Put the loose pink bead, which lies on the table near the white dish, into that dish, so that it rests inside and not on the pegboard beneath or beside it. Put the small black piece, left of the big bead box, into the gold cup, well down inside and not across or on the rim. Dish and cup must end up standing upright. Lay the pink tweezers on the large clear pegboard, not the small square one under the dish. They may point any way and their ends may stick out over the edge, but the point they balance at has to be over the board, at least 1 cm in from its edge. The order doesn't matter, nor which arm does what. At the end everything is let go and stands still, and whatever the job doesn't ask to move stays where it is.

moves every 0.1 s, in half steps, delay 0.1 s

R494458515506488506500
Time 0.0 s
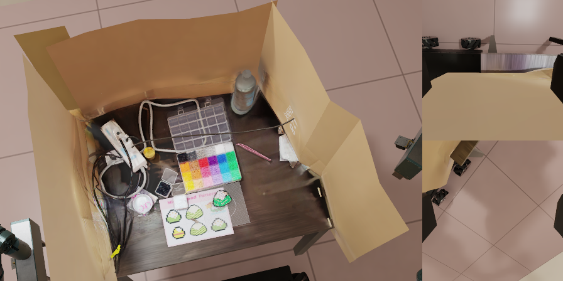C570 R624826354499600497559503580080e658826334 L394841292498600499475500597080e363840260

R486414533512478514500
R481398540510476515500e508410532
R477398537506478515500e510404527
R470402532503484510500
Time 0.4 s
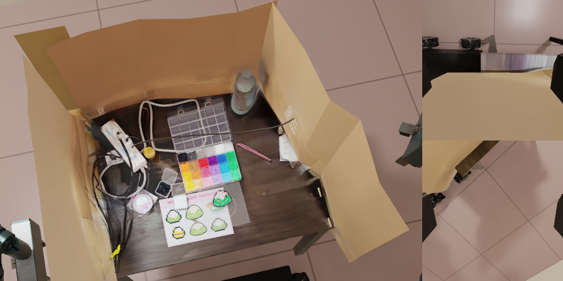C570 R621809360490599502546503589080e657814339 L394841292498600499475500597080e363840260

R456408528501486506500
R438412524500486504493
R426418519499486503493e451416527
R417426515499488503490e450418520
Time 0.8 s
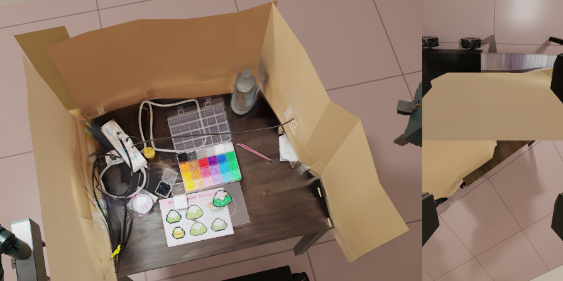C570 R611791366485599501535504593076e649796346 L394841292498600499475500597080e363840260

R418428513499494503492
R412432509499498503490
R409436508502500504492
R434458504501502502490
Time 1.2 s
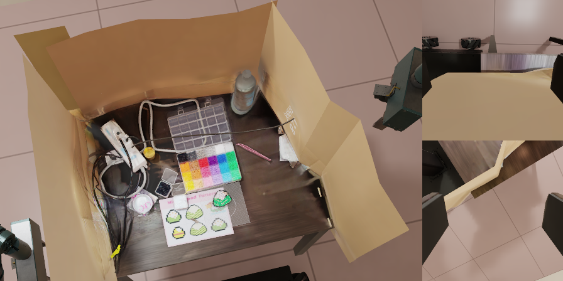C570 R593776368483599500531506595063e637782350 L394841292498600499475500597080e363840260

R462478500500502500491e483472498
R473486501501502502500e496478497
R476486502501504502500
R473488501
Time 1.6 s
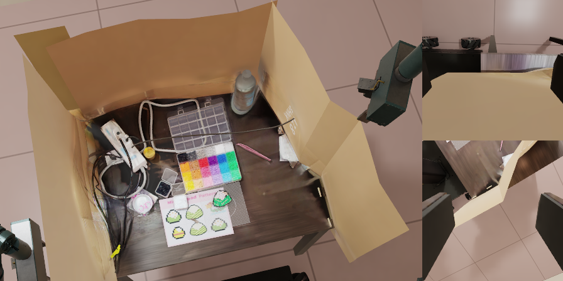C570 R585771369482598500533506594055e631775350 L394841292498600499475500597080e363840260

R473488501500504500500
R473486501
R475488500
R475488500501502502492
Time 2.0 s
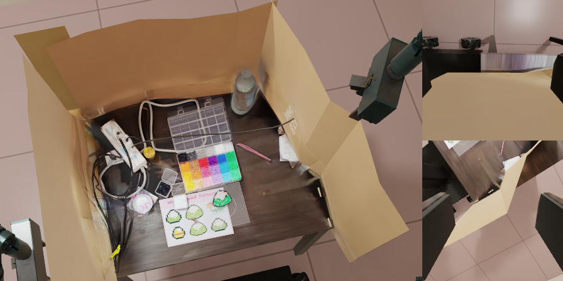C570 R580769369482598501534506594055e627772350 L394841292498600499475500597080e363840260

R475486500501502502492e491480496
R475486500e491478496
R475486500502504499500
R472486499
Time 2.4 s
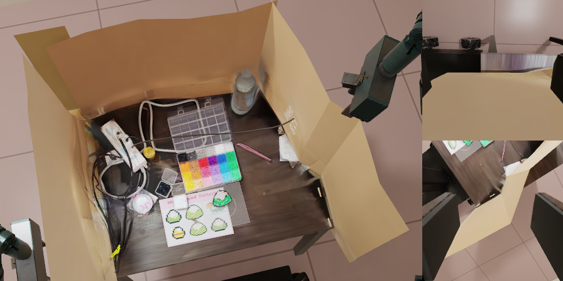C570 R575766369481598501536505593048e624769349 L394841292498600499475500597080e363840260

R472486499
R474486498
R477486499
R449468498501496502493
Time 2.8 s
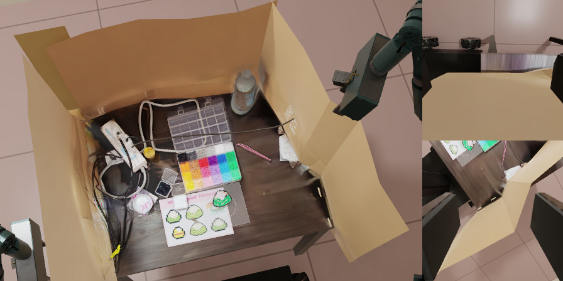C570 R570763369481598502536505593048e619764348 L394841292498600499475500597080e363840260

R418448496502490504493
R409440492504478503500
R413440490504470503500
R422444490505468502500
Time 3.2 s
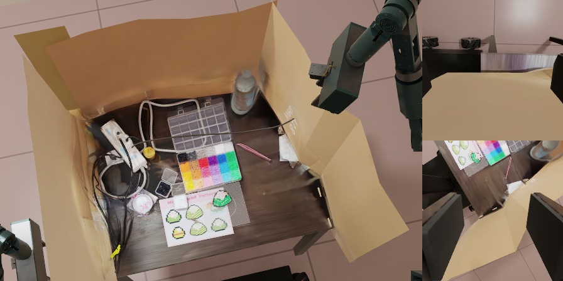C570 R554753368479598501525504597042e608753344 L394841292498600499475500597080e363840260

R431448490505466502500
R439452488505466502500
R442454486505466502500
R467474490503482501500
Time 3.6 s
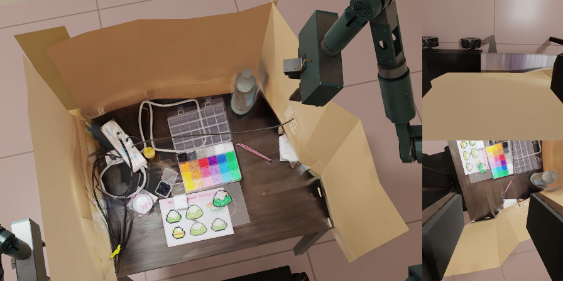C570 R540742367477597499499500600042e597739333 L394841292498600499475500597080e363840260

R489492492
hold
hold
hold
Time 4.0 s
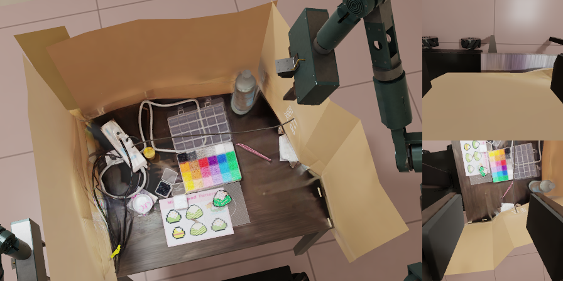C570 R537740366476597499494499600042e593734328 L394841292498600499475500597080e363840260

hold
R498504505503502501500e503504505
R499510523507508501500e508510511
R502520549511518499500e511516517
R501528570515528499500e515522524
R502538588522534499500e524532532
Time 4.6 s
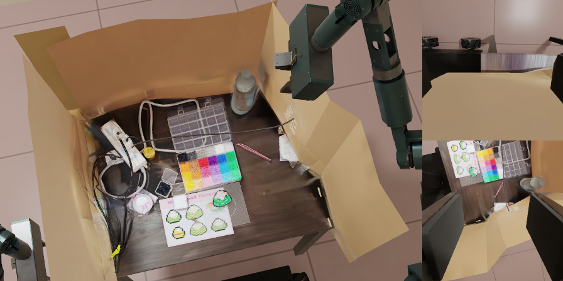C570 R537742373477597508504493600042e595736331 L394841292498600499475500597080e363840260

R504550600527536499500e534542538
R506562608530538500500e540548540
R504574609530538502500e543554541
R503588606530534502500e546558539
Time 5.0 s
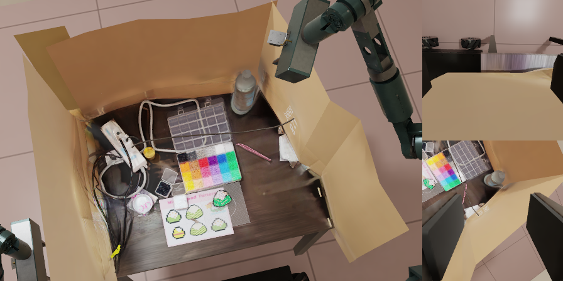C570 R537753395481592534531473591042e602745338 L394841292498600499475500597080e363840260

R498606597530530502500e550562537
R493626579527524504500e552566533
R489644556521516505500e555566530
R487668534517510507500e559570525
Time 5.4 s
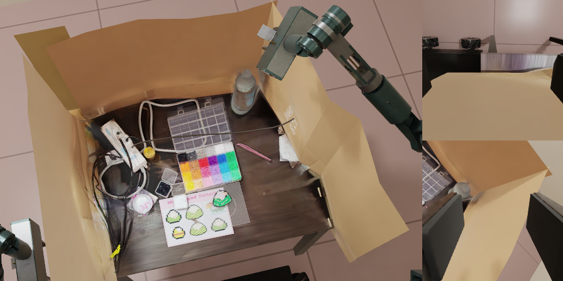C570 R535776414487581557550456574042e613758346 L394841292498600499475500597080e363840260

R485688506511504508500e561570519
R486702474502500508500e560566513
R490710444492496511500e557562508
R497710415486494512500e558560503
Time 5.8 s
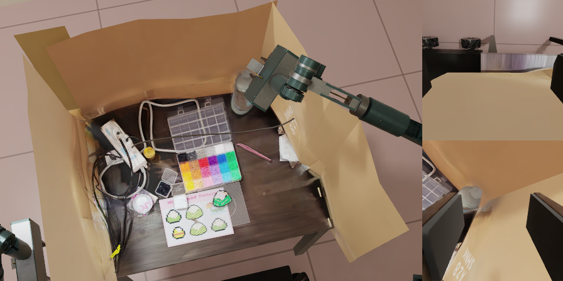C570 R530816413482577562556456571042e625772349 L394841292498600499475500597080e363840260

R509696395481494510500e554554498
R514678379476494511500e550546496
R522660372474496512500e546540493
R525630377473496510500e539532492
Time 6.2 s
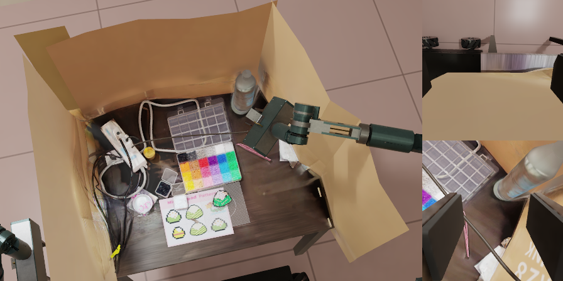C570 R528846395471580552557471577042e634781349 L394841292498600499475500597080e363840260

R500500500500500500500
R500500500500500500500
R500508487496500505500
R498498496
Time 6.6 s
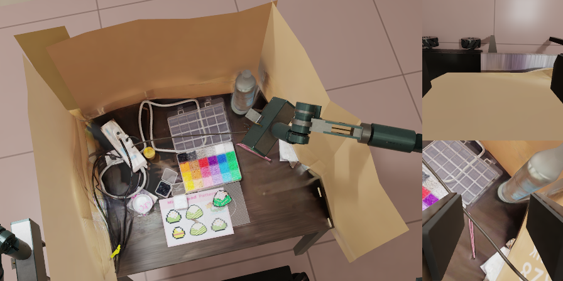C570 R527845393469581550558475577042e635781349 L394841292498600499475500597080e363840260

hold
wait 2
R497490506e496498500
R490470524506500499500e489494501
R479438545513498500500e477486503
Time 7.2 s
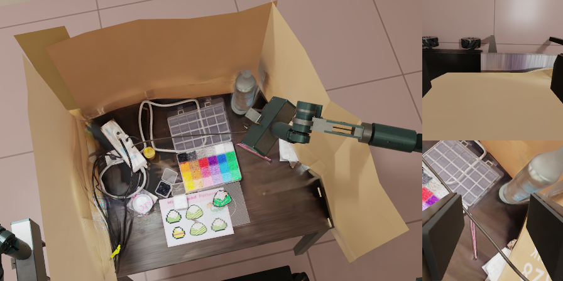C570 R527843394468580551559474577042e634780349 L394841292498600499475500597080e363840260

R470406562517498498500e466480505
R466378575520498496500e454472504
R462356577522496495500e446466502
R465336574524496494500e440460498
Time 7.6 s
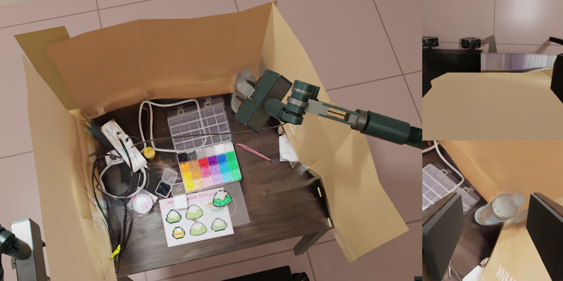C570 R521822408470574561556462574042e627776350 L394841292498600499475500597080e363840260

R467326566521496493500e432456496
R471324552516496491500e426452490
R476332536511496492500e421448484
R477344517506494490500e420446478
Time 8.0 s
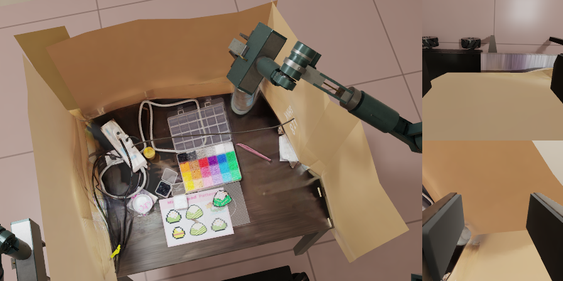C570 R516786422473566570551448569042e613766348 L394841292498600499475500597080e363840260

R481364499501490488500e420444470
R480388479493486488500e422444465
R478414464488482486500e423446458
R471438447484478484500e425450454
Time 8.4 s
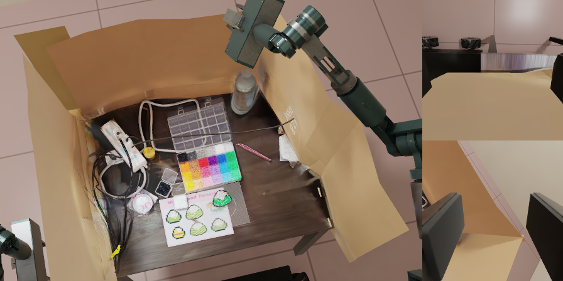C570 R513760421474570566539445574042e596755342 L394841292498600499475500597080e363840260

R469462435482474483500e428454450
R463482424480470484500e437458450
R463498420480470484500e443462449
R466510416480470484500e448468451
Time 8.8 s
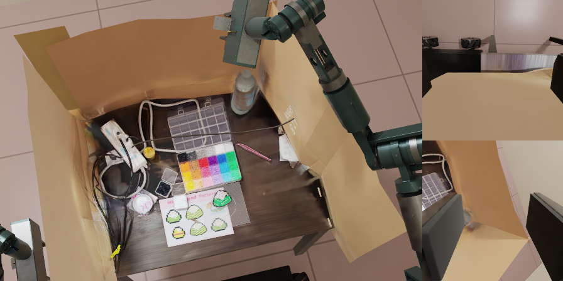C570 R507753407472582550516452587042e582746332 L394841292498600499475500597080e363840260

R469518417481470485500e455474454
R471520425482472487500e461478457
R481518440484478488500e463482461
R478516446487482493500e477490474
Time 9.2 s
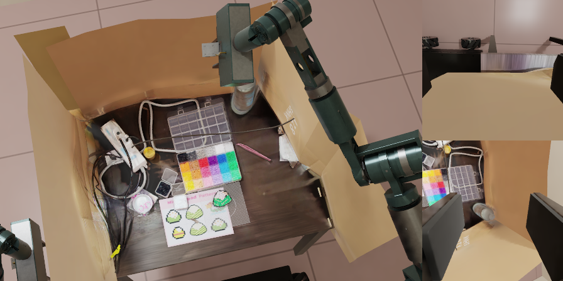C570 R502757392474591533492464593042e574740323 L394841292498600499475500597080e363840260

R487510468494490497500e492496489
R497504490e498498496
hold
hold
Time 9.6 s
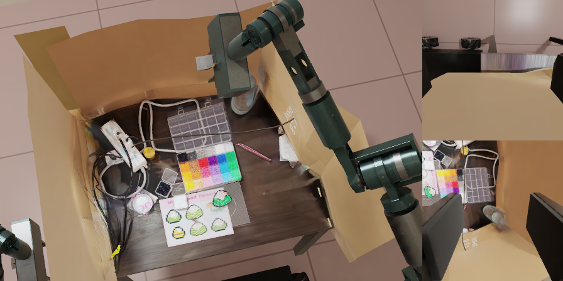C570 R500758386474593527485469594042e571739320 L394841292498600499475500597080e363840260

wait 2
R498500501e498498496
R492506502497498504500e498498496
R484514504493494508500e499500498
R480522513492494511500e497498495
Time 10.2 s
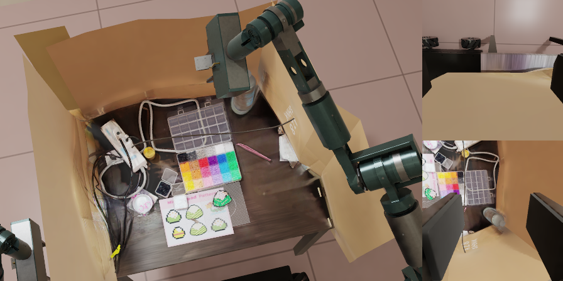C570 R498759386471592525485470594042e571739319 L394841292498600499475500597080e363840260

R475526516492494514500e494498494
R467532515491492516500e494498494
R466540516488492520500e493496492
R461546516487494526500e493498490
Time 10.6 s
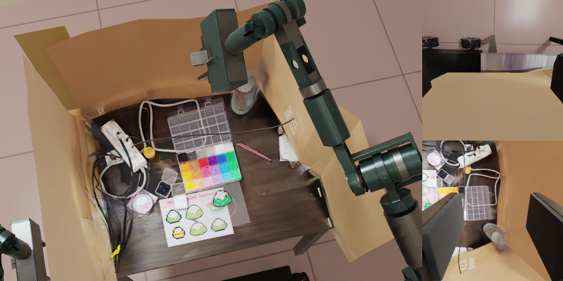C570 R492764390459589518483473595042e570738318 L394841292498600499475500597080e363840260

R467554523488498525500e490498490
R474562528490502524500e490498490
R472566524489504526500e493498490
R477574524488508525500e493498492
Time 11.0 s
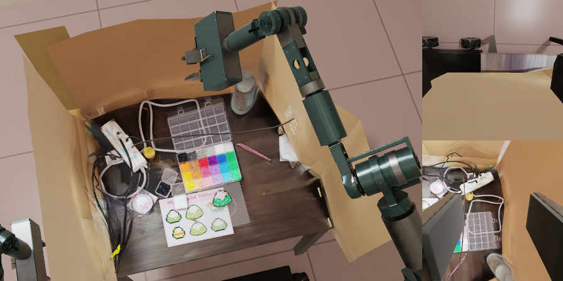C570 R485776396442581510487478597042e568738316 L394841292498600499475500597080e363840260

R486584524490512524500e492498493
R498596522491516521500e491496487
R511608517490520515500e492498489
R523618513491524509500e492498489
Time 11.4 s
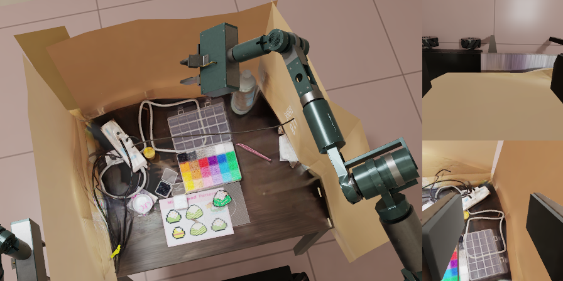C570 R483794402430570512500483599042e567737314 L394841292498600499475500597080e363840260

R536626503491524505500e492496489
R550636491491526500500e492496489
R563642477492528493500e491496487
R575644462489526488500e491496487
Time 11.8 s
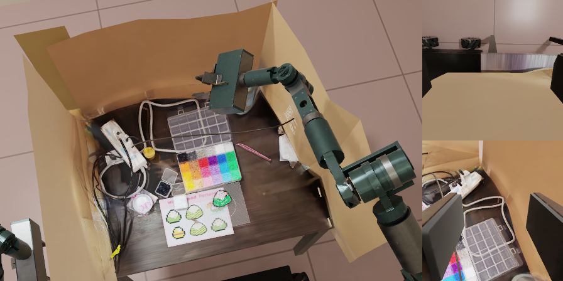C570 R492821403431569523521489597042e565736312 L394841292498600499475500597080e363840260

R586642449490524485500e492498489
R594636438490524481500e494496489
R596628425489520476500e494496489
R597614418489516476500e494498489
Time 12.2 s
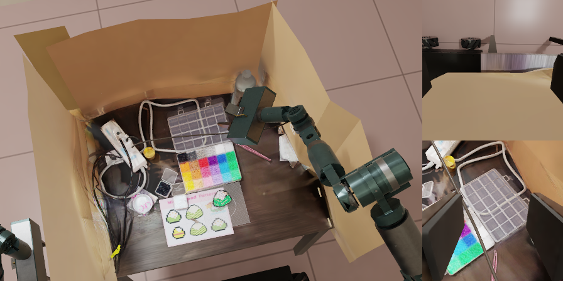C570 R511850393445578530538491592042e564736310 L394841292498600499475500597080e363840260

R595598415488514477500e495498491
R588584418489512476500e496498493
R575566428491508480500e496498493
R562550434490504482500e496500493
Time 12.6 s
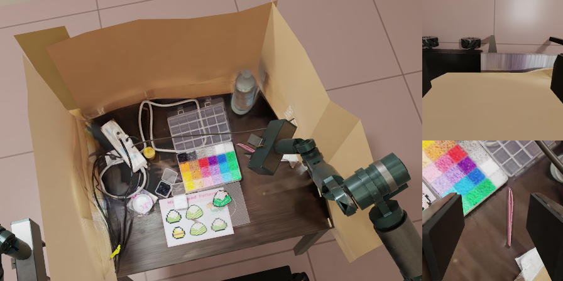C570 R530870378463588529546491588042e563735309 L394841292498600499475500597080e363840260

R548534451492502486500e497498495
R527520470496502493500e498500496
R510508485e498500496
R500504491
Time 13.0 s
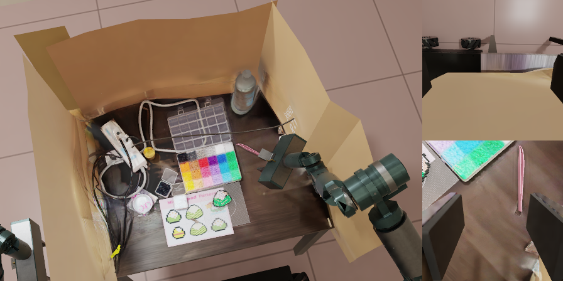C570 R539876370470592526548491587042e562735308 L394841292498600499475500597080e363840260

R499502494
R502502495
R502502495
R499502494
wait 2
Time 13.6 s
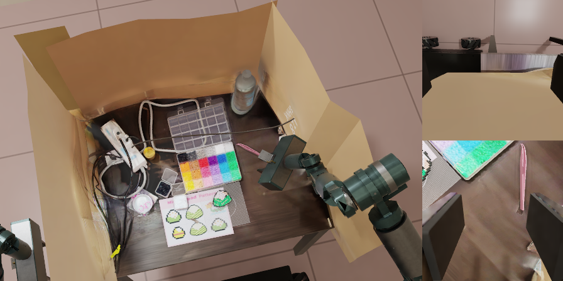C570 R539876369470592526548491587042e562736309 L394841292498600499475500597080e363840260

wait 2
R497512515503500501500e497514511
R489544551505502504500e489548542
R485584581507506505500e484590570
R488612586507506505500e482614576
R489612567506504503500e484614563
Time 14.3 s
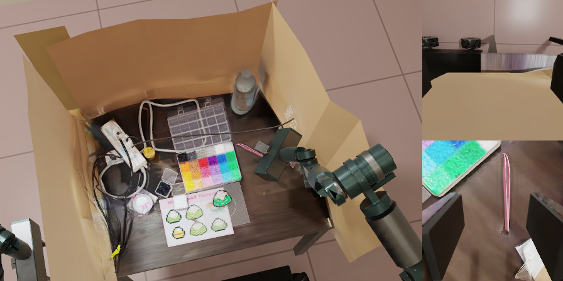C570 R536887382468589531550488586042e560746317 L394841292498600499475500597080e363840260

R496580539e490580535
R499536510e495534512
R500508500
hold
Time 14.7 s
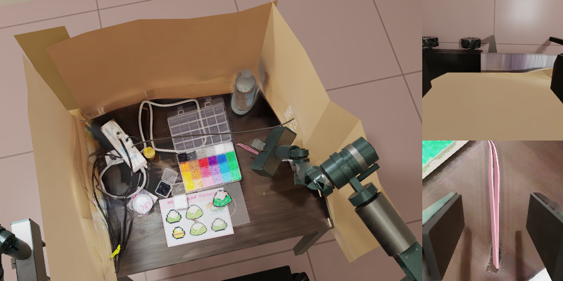C570 R536901389468589533551487585042e559761325 L394841292498600499475500597080e363840260

hold
hold
R501502502500502500481
R501504502500502500481
R501504502500500500493e522496520
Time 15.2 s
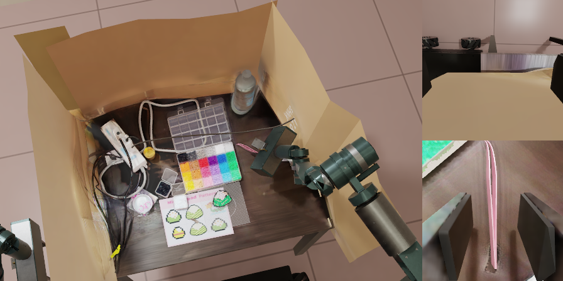C570 R536901389468589534552486584027e559761325 L394841292498600499475500597080e363840260

R502504504e529494525
R502504504
R501504502
R501504502
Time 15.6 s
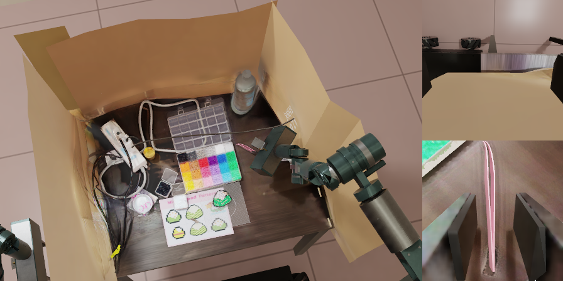C570 R536902390468589534552486584024e562760328 L394841292498600499475500597080e363840260

R501504502
R501504502e510502510
R501504502e513502511
R500506500
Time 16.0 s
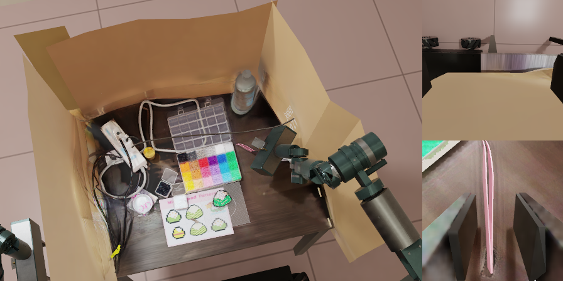C570 R536902390468589534551486585024e563761329 L394841292498600499475500597080e363840260

R500506500
R501504502
R500504500
R500506500
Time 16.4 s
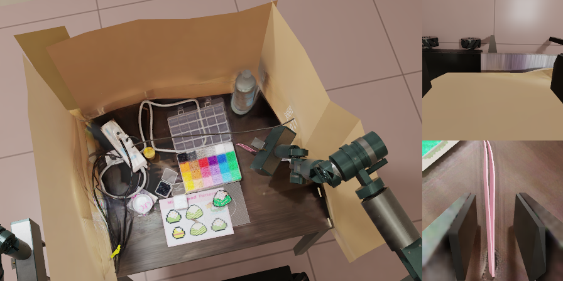C570 R536903390468589534552486584024e564761329 L394841292498600499475500597080e363840260

R500506500
R500504500
R500504500
R500506500
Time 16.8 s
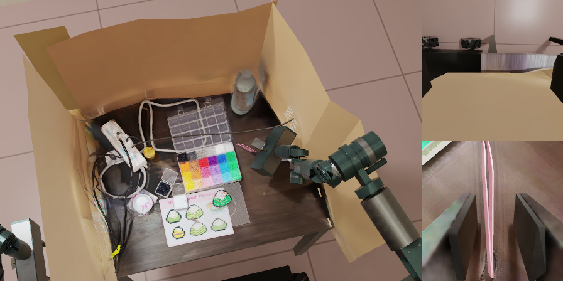C570 R536904390468589534552486584024e563762330 L394841292498600499475500597080e363840260

R500504500
R500504500
R500506500
R500506500
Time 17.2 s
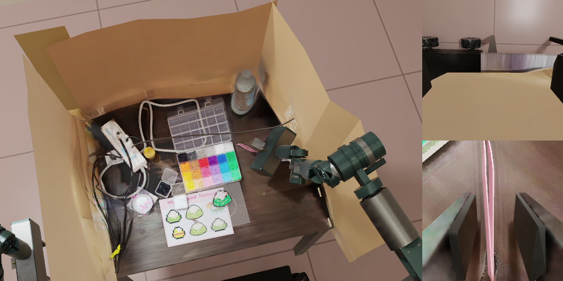C570 R536905391468589534552486584024e563763330 L394841292498600499475500597080e363840260

hold
R500504500
R500506500
R500506500
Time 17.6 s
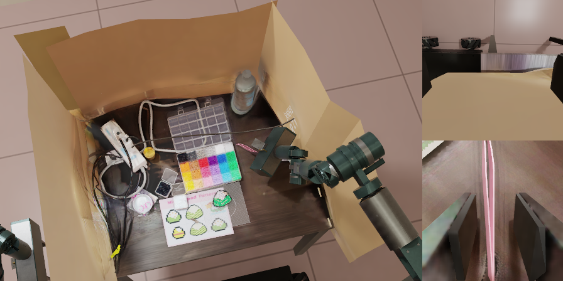C570 R536906391468589534552486584024e563764330 L394841292498600499475500597080e363840260

R500504500
R502504499
R500506500
R500506500
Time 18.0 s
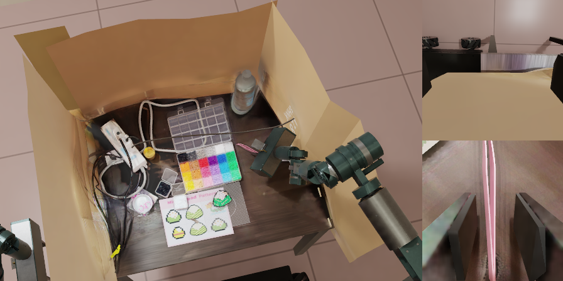C570 R536907390468589534552486584024e563765330 L394841292498600499475500597080e363840260

R500504500
R500504500
R500504500
R500506500
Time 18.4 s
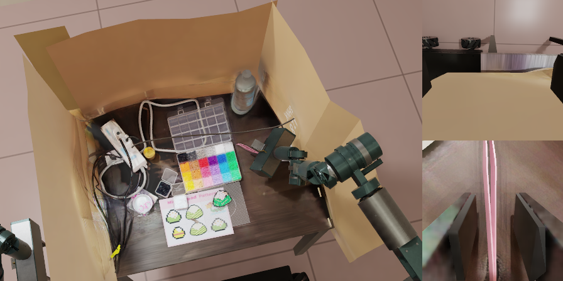C570 R536908390468589534552486584024e562766330 L394841292498600499475500597080e363840260

R500506500
R502504499
R502504499
R500506500
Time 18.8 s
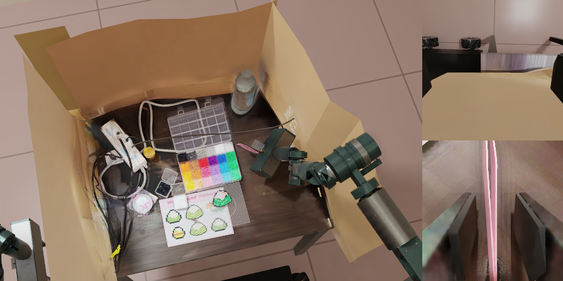C570 R536909391468589534552486584024e562766330 L394841292498600499475500597080e363840260

R500506500
R500504500
R500500500
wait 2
R502498499
R502496499
hold
R500498500500500500495
R502500499500500500495
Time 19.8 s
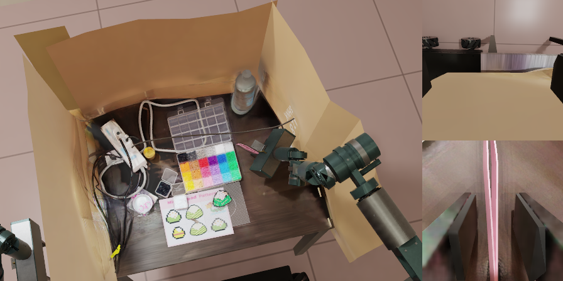C570 R536909390468589534552486584023e562767330 L394841292498600499475500597080e363840260

R502500499500500500494
R500500500500500500494
R500500500500500500494
R500500500500500500494
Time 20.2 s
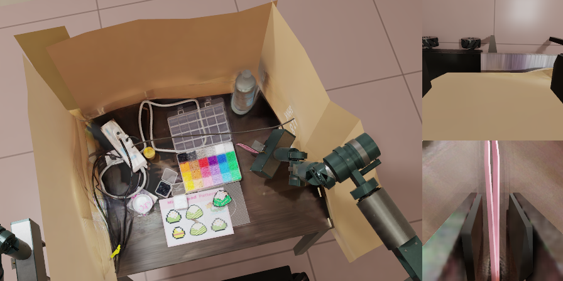C570 R536909390468589534552487584015e562767330 L394841292498600499475500597080e363840260

R500500500500500500495
R500500500500500500495
R500500500500500500495
R500500500500500500495
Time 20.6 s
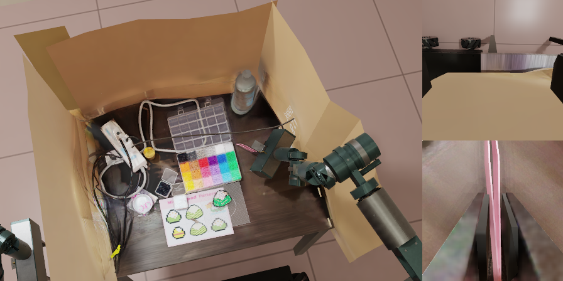C570 R536909390468589534552487584007e562767330 L394841292498600499475500597080e363840260

R500500500500500500495
hold
hold
hold
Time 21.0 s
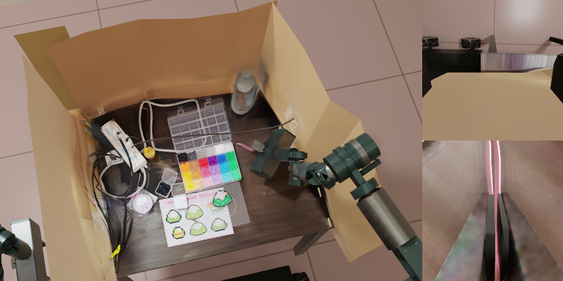C570 R536909390468589534552486584002e562766330 L394841292498600499475500597080e363840260

hold
R503482494500500500507
R507464487
R510442472
R511428458
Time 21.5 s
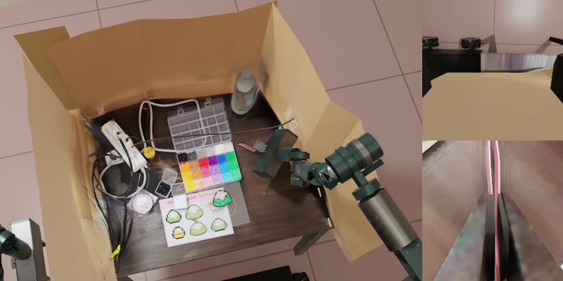C570 R537904388468589534552487584002e562762328 L394841292498600499475500597080e363840260

R506450469
R501480486
R501492490
R501494490
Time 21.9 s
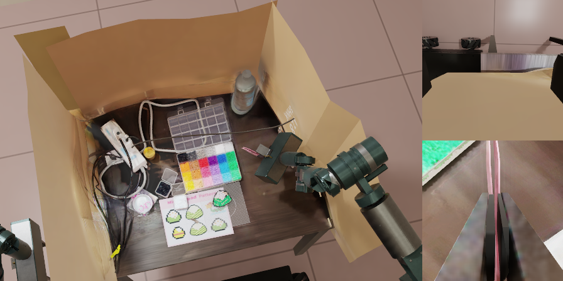C570 R539896382468589534552486584002e561753323 L394841292498600499475500597080e363840260

R500494491
R500494491
R501496493
R501496493
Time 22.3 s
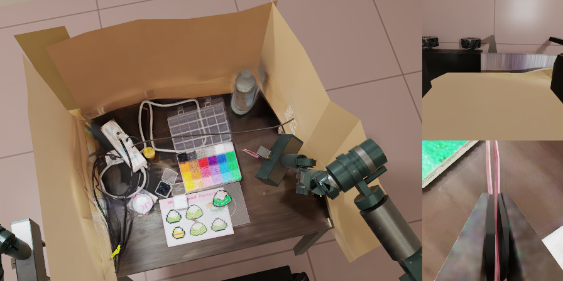C570 R539895380468589534552486584002e560752321 L394841292498600499475500597080e363840260

R502496495
R500496496
R500496496
R500496496
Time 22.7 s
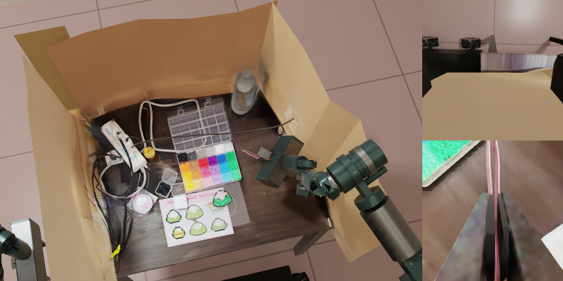C570 R539894379468589534552486584002e560751320 L394841292498600499475500597080e363840260

R500498496
R500498496
R500498496
R500498496
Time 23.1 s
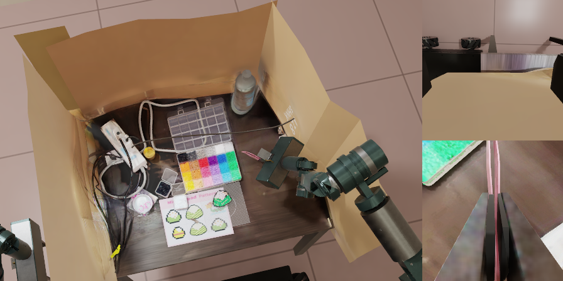C570 R539894378468589534552486584002e560750320 L394841292498600499475500597080e363840260

R500498496
R500496496
R501496497
R501498497
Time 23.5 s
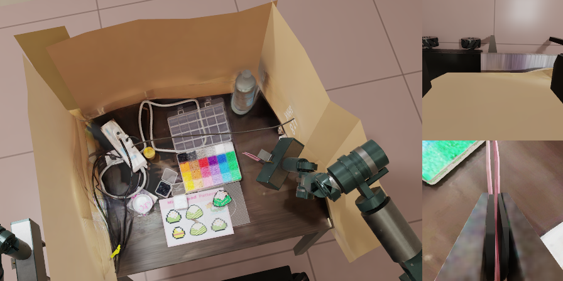C570 R539893377468589534552486584002e560750319 L394841292498600499475500597080e363840260

R500498496
hold
hold
hold
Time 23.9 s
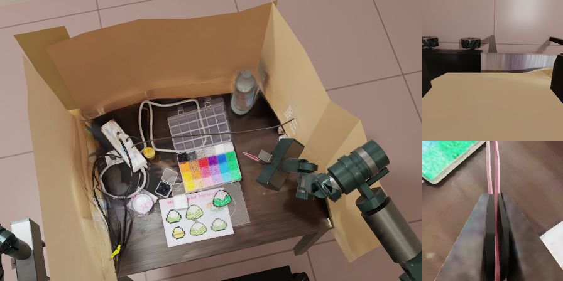C570 R539893377468589534552486584002e560749319 L394841292498600499475500597080e363840260

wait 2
R494502497500496500500e500502500
R481510485498486501500e500506504
R462520468496474500500e498512508
R449528452495462498500e496518509
R442532438493454499500e497522511
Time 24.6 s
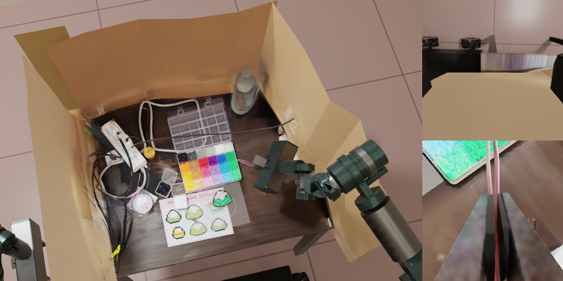C570 R534895372464589527538488592002e560751320 L394841292498600499475500597080e363840260

R443536424491450500500e496526514
R447536415489448501500e496528514
R455534413489450501500e495528512
R467530418491454500500e496526509
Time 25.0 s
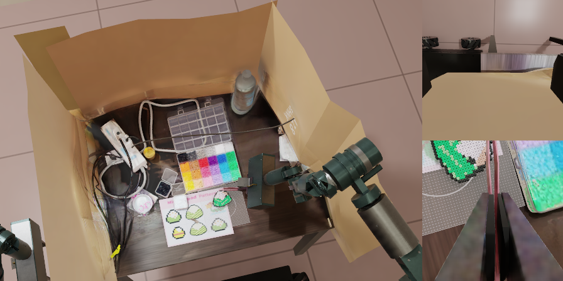C570 R522902355457590506501494600002e559756323 L394841292498600499475500597080e363840260

R478524426492460502500e495522507
R486518441492470502500e497518506
R494512464496482500500e496512502
R498504488e497504499
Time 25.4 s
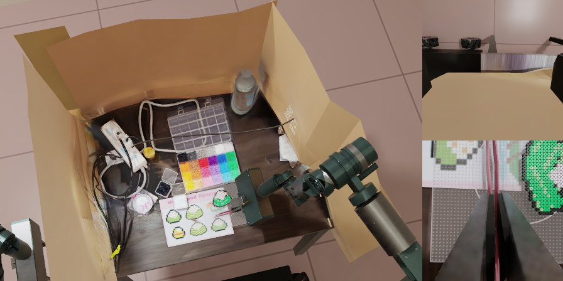C570 R517907341457590489474499597002e559760325 L394841292498600499475500597080e363840260

hold
hold
hold
hold
R500500500500500500523
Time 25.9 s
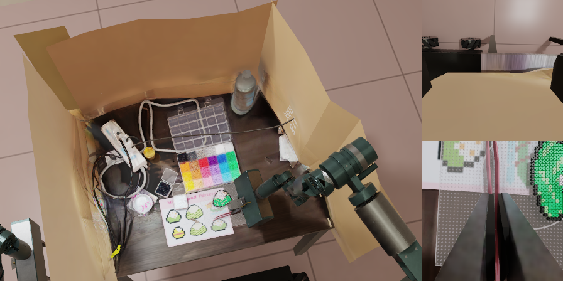C570 R517907341457590488473500596002e559760325 L394841292498600499475500597080e363840260

R500500500500500500523
R500500500500500500507
hold
hold
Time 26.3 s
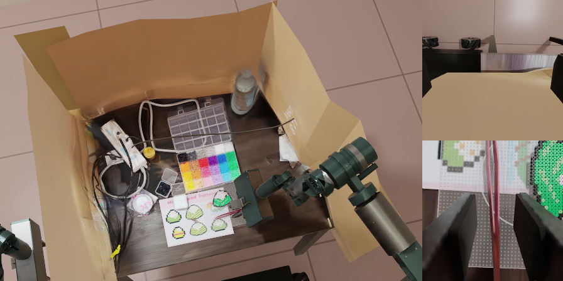C570 R517907341457590488473500596024e559760325 L394841292498600499475500597080e363840260

hold
R500466500501500497500
R500430500501500493500
R507406508506500481500e521406459
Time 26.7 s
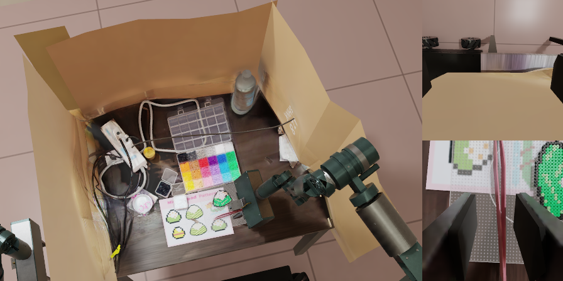C570 R517903339459591488473501596024e559756322 L394841292498600499475500597080e363840260

R516396509512500471500e522398445
R521390514512500468500
R528390514512500468500
R515436515508500482500
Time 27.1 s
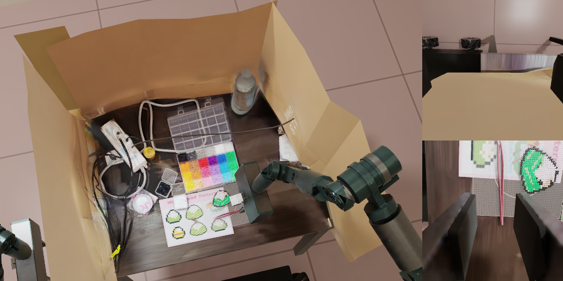C570 R522882340480598493473502596024e562738311 L394841292498600499475500597080e363840260

R499482507e509488495
hold
hold
hold
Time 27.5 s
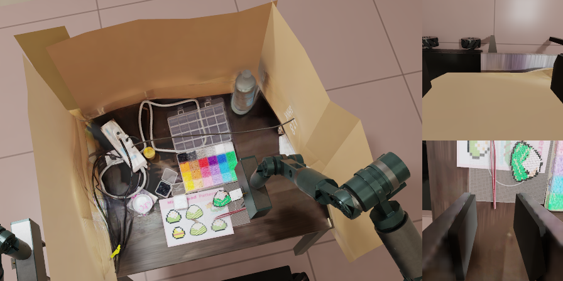C570 R522876342485599496473500596024e563733307 L394841292498600499475500597080e363839261

hold
L510466519513504491500
L522430536527510483500
L519412544530508484500
L514406547528504485500e489442542
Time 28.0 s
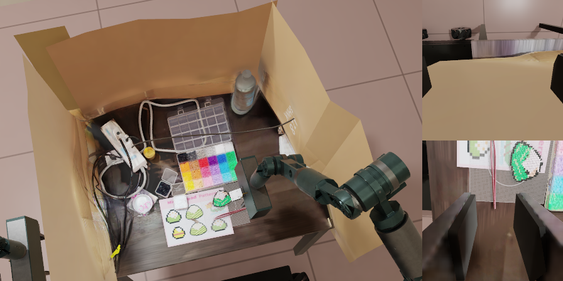C570 R522876342485599496473500596024e563733307 L396832297505599511479490597080e364836266

L501404547517500486500e482428537
L485404544508494489500
L479404545505484488489
L475406546502476487489
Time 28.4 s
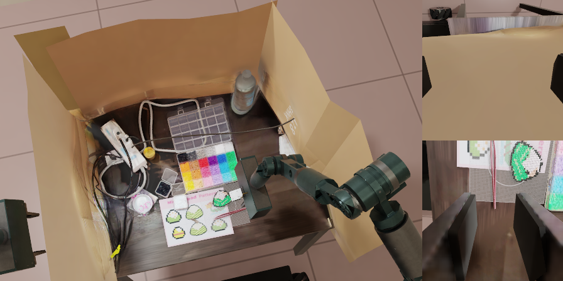C570 R522876342485599496473500596024e563733307 L396812307515596522475482595076e362822275

L472406545500474487485e487418523
L471406543500472487488e486414517
L475404541497476490485
L483402541496480493488
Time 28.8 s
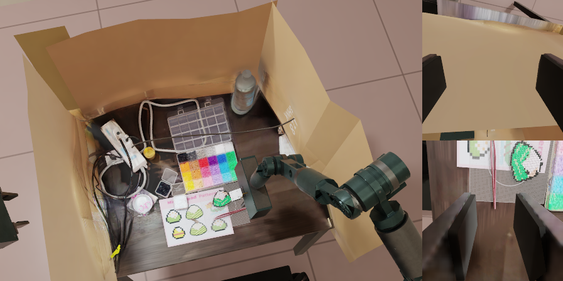C570 R522876342485599496473500596024e563733307 L390792316520595525455486588056e362805281

L502402542497486499484
L518404542497490504487
L535408540498492508485e533396528
L544410540499492510488e540396524
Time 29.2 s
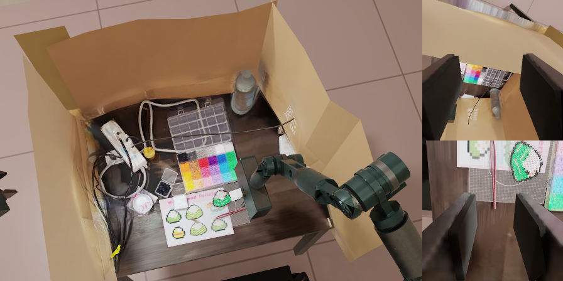C570 R522876342485599496473500596024e563733307 L391772325517596524446489583034e367784288

L549412540498494513484
L555414538498496513488
L561418537499498514500
L563420536497500515500
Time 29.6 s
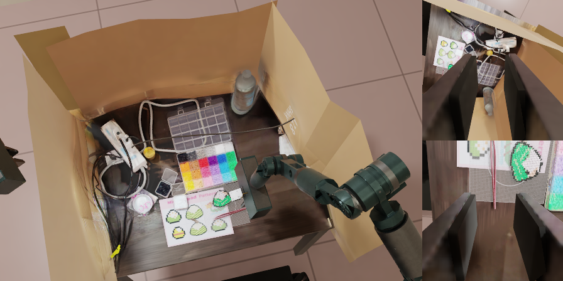C570 R522876342485599496473500596024e563733307 L401755334507597523443486581016e378763292

L568424534497500515500
L574428531497500515500
L577434529497502515500
L581436529498504517500
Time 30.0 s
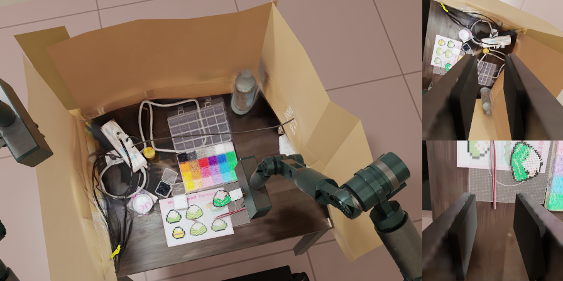C570 R522876342485599496473500596024e563733307 L416739341497598520445482582016e396744293

L549462514499502510500
L514488501
hold
hold
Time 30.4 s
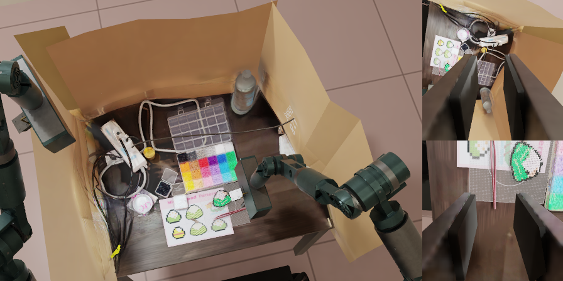C570 R522876342485599496473500596024e563733307 L424733344491598520448479582016e410734290

hold
L502500504e502500499
L504500512503498496500e504500500
L507500521504494491500e510500501
L511500533506490485500e516498500
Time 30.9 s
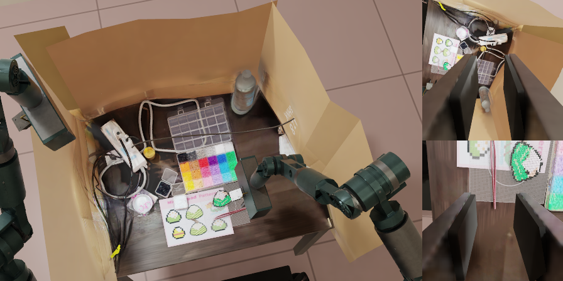C570 R522876342485599496473500596024e563733307 L424733346493598520446479581016e411734290

L514500542507486483500e521496500
L516504550506482481500e525496500
L517510557505480477500e528496501
L518516563505476475500e530498502
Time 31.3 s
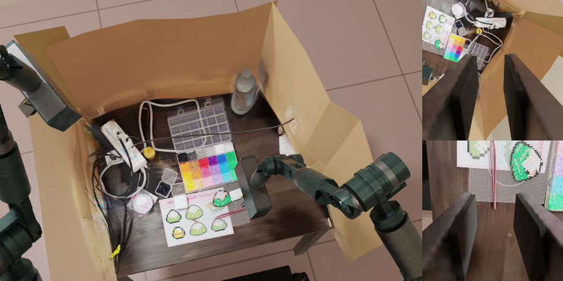C570 R522876342485599496473500596024e563733307 L427733356503597525434483573016e416733291

L523526567504474473500e534496500
L524538569499472473500e537498501
L530552568496474472500e542494498
L523570567492466477500e541500500
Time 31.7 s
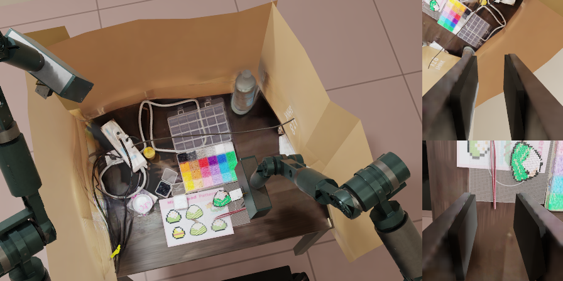C570 R522876342485599496473500596024e563733307 L431740371517594529418497557016e423732290

L533586562489468476500e546502500
L530604555488466482500e552496495
L539620543484468484500e550496491
L542636527480468488500e541502496
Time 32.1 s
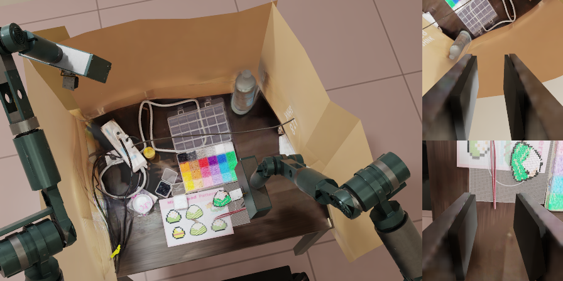C570 R522876342485599496473500596024e563733307 L437760384524593528407514534016e432732290

L545650512477470492500e541504496
L546660493477470495500e542502493
L546666475476472497500e543502491
L547666456476476502500e541504491
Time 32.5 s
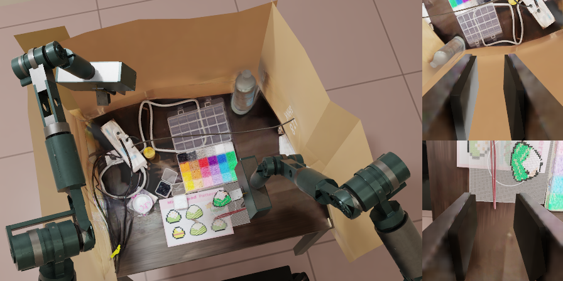C570 R522876342485599496473500596024e563733307 L445792386524595519403523508016e441733288

L543664440476480506500e539504492
L540658426475482509500e536506492
L534648416476484511500e533506494
L530634409479488511500e531504490
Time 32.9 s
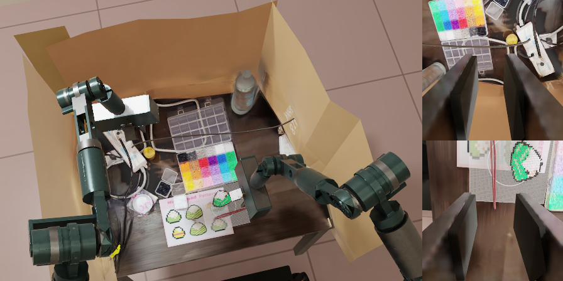C570 R522876342485599496473500596024e563733307 L453827373517598506402517488016e449733287

L522620406482490512500e529504491
L515604406484494513500e527504490
L511588412486496512500e523502492
L507568425489496508500e518504495
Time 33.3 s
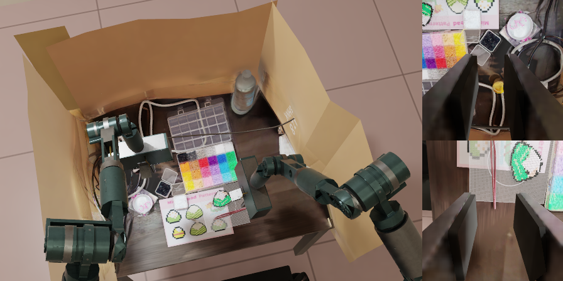C570 R522876342485599496473500596024e563733307 L457851354507600494402506480016e454734285

L504554436492496507500e513502495
L502538453494498506500e510502497
L501520472e506502499
L501508490e504502500
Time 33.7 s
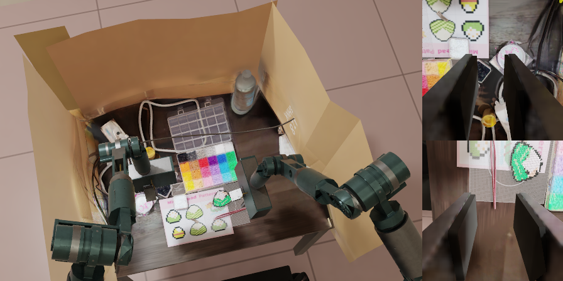C570 R522876342485599496473500596024e563733307 L458861342503599488402500478016e457735284

hold
hold
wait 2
L501508502500496500500e500504504
L501528506501486502500e497514515
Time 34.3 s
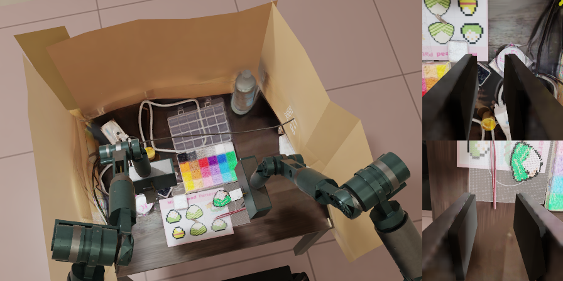C570 R522876342485599496473500596024e563733307 L458862342503599488403500477016e457736285

L503554510501472502500e494528526
L503578510503460501500e492542536
L503596510503450501500e492552541
L503608505501444502500e492562543
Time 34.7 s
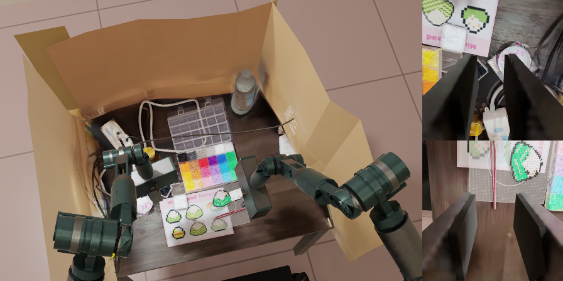C570 R522876342485599496473500596024e563733307 L459875345504600492411500454016e456742290

L502612499501444502500e492566543
L502610492501444502500e493566538
L501602488501448502500e495564532
L501586486501456502500e497556524
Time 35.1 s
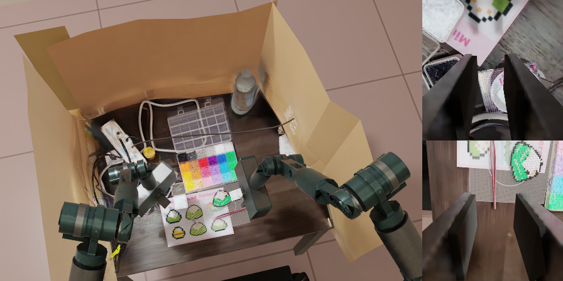C570 R522876342485599496473500596024e563733307 L459898345505600496438500421016e454754298

L502566487499466503500e499544519
L501540490498480501500e501528511
L500516496500494500500e502510504
hold
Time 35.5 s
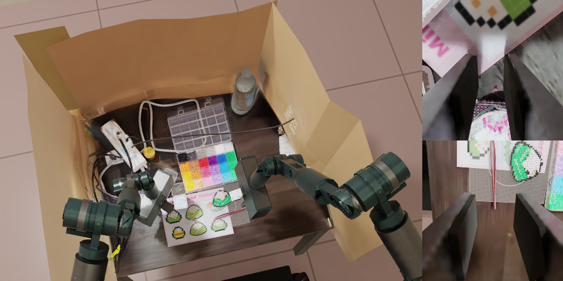C570 R522876342485599496473500596024e563733307 L459909343505600497456499410016e453762302

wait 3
L498500501
L496500502
L496502500e468498508
L496502500e460498510
L498500501
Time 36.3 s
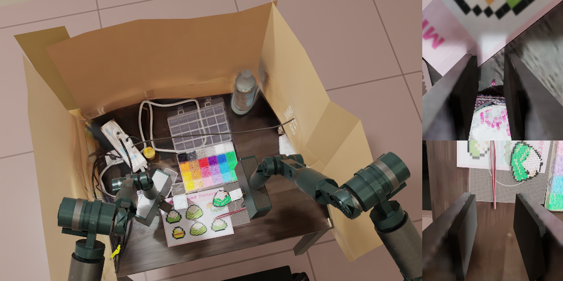C570 R522876342485599496473500596024e563733307 L458910343504600498456500410016e450762303

L496500502
L494502501
L496502500e470502507
L497502499e464502508
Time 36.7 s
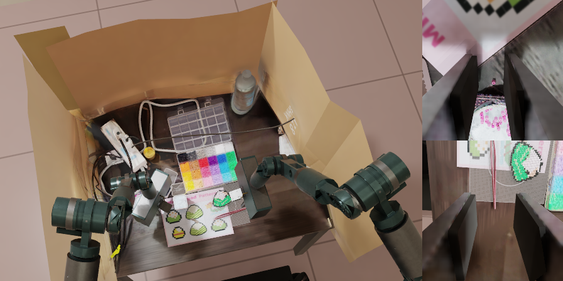C570 R522876342485599496473500596024e563733307 L457910343504600497456500410016e447762304

L501504502
L498504501
hold
L498504501e478504505
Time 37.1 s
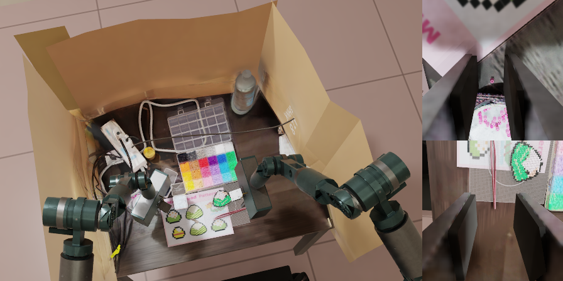C570 R522876342485599496473500596024e563733307 L457910343504600497456500410016e442763305

L498504501e474506507
L500500500
L500500500
L500500500
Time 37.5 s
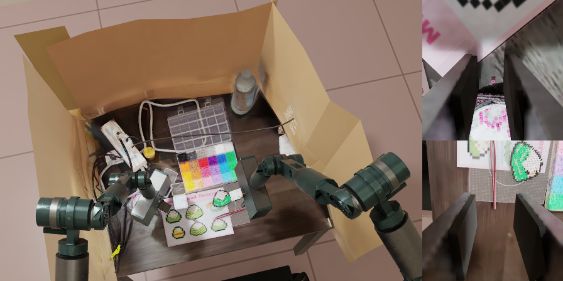C570 R522876342485599496473500596024e563733307 L457911344505600497456500410016e439763305

L500496500
L499496498
hold
hold
hold
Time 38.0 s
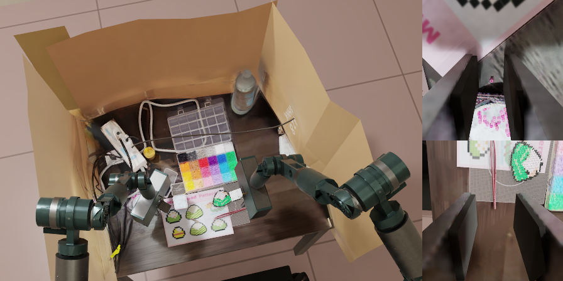C570 R522876342485599496473500596024e563733307 L457910343505600497456500410016e439763305

hold
L500500500500500500495
L500500500500500500495
L500500500500500500495
L500500500500500500495
hold
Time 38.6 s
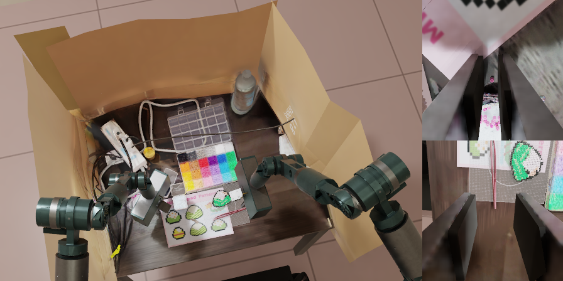C570 R522876342485599496473500596024e563733307 L457910344505600498456500410007e439763305

hold
hold
hold
hold
L500500500500500500496
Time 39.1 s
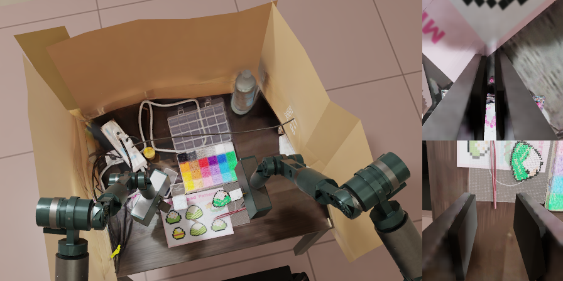C570 R522876342485599496473500596024e563733307 L457910344505600498456500410004e439763305

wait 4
L500500500500500500508
hold
hold
hold
L500496500500502500500e505498497
L501490497498508501500e515490494
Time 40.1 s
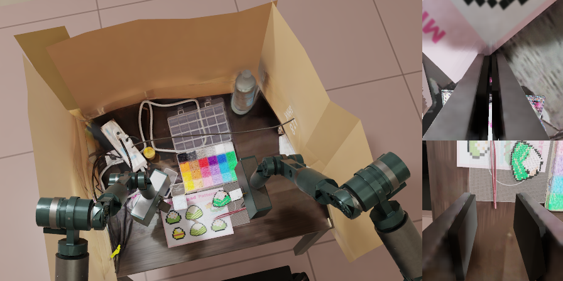C570 R522876342485599496473500596024e563733307 L457910344505600498456500410001e440762305

L500480496498516501500e528482489
L501472497500520500500e539476484
L499468498501520502500e544474481
L498466501501520502500e545476478
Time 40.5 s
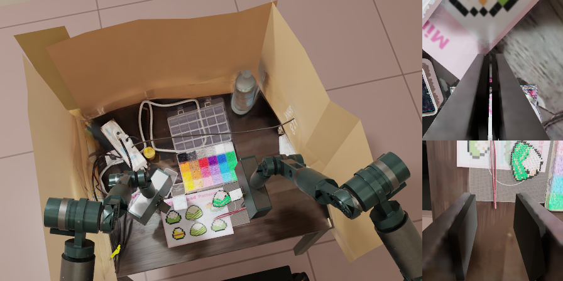C570 R522876342485599496473500596024e563733307 L457906343504600496446499416001e446759303

L497468504500518500500e541480480
L497474506502514499500e534484484
L498484505503510501500e521490489
L498494501e509496495
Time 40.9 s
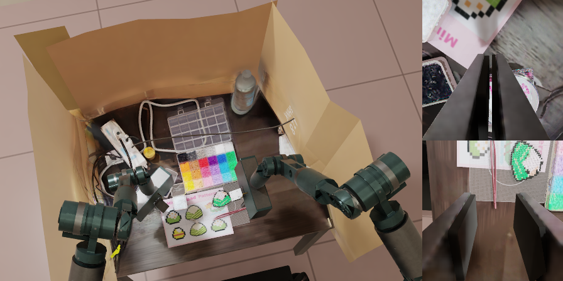C570 R522876342485599496473500596024e563733307 L457900343504600496436500423001e453755299

hold
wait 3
L486508503501508502500e497504504
L459526509507528508500e498516508
L438540511509540513500e501524511
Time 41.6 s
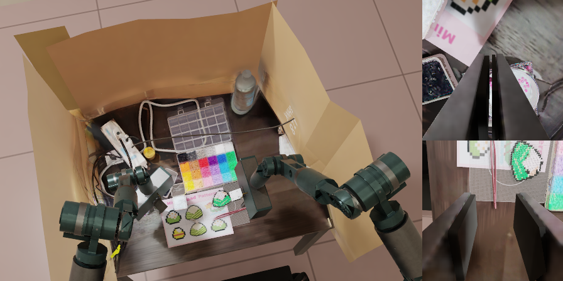C570 R522876342485599496473500596024e563733307 L455901344502600498430500428001e453755299

L450532504507532512500e502522508
L478514501501514506500e502510504
L496504497
hold
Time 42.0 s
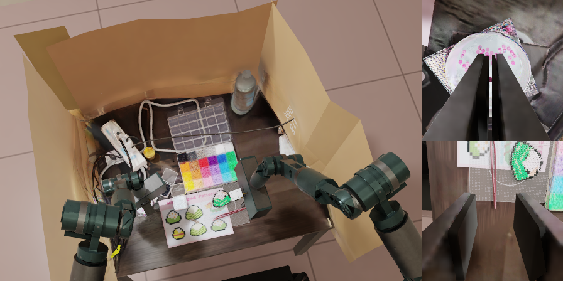C570 R522876342485599496473500596024e563733307 L447906345495600502419497442001e453759300

hold
hold
L500500500500500500514
L500500500500500500511
hold
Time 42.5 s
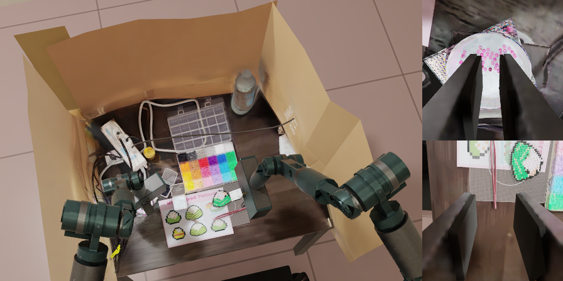C570 R522876342485599496473500596024e563733307 L447906345495600502419497442012e453758300

hold
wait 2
L505452502
L510406501
L507434505
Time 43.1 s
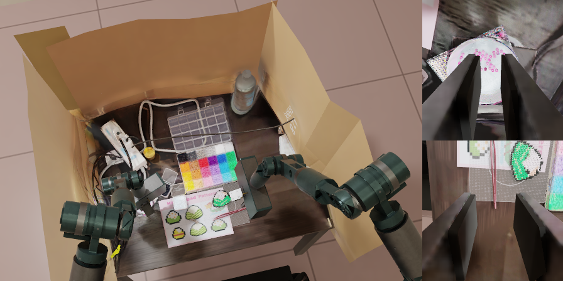C570 R522876342485599496473500596024e563733307 L447900345495600501419496442012e453755299

L502482504e488482495
Le486496503
hold
hold
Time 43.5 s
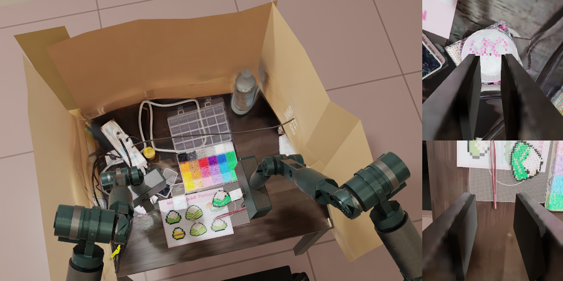C570 R522876342485599496473500596024e563733307 L447894345495600501418496442012e453750296

hold
hold
hold
L503502510502502499500e499502503
L513506536504510500500e499516510
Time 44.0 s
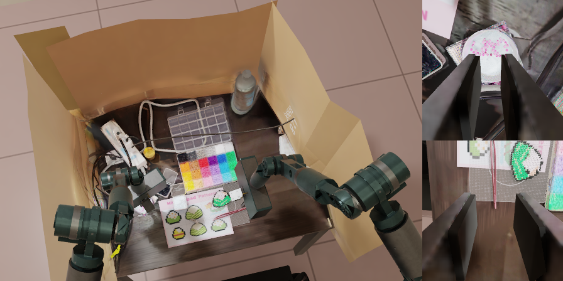C570 R522876342485599496473500596024e563733307 L448894345495600502418497442012e453750297

L527512567508518502500e498534517
L540518590511524503500e499550523
L551520602513528502500e500560525
L554518605515528503500e502564524
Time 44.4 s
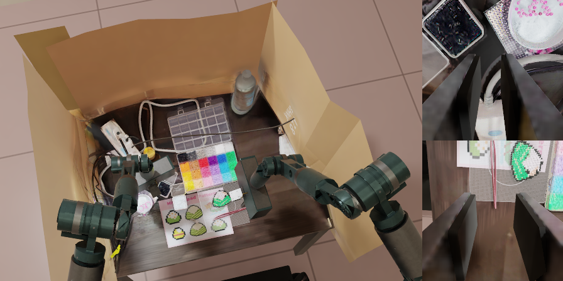C570 R522876342485599496473500596024e563733307 L454896362494599510411499455012e452757300

L553514598515524503500e502564520
L548510585513520502500e502560517
L540506565511516503500e502548512
L525504539507510501500e501530506
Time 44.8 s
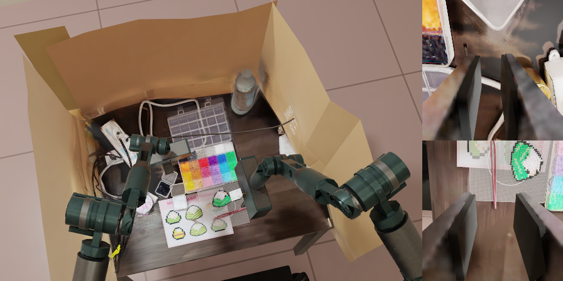C570 R522876342485599496473500596024e563733307 L464898382494598521404501471012e452769304

L510502515e503512501
L501502502
hold
hold
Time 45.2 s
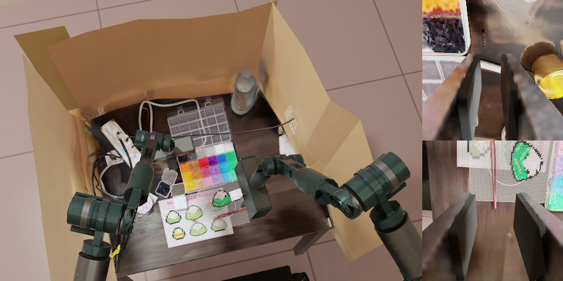C570 R522876342485599496473500596024e563733307 L467899385495597523403501474012e452773305

hold
L498512501498498501500e499516503
L499538503491500500500e499552510
L502560499486502499500e499578512
L504554495490502499500e501566506
L503526496e501530502
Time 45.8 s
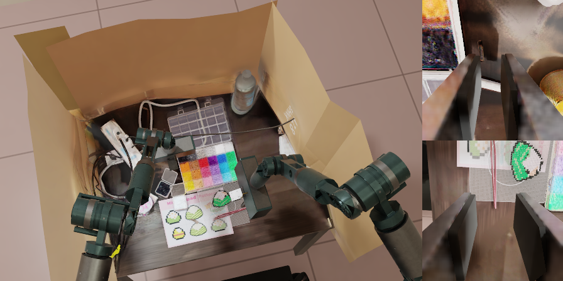C570 R522876342485599496473500596024e563733307 L467907385495598517403500474012e452782306

L502504499
hold
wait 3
L501502502
L502502504
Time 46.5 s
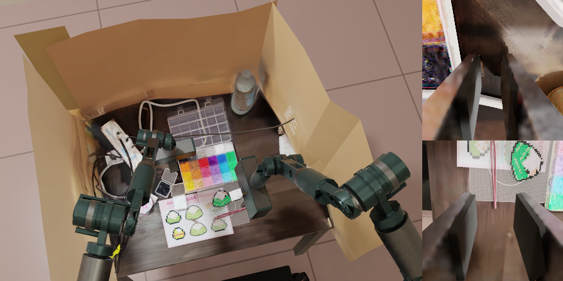C570 R522876342485599496473500596024e563733307 L467909384496599516403500474012e452785307

L504502503
L504502503e478510505
L504502503e474510507
L505504502
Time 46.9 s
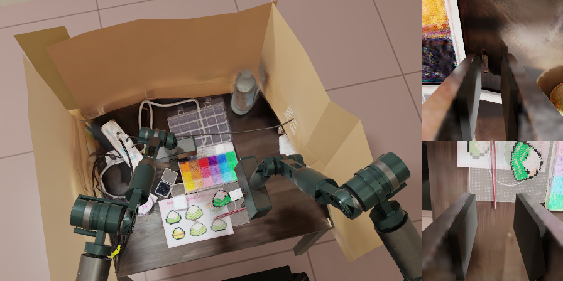C570 R522876342485599496473500596024e563733307 L468909385495599516403499475012e450786307

L503502501
L500504500
L500504500
L500506500e478512505
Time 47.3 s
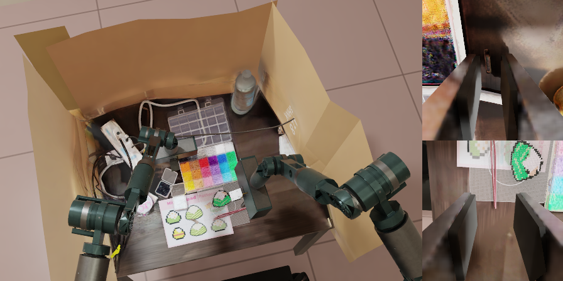C570 R522876342485599496473500596024e563733307 L468909385495599516403499475012e448787308

L500504500e475514504
L504506498
L503506501
L500506500
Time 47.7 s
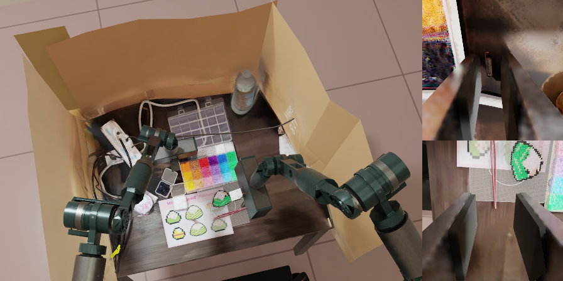C570 R522876342485599496473500596024e563733307 L468910386495599516403500475012e446789308

L500500500
L500500500
hold
hold
L500500500500500500495
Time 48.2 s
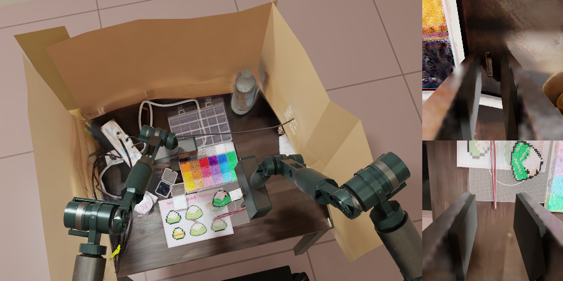C570 R522876342485599496473500596024e563733307 L468910386495599516403499475012e446789308

L500502500500500500495
hold
hold
hold
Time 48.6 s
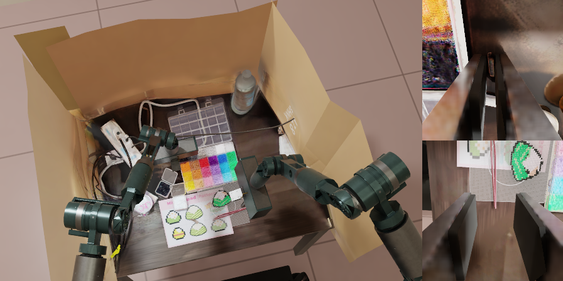C570 R522876342485599496473500596024e563733307 L469910386496599516403500475005e446789308

hold
L500500500500500500495
L500500500500500500495
hold
hold
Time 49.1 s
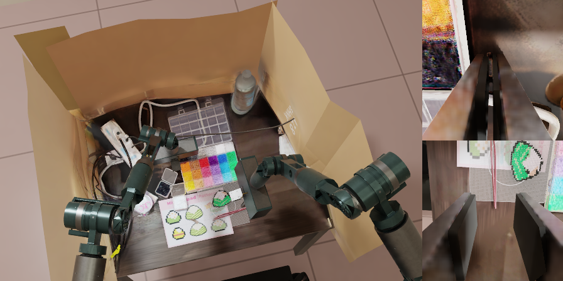C570 R522876342485599496473500596024e563733307 L469910386496599516403500475002e446789308

hold
L500500500500500500508
hold
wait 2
L502492499e504488500
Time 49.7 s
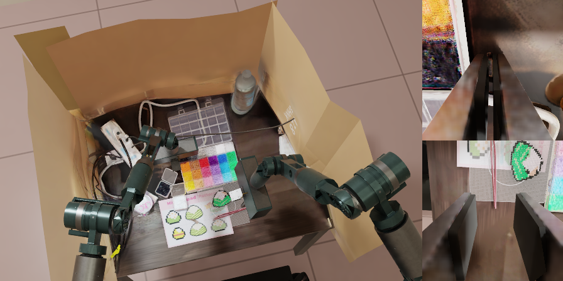C570 R522876342485599496473500596024e563733307 L469910386496599516403500475002e446789308

L504474495502502499500e514460497
L501454493504504500500e525432491
L487438498508502502500e532418483
L477442499509498504500e531426481
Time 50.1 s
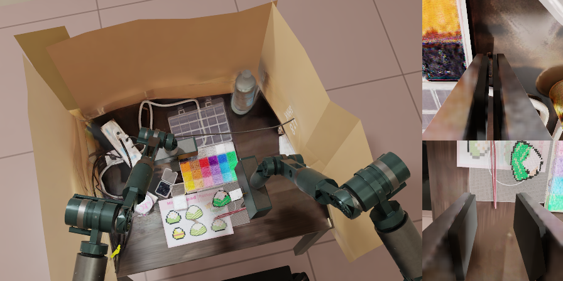C570 R522876342485599496473500596024e563733307 L469905384497598518403501476002e449781307

L476460502507498505500e521450484
L488482502e508480493
L497494499
hold
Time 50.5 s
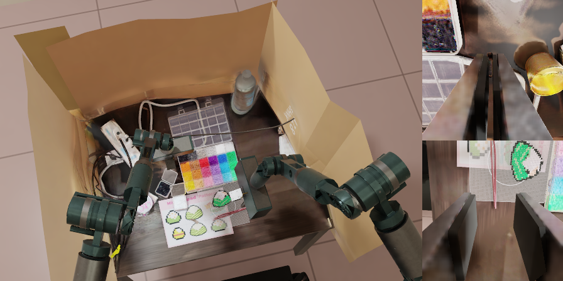C570 R522876342485599496473500596024e563733307 L465898384494597522403500475002e452772305

hold
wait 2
L478506510506500506500e498502501
L430516526518500517500e501502502
L404518534527504524500e503502501
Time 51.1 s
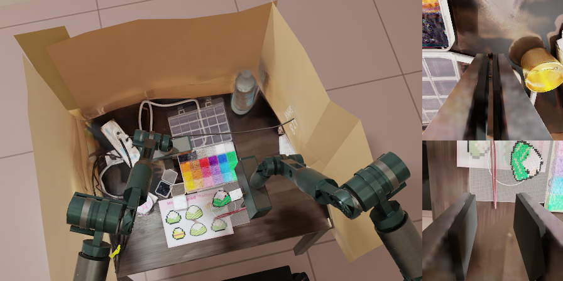C570 R522876342485599496473500596024e563733307 L461899386490596526403497475002e452771305

L427512524521504518500e504502500
L473504508507502505500e502500499
L496500500
hold
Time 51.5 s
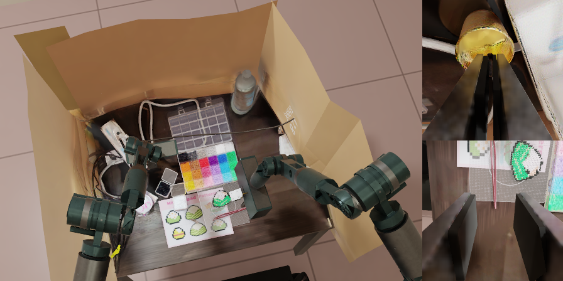C570 R522876342485599496473500596024e563733307 L449901390482591537403490477002e452772305

hold
hold
L500500500500498500514
L500500500500500500509
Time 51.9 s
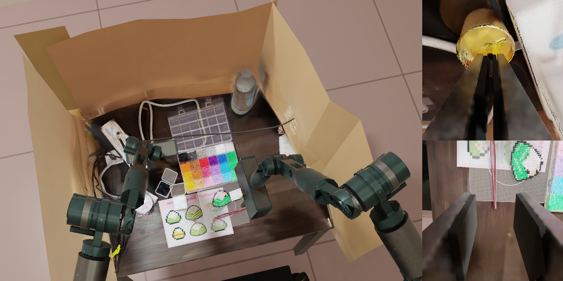C570 R522876342485599496473500596024e563733307 L449901390482591537403490476006e452772305

hold
hold
hold
hold
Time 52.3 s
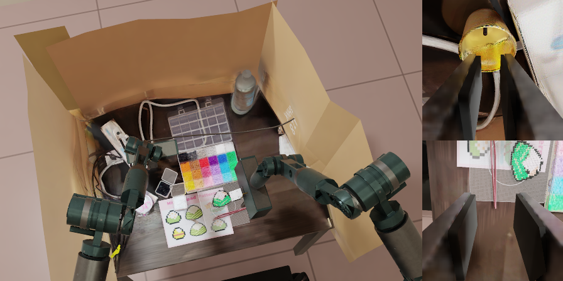C570 R522876342485599496473500596024e563733307 L449901390482591537403490477011e452770304

hold
L508456482
L517414464
L511436483
L504480498
hold
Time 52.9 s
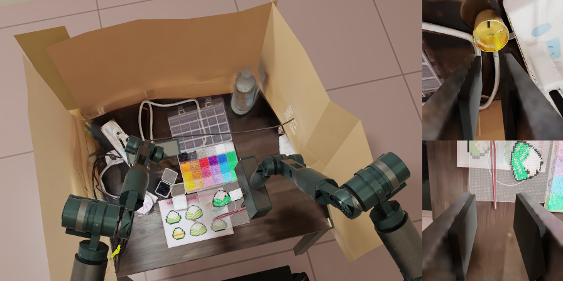C570 R522876342485599496473500596024e563733307 L452890386482591538403491477011e453760301

hold
hold
hold
hold
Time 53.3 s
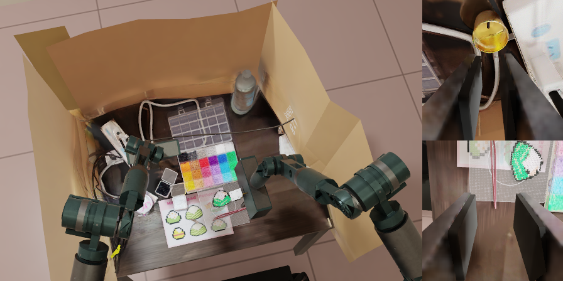C570 R522876342485599496473500596024e563733307 L452890386482591538403491477011e453760301

hold
hold
hold
hold
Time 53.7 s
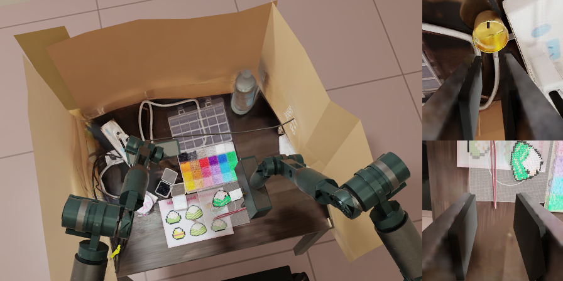C570 R522876342485599496473500596024e563733307 L452890386482591538403491477011e453760301

hold
hold
hold
hold
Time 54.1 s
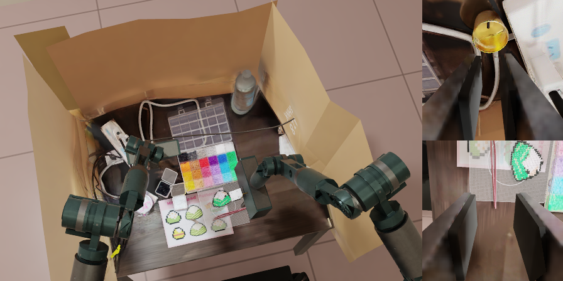C570 R522876342485599496473500596024e563733307 L452890386482591538403491477011e453760301

done
